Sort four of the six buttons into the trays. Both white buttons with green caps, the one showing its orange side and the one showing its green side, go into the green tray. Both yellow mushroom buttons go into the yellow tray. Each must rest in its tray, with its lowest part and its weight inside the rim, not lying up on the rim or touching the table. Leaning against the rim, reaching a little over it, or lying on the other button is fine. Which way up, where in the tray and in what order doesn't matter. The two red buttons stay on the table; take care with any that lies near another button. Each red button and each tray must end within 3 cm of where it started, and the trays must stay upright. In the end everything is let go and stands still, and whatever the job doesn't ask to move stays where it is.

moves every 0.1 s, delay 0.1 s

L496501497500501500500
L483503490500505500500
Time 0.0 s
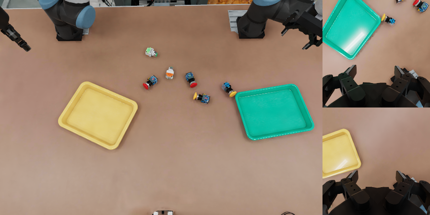C571 R363655371500600499426501567085 L626658373500600503426498567085

L462507479500511500500
L434513468500518500500
L404521461499525500500
L373530459499532500500
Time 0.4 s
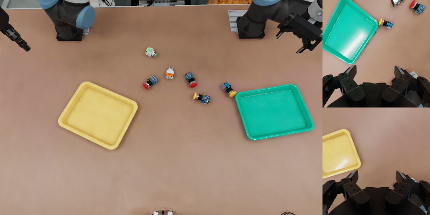C571 R363655371500600499426501567085 L620659370500600503430498571085

L394526469499526500500
L372534477499531500500
L404526487500523500500
L377536496500528500500
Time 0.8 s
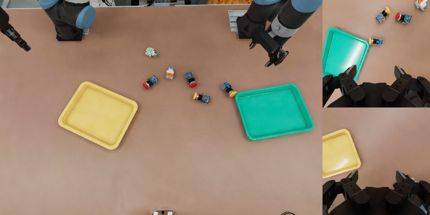C571 R363655371500600499426501567085 L590666360500600502451498587085

L351548511500534500500
L375541513500528500500
L353553531499533500500
L391541529499525500500
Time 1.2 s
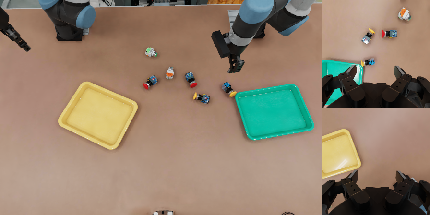C571 R363655371500600499426501567085 L559675360501600502473498596085

L372552548499530500500
L404541540499523500500
L385553561500528500500
L414542550500521500500
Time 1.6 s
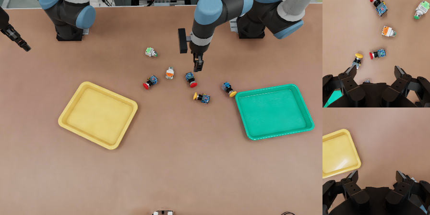C571 R363655371500600499426501567085 L531685369501600501496499600085

L399554571500526500500
L425542557500520500500
L415552576500524500500
L414558589500526500500
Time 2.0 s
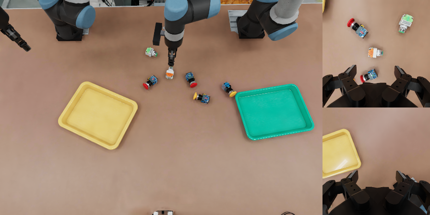C571 R363655371500600499426501567085 L508697383501600501515499599085

L432548574500521500500
L436550579499521500500
L447545572499518500500
L459537560499515500500
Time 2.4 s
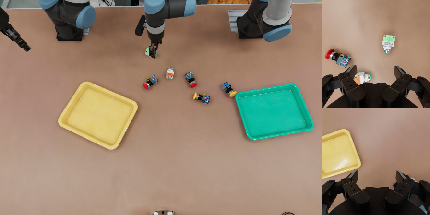C571 R363655371500600499426501567085 L490708402500600500533500594085

L473527543500510500500
L484517527500506500500
L492510515500503500500
L497506507
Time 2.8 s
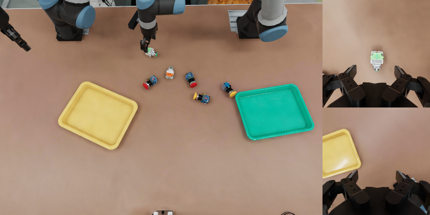C571 R363655371500600499426501567085 L482715413500600500542500591085

L499504504
L500503502
L500502501
L501502501
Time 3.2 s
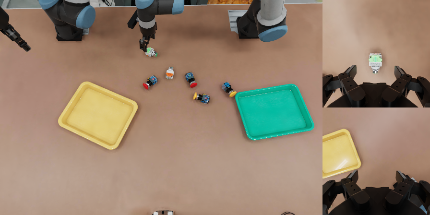C571 R363655371500600499426501567085 L481716415500600500543500590085

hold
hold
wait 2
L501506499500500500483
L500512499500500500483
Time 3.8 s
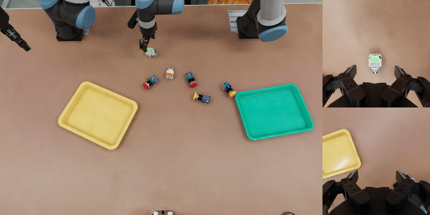C571 R363655371500600499426501567085 L481716415500600500543500590085

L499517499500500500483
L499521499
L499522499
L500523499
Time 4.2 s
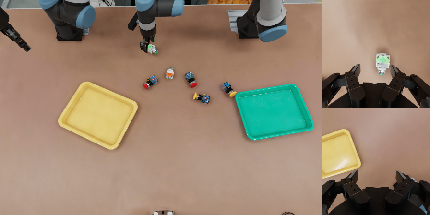C571 R363655371500600499426501567085 L481720415500600500543500590068

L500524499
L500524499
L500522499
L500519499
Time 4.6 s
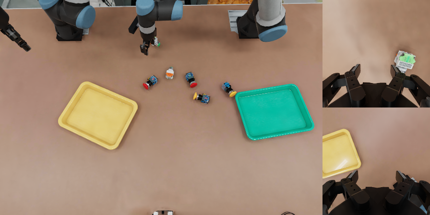C571 R363655371500600499426501567085 L481726415500600500543500590068

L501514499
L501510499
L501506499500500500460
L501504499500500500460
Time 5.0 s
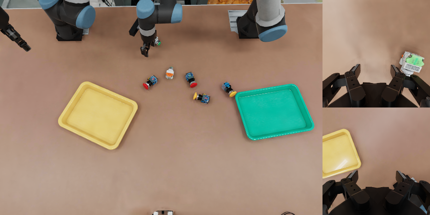C571 R363655371500600499426501567085 L481729415500600500543500590068

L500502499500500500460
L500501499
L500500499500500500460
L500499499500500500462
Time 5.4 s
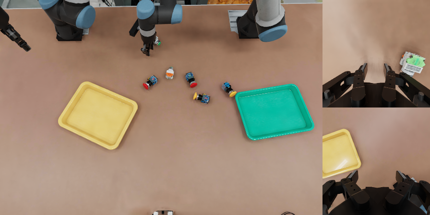C571 R363655371500600499426501567085 L481730415500600500543500590033

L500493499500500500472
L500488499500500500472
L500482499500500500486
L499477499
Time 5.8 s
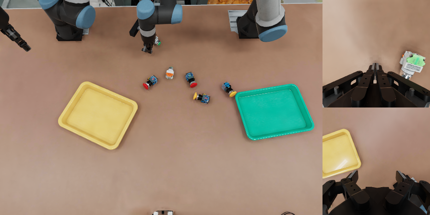C571 R363655371500600499426501567085 L481730415500600500543500590002

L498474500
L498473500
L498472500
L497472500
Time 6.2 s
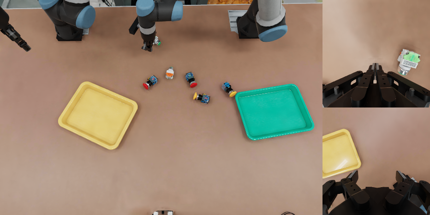C571 R363655371500600499426501567085 L482725415501600500543500590002

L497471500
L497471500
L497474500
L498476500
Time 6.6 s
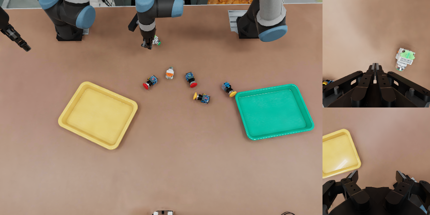C571 R363655371500600499426501567085 L482720415501600500543500590002

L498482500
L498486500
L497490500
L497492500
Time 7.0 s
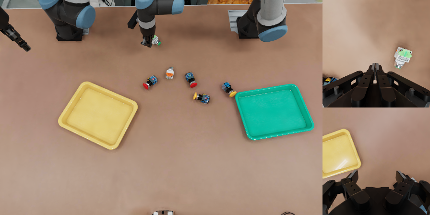C571 R363655371500600499426501567085 L482716415501600500543500590002

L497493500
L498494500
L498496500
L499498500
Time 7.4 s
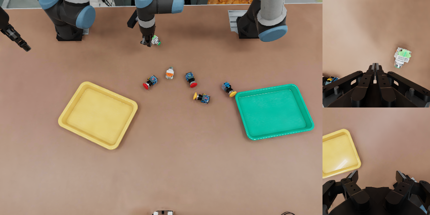C571 R363655371500600499426501567085 L481715415500600500543500590002

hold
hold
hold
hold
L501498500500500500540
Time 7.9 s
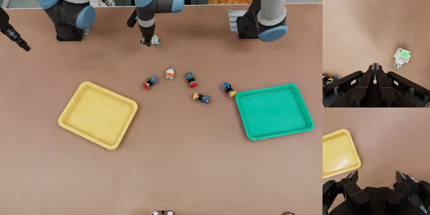C571 R363655371500600499426501567085 L481714415500600500543500590002

L501495500500500500540
L502495506500502500540
L504496511500504500540
L503497511500504500540
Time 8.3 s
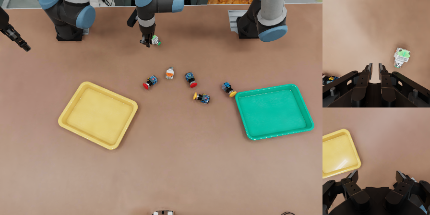C571 R363655371500600499426501567085 L481713415500600500544500590024

L505499515500506499537
L506500518500507499526
L506501516500506499526
L507502518500506499513
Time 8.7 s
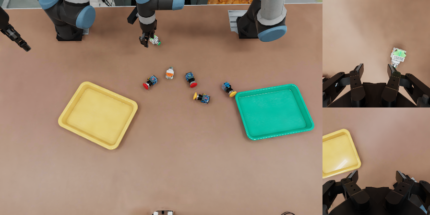C571 R363655371500600499426501567085 L482712418500600500547500588061

L507502519500506500500
L506502516500505500500
L506501516500506500500
L506501516500506500500
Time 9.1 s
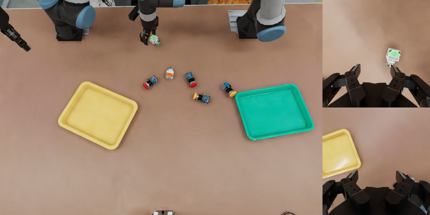C571 R363655371500600499426501567085 L483712422500600500551500586068

L506501516500506499500
L506502516500506499500
L506502516500505499500
L506502515500505500500
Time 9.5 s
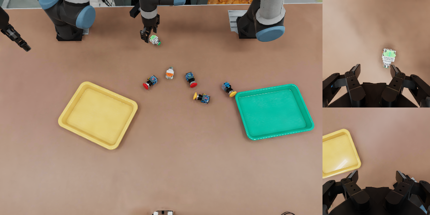C571 R363655371500600499426501567085 L484712425500600500555500584068

L506502514500504500500
L505501512500504500500
L505501511500504500500
L505501511500504500500
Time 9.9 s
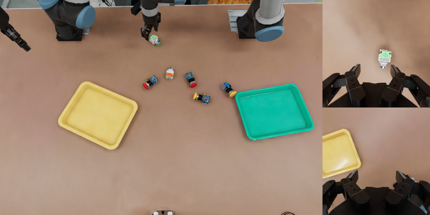C571 R363655371500600499426501567085 L485712428500600500558500582068

L504502510500504499500
L504502509500503499500
L504502508
L504502507500502500500
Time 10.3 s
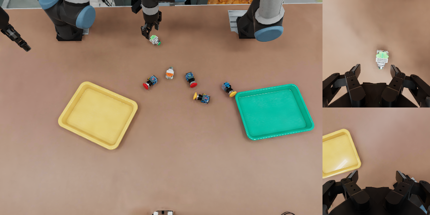C571 R363655371500600499426501567085 L485712430500600500560500580068

L504502507
L503502506500502500500
L503501506
L503501506
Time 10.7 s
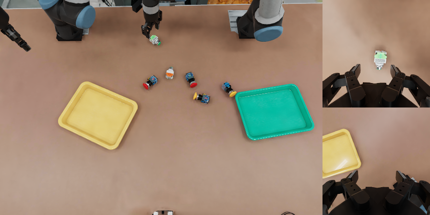C571 R363655371500600499426501567085 L486712432500600500561500579068

L503501506500502499500
L503501506
L503502505500502499500
L503502505
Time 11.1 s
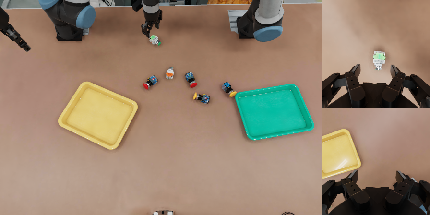C571 R363655371500600499426501567085 L486712433500600500562500578068

L503502505500502500500
L504502505
L504502506500502500500
L503501505
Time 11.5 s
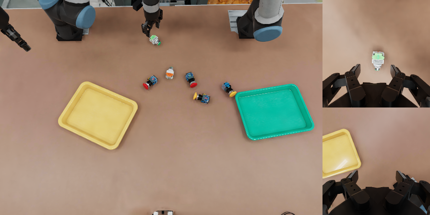C571 R363655371500600499426501567085 L486712434500600500563500578068

L503501504
L502501503
L502502503
L502502502
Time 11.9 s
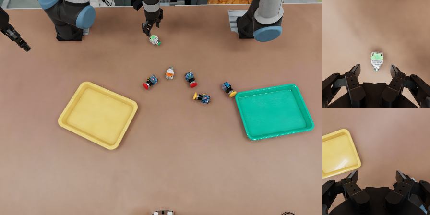C571 R363655371500600499426501567085 L487712434500600500564500577068

L502502502
L502502501
L501501501
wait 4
L500506500500502500500
L500512500
L500512500
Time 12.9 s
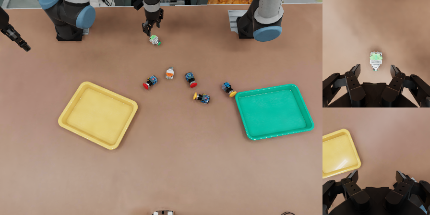C571 R363655371500600499426501567085 L487713435500600500564500577068

L500517501500503499500
L500520501
L500517501
L501520501
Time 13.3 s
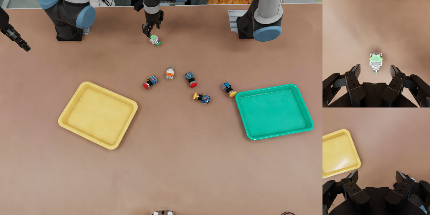C571 R363655371500600499426501567085 L487716435500600500566500575068

L501521501500502500500
L501518501
L501520500
L501522500
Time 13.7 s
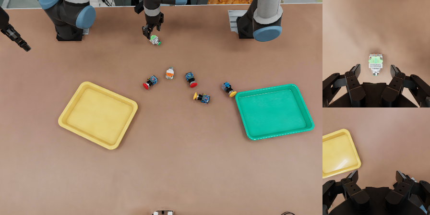C571 R363655371500600499426501567085 L487720435500600500567500574068

L501519500
L501521500
L501522500
L501518500
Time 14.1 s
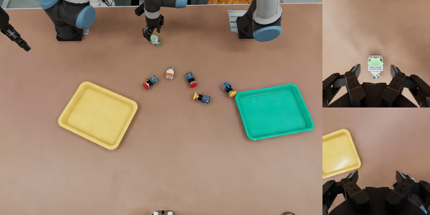C571 R363655371500600499426501567085 L487724435499600500567501574068

L501517500
L501516500
L501514500
L501512500
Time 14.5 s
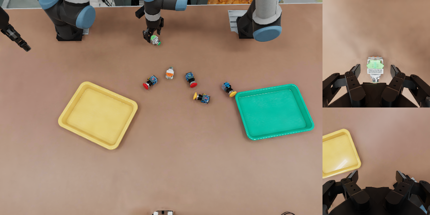C571 R363655371500600499426501567085 L487727435499600500567501574068

L501509500500500499460
L501506500500500499460
L501504500500500499460
L501503500
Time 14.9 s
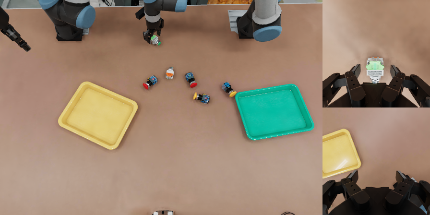C571 R363655371500600499426501567085 L487729435499600500567500574060

L501503500500500499460
L500502500500500499462
L501495499500500499463
L501489499500500499463
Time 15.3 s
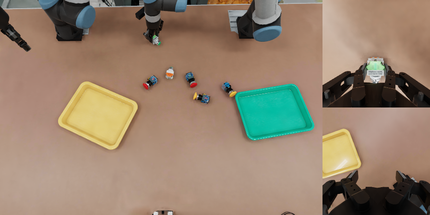C571 R363655371500600499426501567085 L487729435500600500567500574037

L501484499
L500479500
L499476500
L498475500
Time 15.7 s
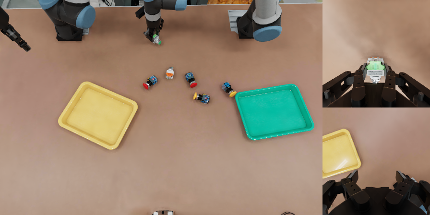C571 R363655371500600499426501567085 L488727435501600500568500574037

L498474500
L497474500
L497474500
L498474500
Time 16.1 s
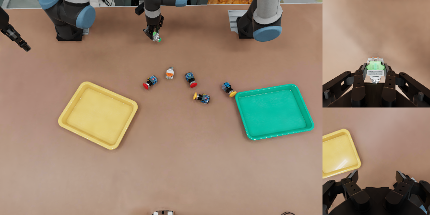C571 R363655371500600499426501567085 L488721435501600500568499574037

L498476500
L498479500
L498484500
L498489500
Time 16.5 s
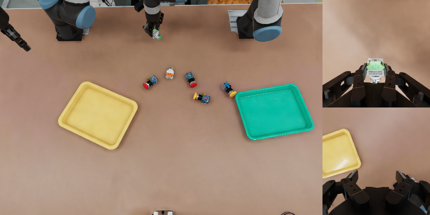C571 R363655371500600499426501567085 L488716435501600500568499574037

L498492500
L498494500
L498496500
L498498500
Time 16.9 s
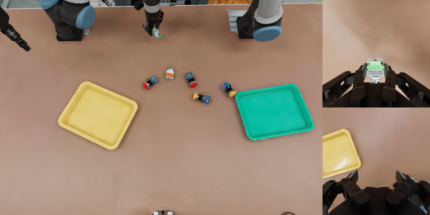C571 R363655371500600499426501567085 L488714435501600500568500574037

hold
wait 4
L501501494
L505501480500498500490
L510501457500496500490
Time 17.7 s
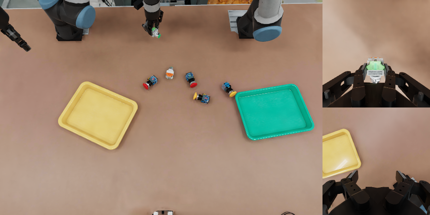C571 R363655371500600499426501567085 L487713435500600500567500574037

L519501430500494500490
L531502403500492500490
L546501378500490500490
L541501400500492500490
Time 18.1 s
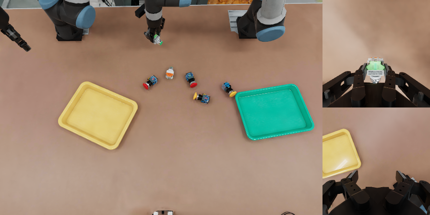C571 R363655371500600499426501567085 L490714420500600500564500577037

L555501387500490500490
L572501376500489500490
L562501400500491500490
L582501387500489500490
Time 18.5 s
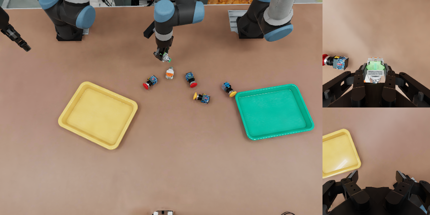C571 R363655371500600499426501567085 L502714392500600500557500582037

L564501418500492499490
L587501404500489499490
L611501395500487499490
L595501415500490500490
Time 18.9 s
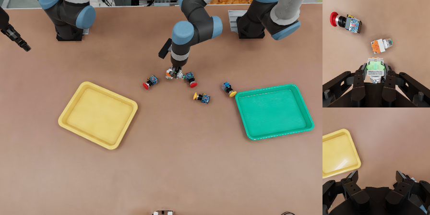C571 R363655371500600499426501567085 L520714368500600500550500587037

L617502410500488500490
L589501437500491500490
L611501433500489500490
L631501434500488500490
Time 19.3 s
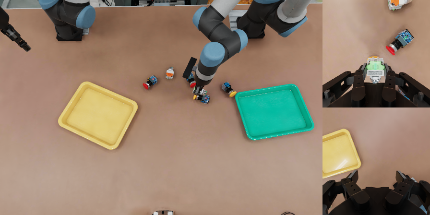C571 R363655371500600499426501567085 L544714347500600500541500591037

L609501448500490500490
L625502451500489500490
L632502459500489500490
L606501471500491500490
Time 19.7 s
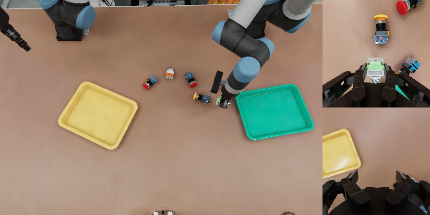C571 R363655371500600499426501567085 L569714333500600500534500594037

L611501477501491499490
L609501484501491499490
L606501490501491499490
L596501495500492500490
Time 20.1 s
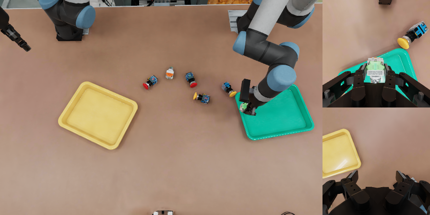C571 R363655371500600499426501567085 L599714325500600500525500597037

L574501499500494500490
L549501501500496500490
L529501502
L515501502
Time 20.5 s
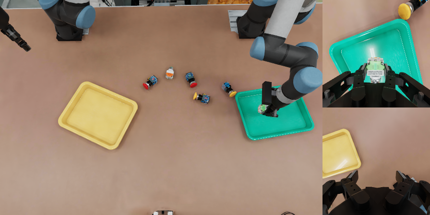C571 R363655371500600499426501567085 L618714324500600500519500598037

L508501502
L504501502
L502501502
L501501502
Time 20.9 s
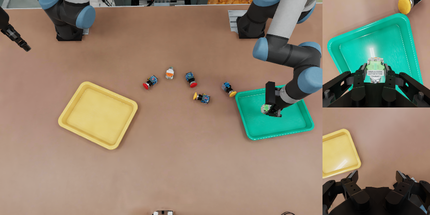C571 R363655371500600499426501567085 L621714324500600500519500598037

hold
hold
hold
hold
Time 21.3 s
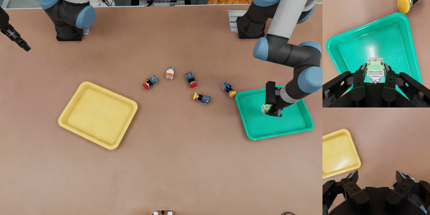C571 R363655371500600499426501567085 L621715324500600500519500598037

hold
L499506499
L499512499
L499512499
L499517500
L500520500
L500518501
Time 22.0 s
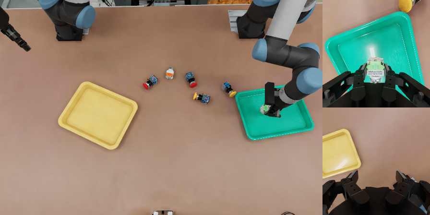C571 R363655371500600499426501567085 L621717324500600499519501598037

L500520501
L500521501
L500518501
L500520501
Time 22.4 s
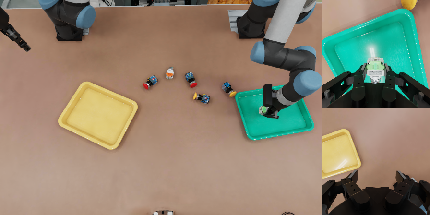C571 R363655371500600499426501567085 L621721324500600499519501598037

L500522501
L500519501
L500517501
L500516501
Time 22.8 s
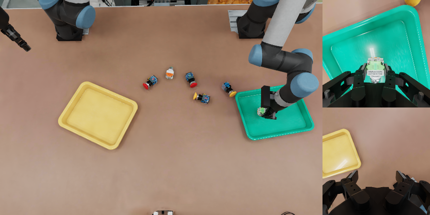C571 R363655371500600499426501567085 L621725324500600499519501598037

L500513501
L500511501
L500508501501500500531
L500506501501500500531
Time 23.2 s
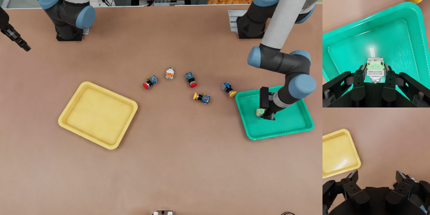C571 R363655371500600499426501567085 L621727324500600499519501598037

L500504501501500500531
L500503501501500500531
L500496500501500500524
L500489500500500500509
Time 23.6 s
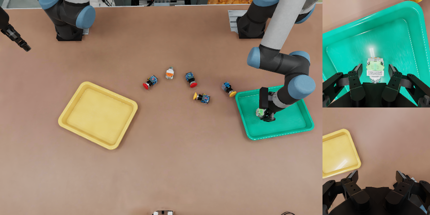C571 R363655371500600499426501567085 L621728324500600500519500598059

L500488500
L500483499
L499479498
L499482498
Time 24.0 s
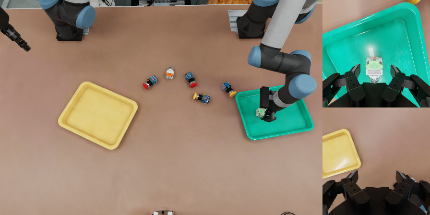C571 R363655371500600499426501567085 L621727325500600501519499598068

L499479498
L499477498
L499480498
L499481497
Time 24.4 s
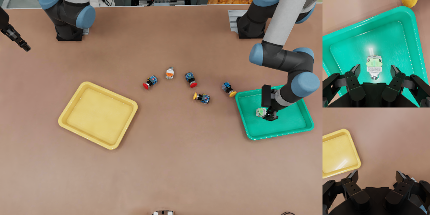C571 R363655371500600499426501567085 L621723325500600501519499598068

L499483497
L499486497
L499489498
L499492498
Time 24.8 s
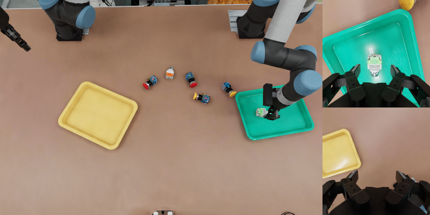C571 R363655371500600499426501567085 L621720325500600501519499598068

L499494498
L499495498
L499495498
L499495498
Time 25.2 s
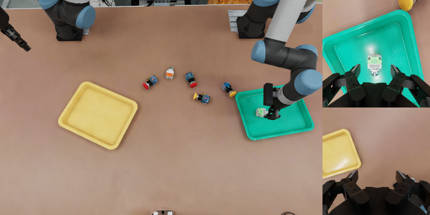C571 R363655371500600499426501567085 L621719325500600501519500598068

L499496498
L500498499
hold
hold
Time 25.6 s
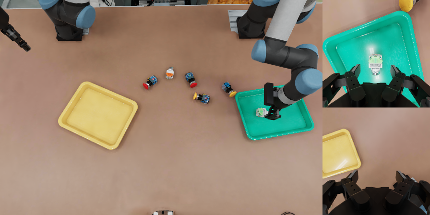C571 R363655371500600499426501567085 L621718324500600500519500598068

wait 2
L489501505501506500500
L463500520500521500500
L430500542500541500500
L402500567500561500500
L417501560500553499500
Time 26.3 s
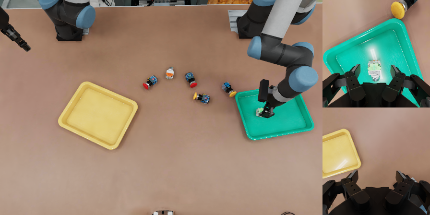C571 R363655371500600499426501567085 L613718328500600500533500594068

L413502574500560499500
L423503576500559499500
L436503569500552500500
L456503552501538500500
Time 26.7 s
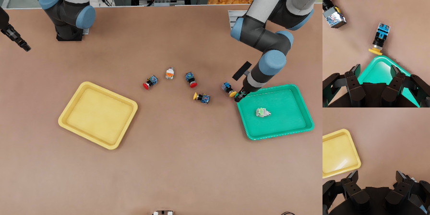C571 R363655371500600499426501567085 L591718344500600500574500567068

L474503533501524500500
L488502519501513500500
L495502510500506500500
L498502506
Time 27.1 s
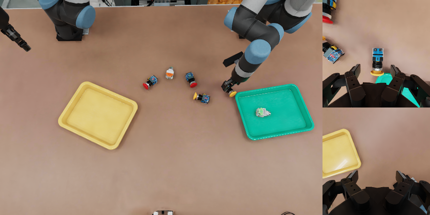C571 R363655371500600499426501567085 L583718354500600500589500546068

L500502503
L500501502
hold
hold
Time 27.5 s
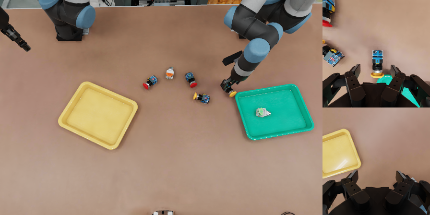C571 R363655371500600499426501567085 L582718355500600500589500545068

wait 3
L501505502
L501509504500501500500
L501514505
L500518507
L500520506
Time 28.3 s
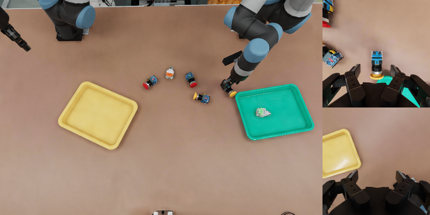C571 R363655371500600499426501567085 L583720356500600499590501544068

L500521505
L500522504
L500523503
L500521502
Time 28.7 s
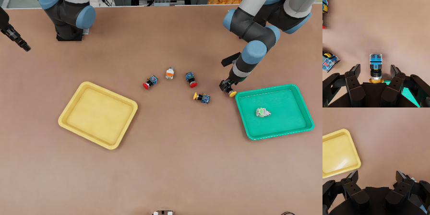C571 R363655371500600499426501567085 L583724357500600499590501544068

L500519502
L500515501
L500512501
L500508501501500499460
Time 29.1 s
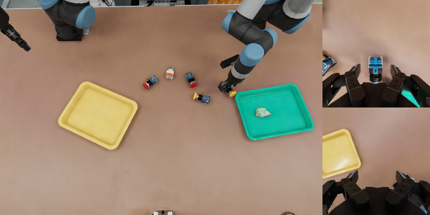C571 R363655371500600499426501567085 L583728357500600499590501544068

L501505501501500499460
L501503501501500499460
L500502501
L500501500500500500460
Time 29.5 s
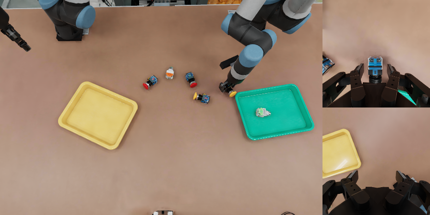C571 R363655371500600499426501567085 L583729357500600500590500544046

L500501500500500500462
L499494500500500500471
L499488500500500500471
L500487500500500500471
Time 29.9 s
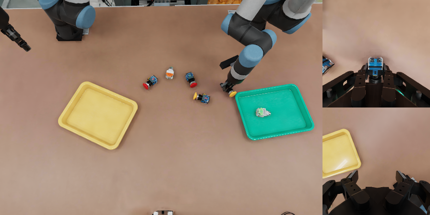C571 R363655371500600499426501567085 L583730357500600500590500544029

L499483499
L499480499
L499482499
L499480499
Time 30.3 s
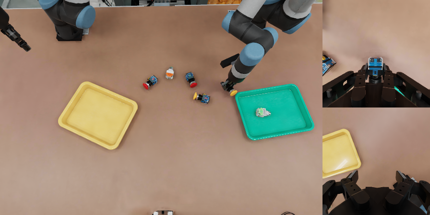C571 R363655371500600499426501567085 L583726358501600500590499544029

L499478499
L499481498
L499479498
L499478498
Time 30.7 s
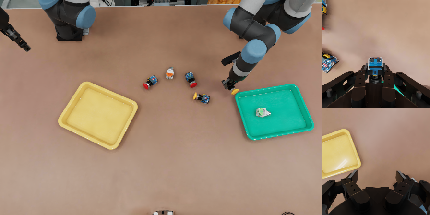C571 R363655371500600499426501567085 L583722358501600500590499544029

L499481499
L499482499
L499484499
L499487499
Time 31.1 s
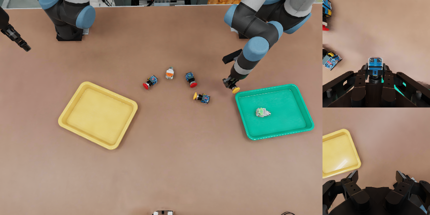C571 R363655371500600499426501567085 L583718358501600500590499544029

L499490498
L499493498
L499495498
L499496499
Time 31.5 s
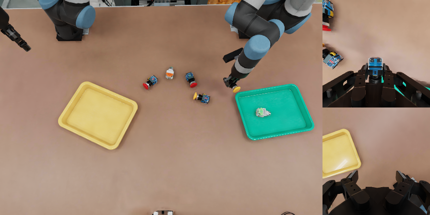C571 R363655371500600499426501567085 L583716358501600500590499544029

L499497499
L499497499
L499498499
hold
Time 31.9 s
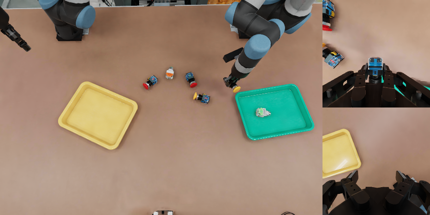C571 R363655371500600499426501567085 L583716358500600500590500544029

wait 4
L497500498
L489498493500501500490
L476495484500502500490
L460491474500503501490
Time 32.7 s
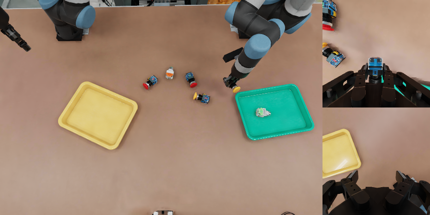C571 R363655371500600499426501567085 L582715357500600500590500544029

L442488464499504501490
L424486456499506501490
L407484449499507501490
L392484445499508502490
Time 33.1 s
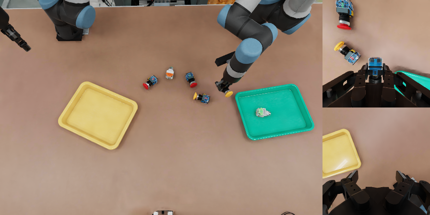C571 R363655371500600499426501567085 L569712348499600499591501541029

L378485444498509502490
L403490458499507502490
L395492459499507502490
L386495462499508502490
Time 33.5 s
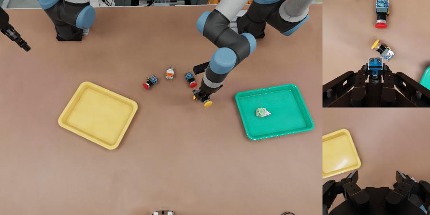C571 R363655371500600499426501567085 L543707335497600497594504535029

L371497462498509502490
L395499472499507501490
L388502476499508502490
L382506481499508502490
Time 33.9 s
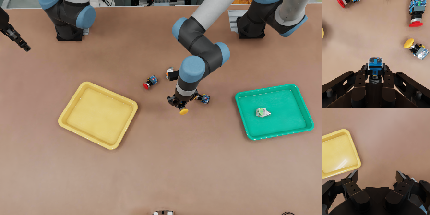C571 R363655371500600499426501567085 L519706327495600496595506529029

L371509485498509502490
L397509490499508502490
L395512496499508502490
L396515502499508502490
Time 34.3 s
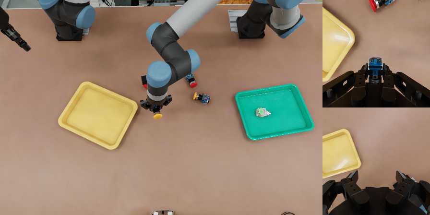C571 R363655371500600499426501567085 L488706322493600495597508522029

L391518507499509502490
L390521513499509502490
L396523518499509502490
L406524521499508502490
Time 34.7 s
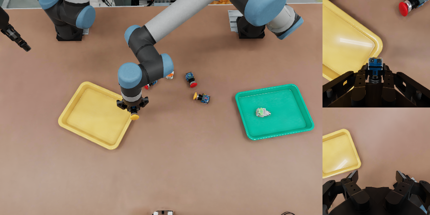C571 R363655371500600499426501567085 L462709322490599494598511515029

L419523523499507501490
L433522522499506501490
L448519520500505501490
L464516516500503500490
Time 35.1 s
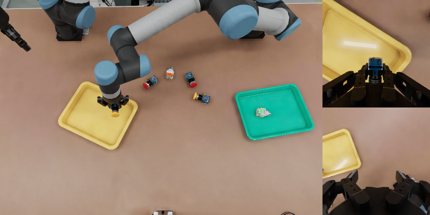C571 R363655371500600499426501567085 L442713327488599494599513509029

L478512511
L488509507
L494508504
L497507503
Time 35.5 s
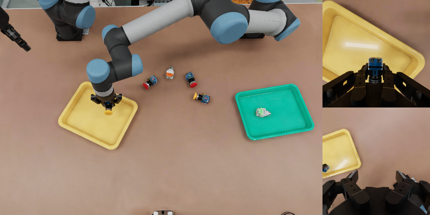C571 R363655371500600499426501567085 L435715330487599494599513507029

L499506502
L499506502
L500505501
L500504501
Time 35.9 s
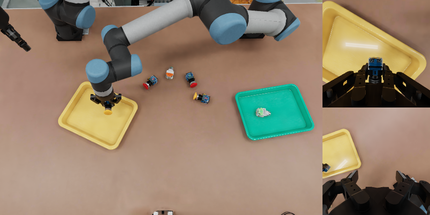C571 R363655371500600499426501567085 L434716330488599494599513507029

L500502500
hold
hold
hold
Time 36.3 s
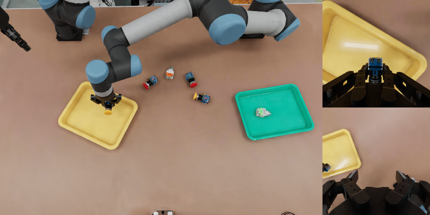C571 R363655371500600499426501567085 L434717330488599494599512507029

hold
L500504500
L500509500
L500514500
L501518500
L501521500
L501522500
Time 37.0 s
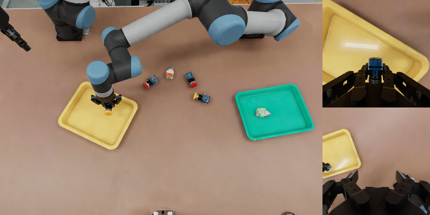C571 R363655371500600499426501567085 L434719330488599494599513507029

L501522500
L501523500
L501521500
L501519500
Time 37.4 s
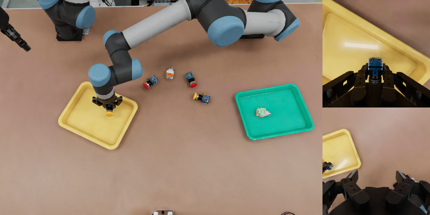C571 R363655371500600499426501567085 L434724330488599494599513507029

L501516500
L502512500
L502509501500500500539
L502506501500500500539
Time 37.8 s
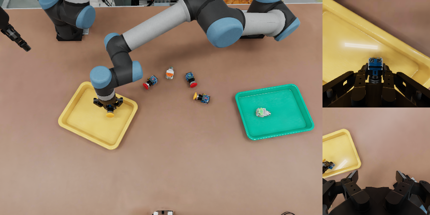C571 R363655371500600499426501567085 L434727330488599494599513507029

L501504500500500500539
L501502500500500500539
L501495500500500500531
L501489500500500500516
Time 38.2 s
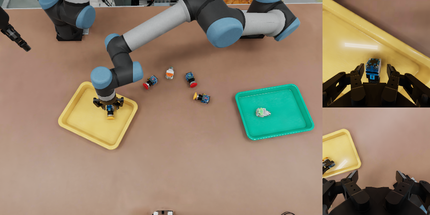C571 R363655371500600499426501567085 L434728330488599494599513507052

L501484500
L501479500
L500475500
L499472499
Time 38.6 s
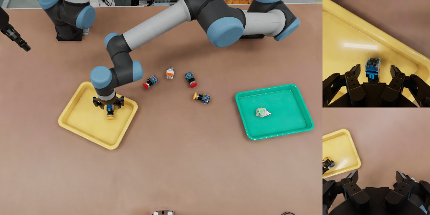C571 R363655371500600499426501567085 L434727331488599494599512507068

L499470499
L499469499
L499471499
L499474499
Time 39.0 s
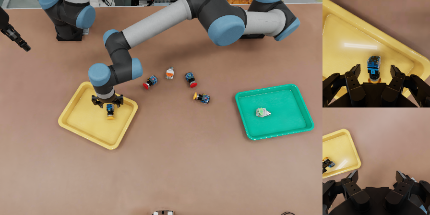C571 R363655371500600499426501567085 L435722331488599494599512507068

L498479499
L498483499
L498487499
L499489499
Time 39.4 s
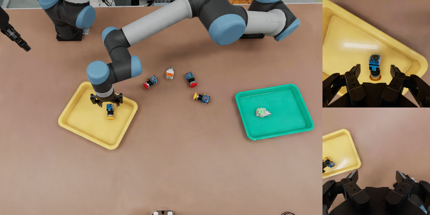C571 R363655371500600499426501567085 L435719331489599494599512507068

L499490499
L499491499
L499493499
L499496500
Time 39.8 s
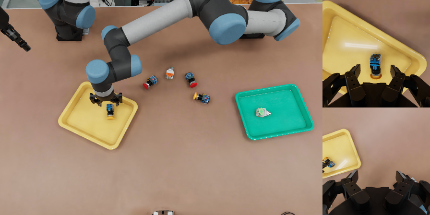C571 R363655371500600499426501567085 L434717331488599494599512507068

hold
hold
hold
L501502500
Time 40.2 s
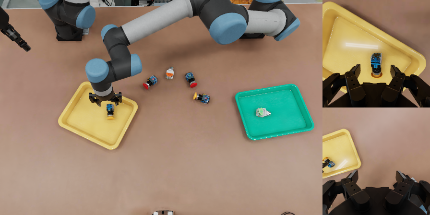C571 R363655371500600499426501567085 L434715330487599494599513507068

L501502500
L501502500
L500502500
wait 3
L501501501
L504501504500501499500
L509499509500502499500
L514497516501503499500
L521494523501504498500
L529493530501505498500
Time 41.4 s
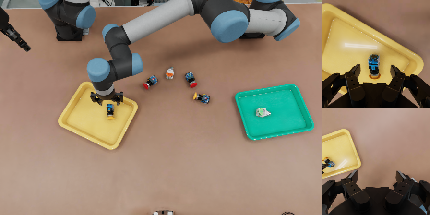C571 R363655371500600499426501567085 L436716332488599494599512506068

L537492537501506497500
L547493543501507497500
L556494548501508496500
L566495553501508496500
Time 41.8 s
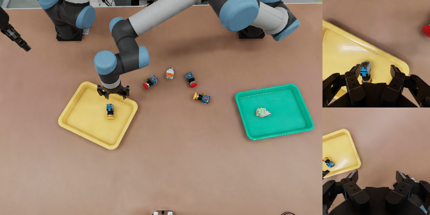C571 R363655371500600499426501567085 L444714340491599496600509501068

L574497556501509496500
L582499558501509496500
L589501559501509496500
L593503559501509496500
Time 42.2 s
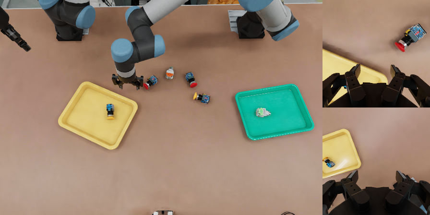C571 R363655371500600499426501567085 L461714353494600497600506494068

L596505558501508496500
L595507555501508496500
L592509551501507497500
L585509546501507497500
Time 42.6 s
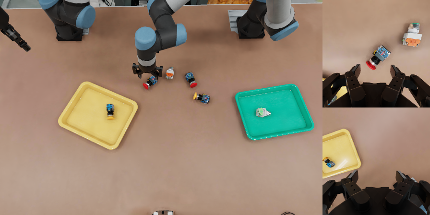C571 R363655371500600499426501567085 L484715367497600499599503488068

L575509539501506497500
L562508532501505498500
L545506523501504498500
L529504515
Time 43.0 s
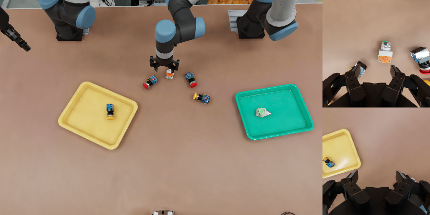C571 R363655371500600499426501567085 L502717376500600499599500483068

L517502509
L508501505
L504500503
L501500502
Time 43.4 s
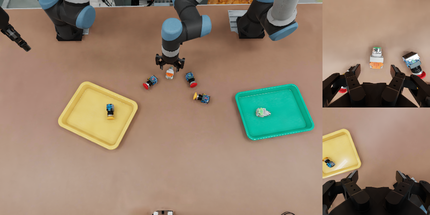C571 R363655371500600499426501567085 L508718379501600500598499481068

hold
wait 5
L501505500500502500500
L502511501500504500500
L502516501500506500500
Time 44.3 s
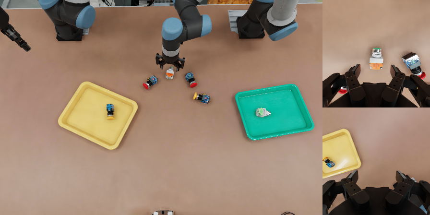C571 R363655371500600499426501567085 L508718379500600500598500480068

L503520502500506500500
L502523501500505500500
L502524501500504500500
L502525501500503500500
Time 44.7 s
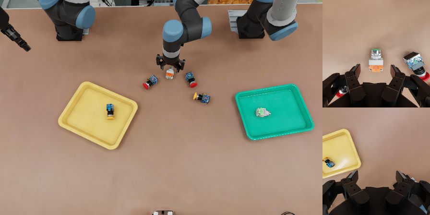C571 R363655371500600499426501567085 L508722380500600500597500476068

L502526501
L502524501
L501521500
L501517500
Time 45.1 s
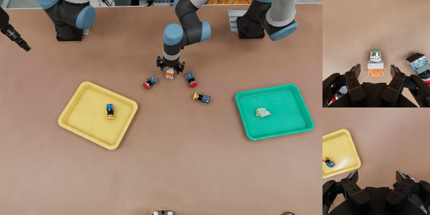C571 R363655371500600499426501567085 L509727380499600500597501474068

L501513500
L501510500500500499460
L501507500500500499460
L501505500500500499460
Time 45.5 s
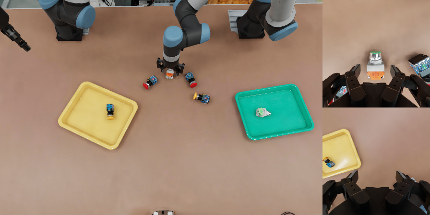C571 R363655371500600499426501567085 L508729380499600500596501474068

L501504500
L501503500500500499460
L501502500500500499462
L501496500500500499463
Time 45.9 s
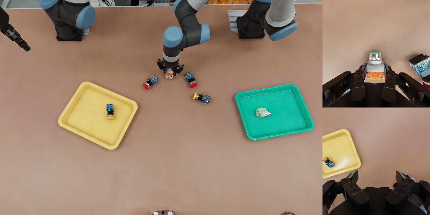C571 R363655371500600499426501567085 L508730380499600500596500473038

L501490500500500499463
L501485500
L501479500
L499476499
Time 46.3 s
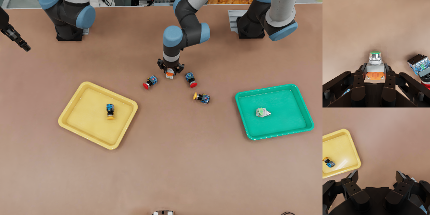C571 R363655371500600499426501567085 L509729380501600500596499473037

L499474499
L498473499
L498472499
L498474499
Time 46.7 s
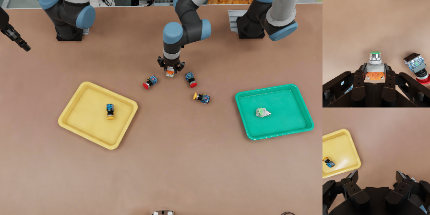C571 R363655371500600499426501567085 L509724380501600500596499473037

L498477499
L498483499
L498487499
L498491499
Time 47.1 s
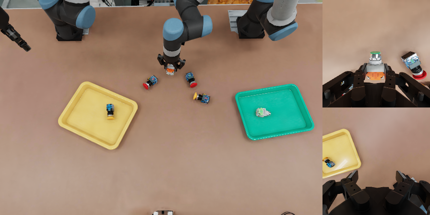C571 R363655371500600499426501567085 L509719380501600500596499473037

L498493499
L497494499
L497495499
L498496499
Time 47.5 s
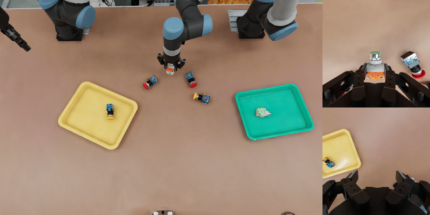C571 R363655371500600499426501567085 L509718380501600500596499473037

L498497499
L499498499
hold
hold
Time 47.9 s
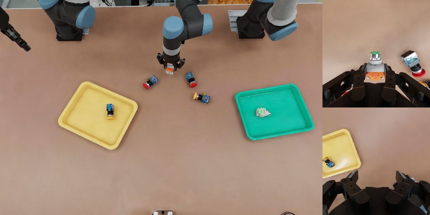C571 R363655371500600499426501567085 L509717380500600500596500473037

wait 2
L504501495501499500490
L514501482501495500490
L531501462501490500490
L553501439500484500490
L577502418500477500490
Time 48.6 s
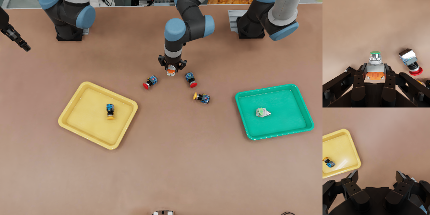C571 R363655371500600499426501567085 L512717376500600500597500477037

L604502402500471500490
L588502421500476500490
L608502417500473500490
L582502442500480500490
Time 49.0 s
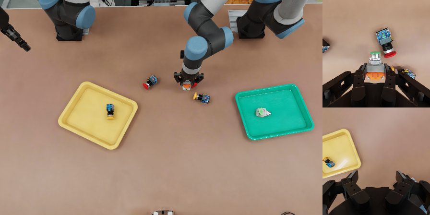C571 R363655371500600499426501567085 L531717355500600500600500497037

L606502435500475500490
L632502432500470500490
L612502446500475500490
L636502447500470500490
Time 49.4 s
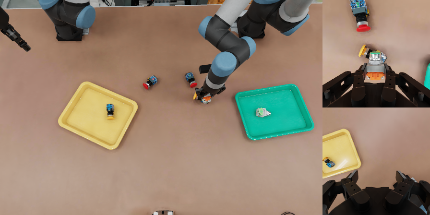C571 R363655371500600499426501567085 L556717338500600500598500518037

L602502465501478500490
L625502467501473500490
L643502473501469500490
L619502481500475500490
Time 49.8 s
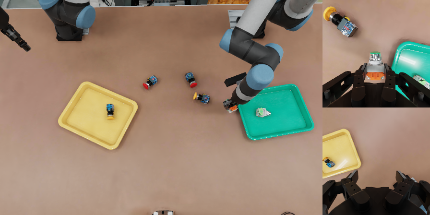C571 R363655371500600499426501567085 L584717327500600500592500539037

L632503489500472500490
L635503498500472500490
L607503502500478500490
L608502509501477500490
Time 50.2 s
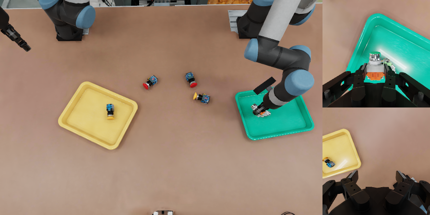C571 R363655371500600499426501567085 L616717323500600500580500559037

L601502514501478500490
L592502516501480500490
L574502515500484500490
L550502512500489500490
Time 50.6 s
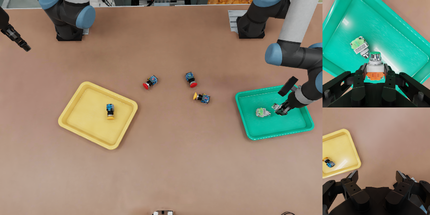C571 R363655371500600499426501567085 L640717325500600500568500573037

L529502509500494500490
L515502506500497500490
L508502504
L504502503
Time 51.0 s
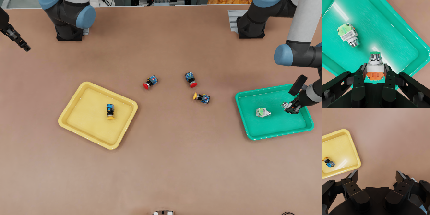C571 R363655371500600499426501567085 L649717326500600500563500577037

L503502503
L501501502
L501501502
hold
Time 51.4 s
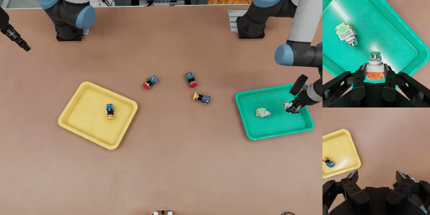C571 R363655371500600499426501567085 L650718327500600500563500578037

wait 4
L499505499
L499510499
L499514499
L499518500
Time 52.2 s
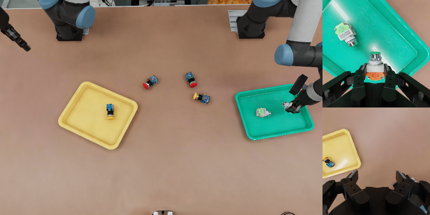C571 R363655371500600499426501567085 L650718327500600499563500578037

L499521500
L500522501
L500523501
L500523501
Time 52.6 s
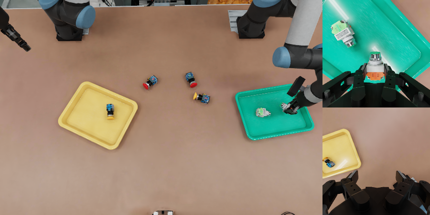C571 R363655371500600499426501567085 L650722327500600499563501578037

L499521501
L499519501
L499516501
L500513501
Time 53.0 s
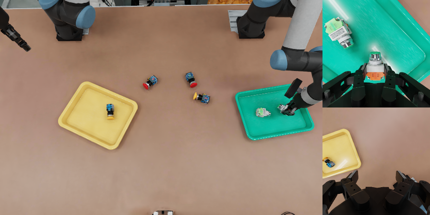C571 R363655371500600499426501567085 L650727327500600499563501578037

L500509501501500500531
L499506501501500500531
L499504501501500500531
L499503501501500500531
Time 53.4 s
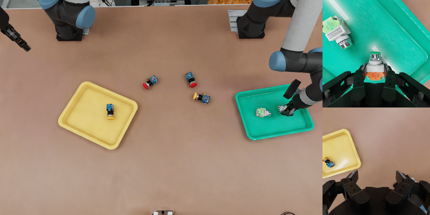C571 R363655371500600499426501567085 L650729327500600499563501578040

L499497501501500500525
L500490501501500500509
L499489500
L499483499
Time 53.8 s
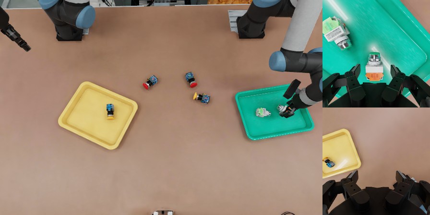C571 R363655371500600499426501567085 L650729328500600500563500578068

L499480498
L499482498
L499479498
L499478498
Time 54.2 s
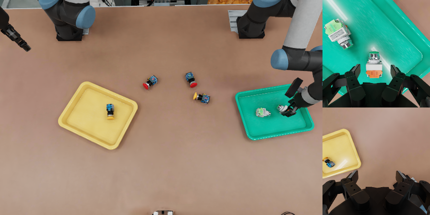C571 R363655371500600499426501567085 L650725328500600501563499578068

L499481497
L499479497
L499477497
L499480497
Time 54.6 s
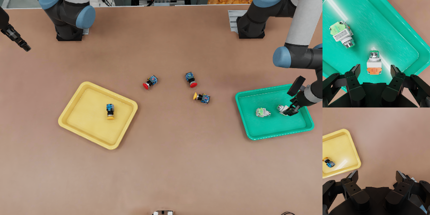C571 R363655371500600499426501567085 L650721328500600501563499578068

L499478497
L499477498
L499480498
L499482498
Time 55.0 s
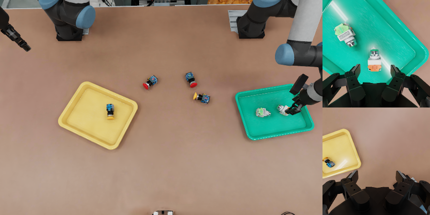C571 R363655371500600499426501567085 L650717328500600501563499578068

L499483498
L499487497
L499490497
L499492497
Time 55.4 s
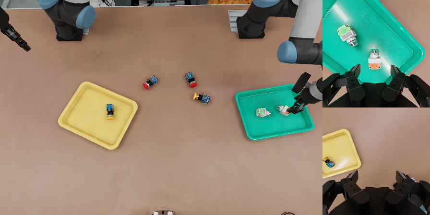C571 R363655371500600499426501567085 L650714328500600501563499578068

L499494498
L499495498
L499496498
L499497498
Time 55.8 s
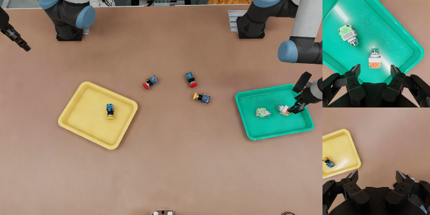C571 R363655371500600499426501567085 L650713328500600501563499578068

hold
hold
hold
hold
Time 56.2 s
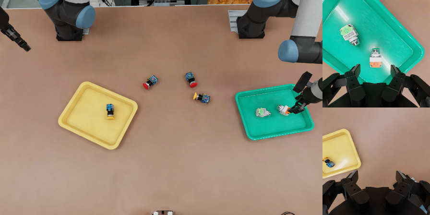C571 R363655371500600499426501567085 L650712327500600500563500578068

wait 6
R501499497500499500500
R504496490500495500500
R509492477500490500500
R517487461500483500500
R528484444500477500500
R541483428500470500500
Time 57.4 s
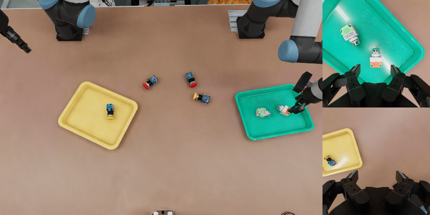C571 R365653367500600499421501561085 L650712327500600500563500578068

R558484413500464500500
R577489400500458500500
R566494420500466500500
R584501415500463500500
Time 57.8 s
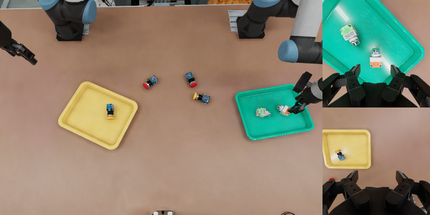C571 R377650348500600499407501537085 L650712327500600500563500578068

R606510413500459500500
R590511431500467500500
R616521428500461500500
R590518449500471500500
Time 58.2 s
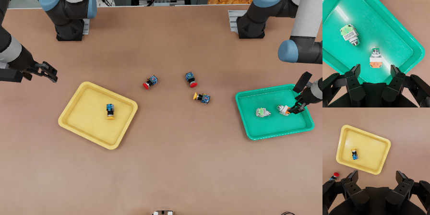C571 R398651328500600500400500507085 L650712327500600500563500578068

R619529447500465500500
R593524462500474500500
R627538462499466500500
R600531473499474500500
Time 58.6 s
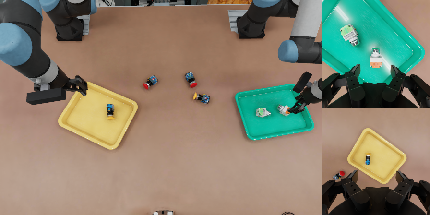C571 R423656315500600500402500480085 L650712327500600500563500578068

R634546477500466500500
R605537486500474500500
R637553494500467500500
R607542499500475500500
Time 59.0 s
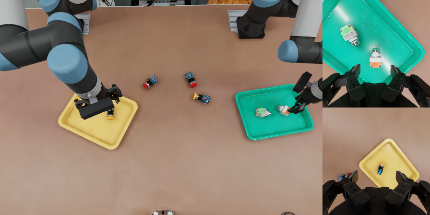C571 R447664309500600500409500459085 L650712327500600500563500578068

R637559510500468500500
R606547511500476500500
R632562526500469500500
R601549523500477500500
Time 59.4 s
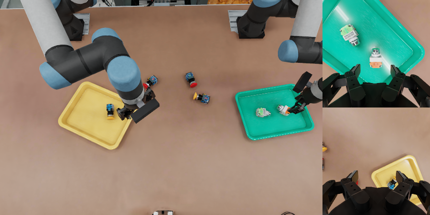C571 R480677310500600500423500437085 L650712327500600500563500578068

R623563539500471500500
R593549532500478500500
R610562547500474500500
R583548538500480500500
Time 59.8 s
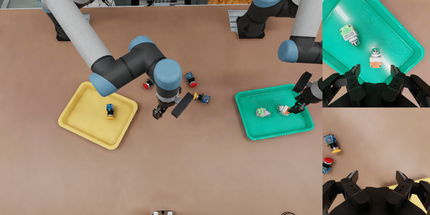C571 R506690317500600500438500421085 L650712327500600500563500578068

R595559552500477500500
R598564561500475500500
R578552551500480500500
R575553555500480500500
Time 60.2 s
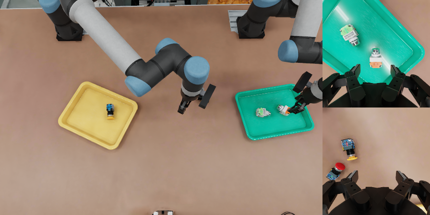C571 R529704329500600500454501411085 L650712327500600500563500578068

R564547551500483500500
R551539543500486500500
R535528531500491500500
R521517519500494500500
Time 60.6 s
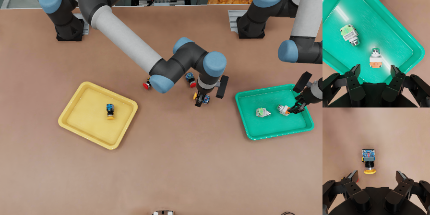C571 R545715341500600501467501405085 L650712327500600500563500578068

R512510510
R506505505
R504503502
R502502501
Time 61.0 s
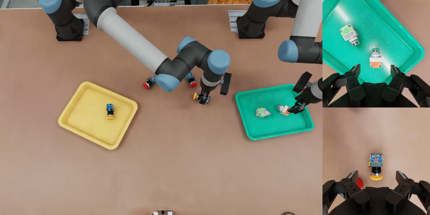C571 R548718344500600501471501404085 L650712327500600500563500578068

R501502501
hold
hold
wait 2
R502505499500501500483
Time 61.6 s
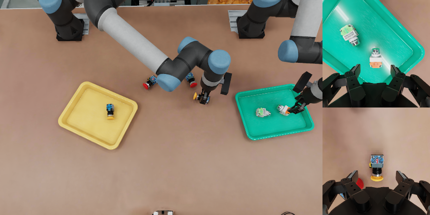C571 R549718344500600500471500404085 L650712327500600500563500578068

R504510498500501500483
R505515498500501500483
R506518498
R506519498500501500493
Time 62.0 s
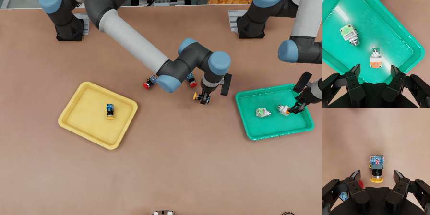C571 R549720344500600501471501404071 L650712327500600500563500578068

R505520498
R504521498
R502521499
R502519499
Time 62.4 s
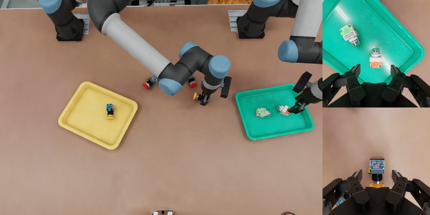C571 R551725344500600501470501404068 L650712327500600500563500578068

R501517499
R500513500
R500510500
R500506500500501500460
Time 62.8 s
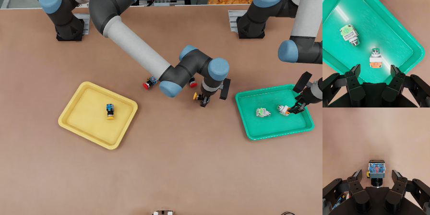C571 R551729343500600500470500404068 L650712327500600500563500578068

R499504500500501500460
R499502500500501500460
hold
R499500500500500500460
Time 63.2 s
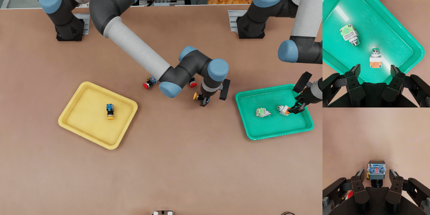C571 R551731343500600500470500405049 L650712327500600500563500578068

R500499500500500500460
R500493500500500500461
R500487500500500500461
R500481500500500500461
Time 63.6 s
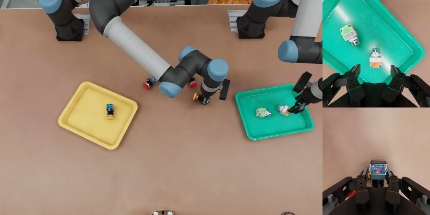C571 R551731343500600500470500405039 L650712327500600500563500578068

R500476500
R501471499
R501469499
R501468499
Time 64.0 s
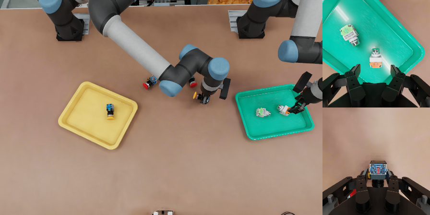C571 R550728344500600501470501405039 L650712327500600500563500578068

R501468499
R501467499
R501467499
R502470499
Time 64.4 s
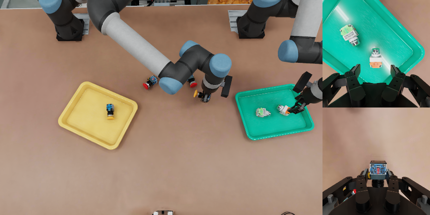C571 R550722344499600501470501405039 L650712327500600500563500578068

R502473499
R502478499
R501483499
R501486499
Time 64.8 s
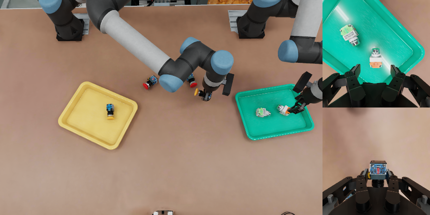C571 R550717344499600501470501405039 L650712327500600500563500578068

R501489499
R501490499
R501491499
R501492499
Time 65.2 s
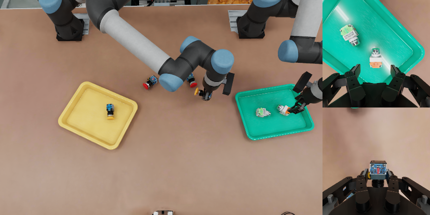C571 R551716344500600501470501405039 L650712327500600500563500578068

R501494499
R501496499
hold
hold
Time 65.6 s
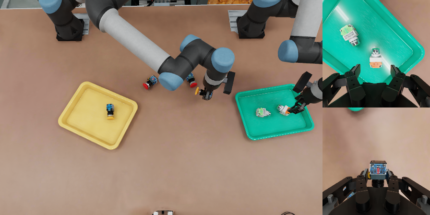C571 R551714343500600500470500405039 L650712327500600500563500578068

hold
R500502500
R499503500
R499503500
R499503500
R499503500
R500502500
R500502500
hold
R496501497
R487500488500502500490
R471498475500505500490
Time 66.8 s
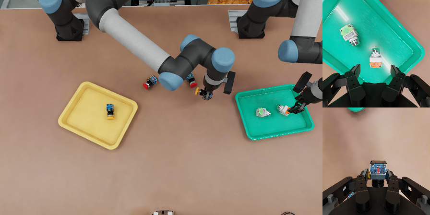C571 R551714343500600500470500405039 L650712327500600500563500578068

R452494459500509500490
R431490445500512500490
R409487435499516500490
R387486429499518500490
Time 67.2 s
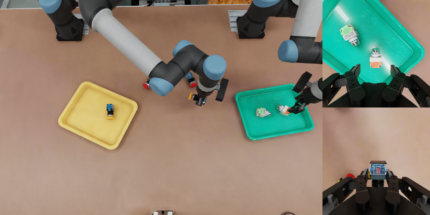C571 R540714335500600501464501407039 L650712327500600500563500578068

R407488445499515500490
R392488447499517500490
R377489451500519500490
R400491463500515500490
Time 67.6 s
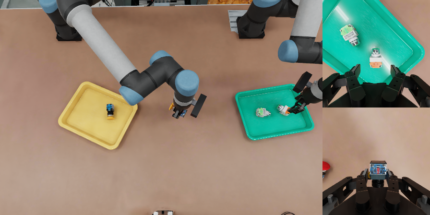C571 R516712320500600500451500413039 L650712327500600500563500578068

R382491466500518500490
R368493474499520499490
R392494482499516499490
R377496489499518499490
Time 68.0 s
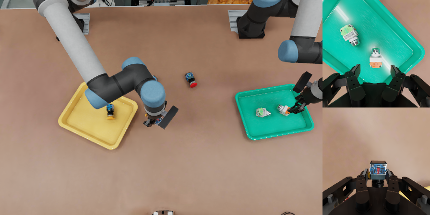C571 R487711311500600501439500421039 L650712327500600500563500578068

R369498500499520500490
R395498503500516500490
R386500512500518500490
R384502522500518500490
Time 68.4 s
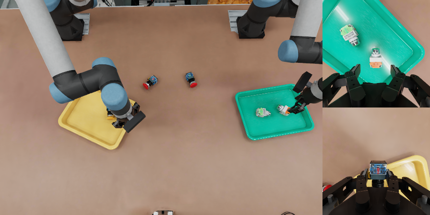C571 R458711309500600501428500431039 L650712327500600500563500578068

R379504532499520500490
R381506540499520500490
R392507544499519500490
R408507544499517500490
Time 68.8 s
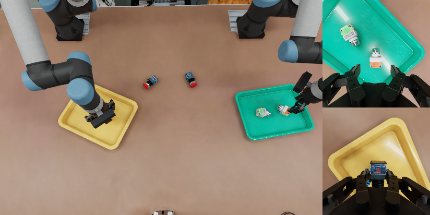C571 R430712316500600501418500443039 L650712327500600500563500578068

R427507539499514500490
R448505531499510500490
R467502520500506500490
R481500512500504500490
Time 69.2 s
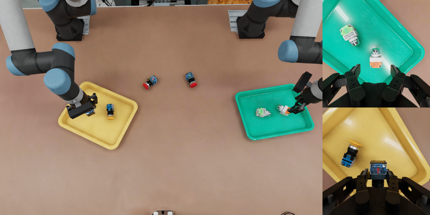C571 R411714325500600500412500453039 L650712327500600500563500578068

R490499506
R495498502
R498498501
R499498500
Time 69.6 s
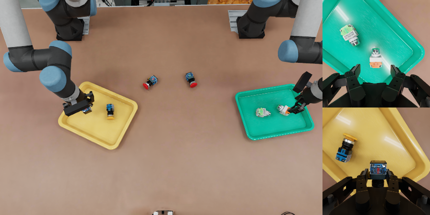C571 R408715328500600501411500455039 L650712327500600500563500578068

hold
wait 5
R500506500
R500511500
R500516500
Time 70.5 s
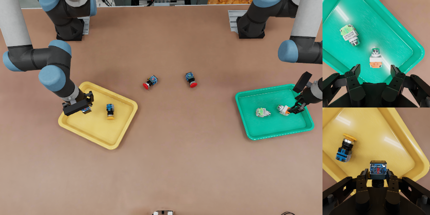C571 R408714327500600500410500456039 L650712327500600500563500578068

R500520500
R500522501
R500524501
R500524501
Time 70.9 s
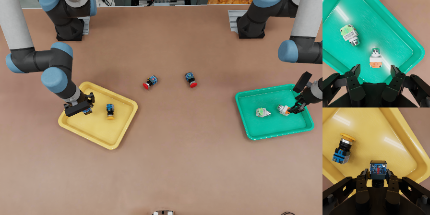C571 R408718327500600500410500456039 L650712327500600500563500578068

R500525501
R500525501
R500525501
R500522501
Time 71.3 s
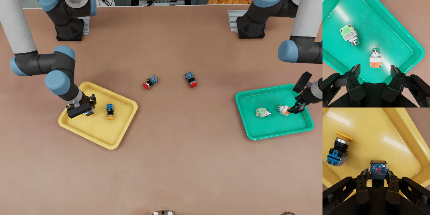C571 R408723327500600500410500456039 L650712327500600500563500578068

R500520501
R500516501
R500513501
R500509501500500500529
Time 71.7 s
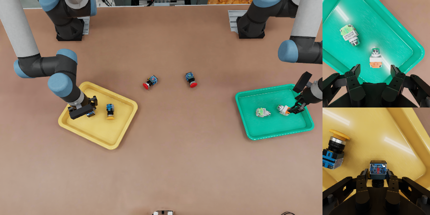C571 R408728327500600500410500456039 L650712327500600500563500578068

R500506501500500500529
R500504501500500500529
R500503501501500500529
R500496501501499500526
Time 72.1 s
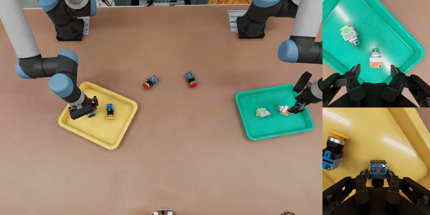C571 R408729327500600499410500456042 L650712327500600500563500578068

R500490501501499500511
R500489500
R500483499
R500480499
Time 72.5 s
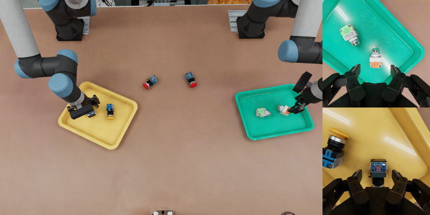C571 R408728328500600500411500455068 L650712327500600500563500578068

R500482499
R500480499
R500478498
R500481498
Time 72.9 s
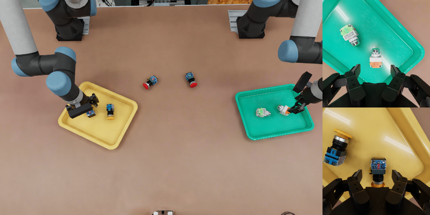C571 R408724328500600501411500455068 L650712327500600500563500578068

R500479498
R500478498
R500481498
R501479498
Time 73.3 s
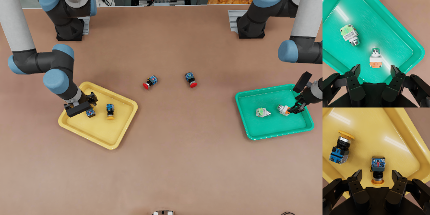C571 R408720328500600501411500455068 L650712327500600500563500578068

R501478498
R501481498
R500482498
R500484498
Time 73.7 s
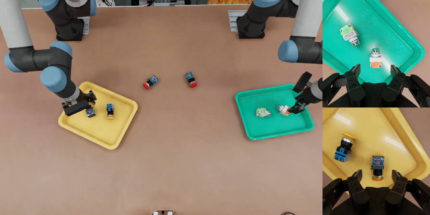C571 R408716328500600501411500455068 L650712327500600500563500578068

R500487499
R501490499
R501493499
R501495498
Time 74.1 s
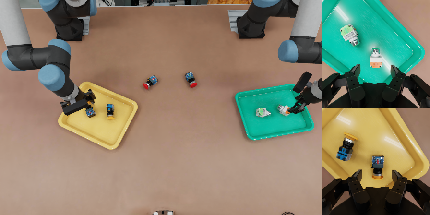C571 R408713328500600501411500455068 L650712327500600500563500578068

R501496498
R500496498
R500496499
R500497499
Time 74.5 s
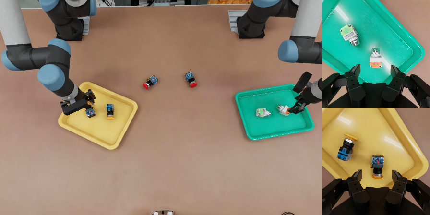C571 R408713328500600501411500455068 L650712327500600500563500578068

hold
hold
hold
hold
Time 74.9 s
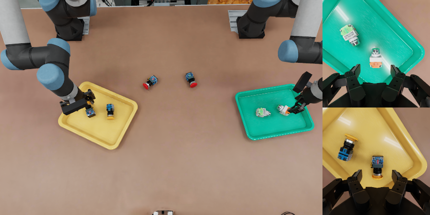C571 R408712327500600500411500455068 L650712327500600500563500578068

hold
hold
hold
hold
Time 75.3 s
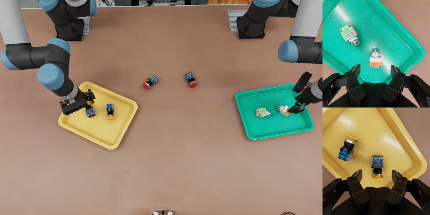C571 R408712327500600500411500455068 L650712327500600500563500578068

hold
hold
hold
hold
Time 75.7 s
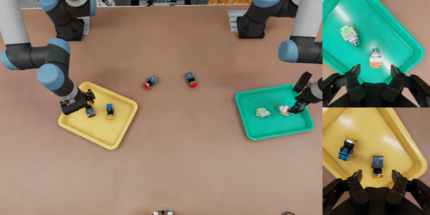C571 R408712327500600500411500455068 L650712327500600500563500578068

hold
hold
hold
hold
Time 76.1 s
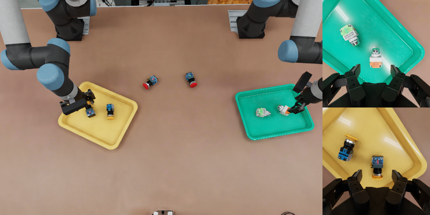C571 R408712327500600500411500455068 L650712327500600500563500578068

done
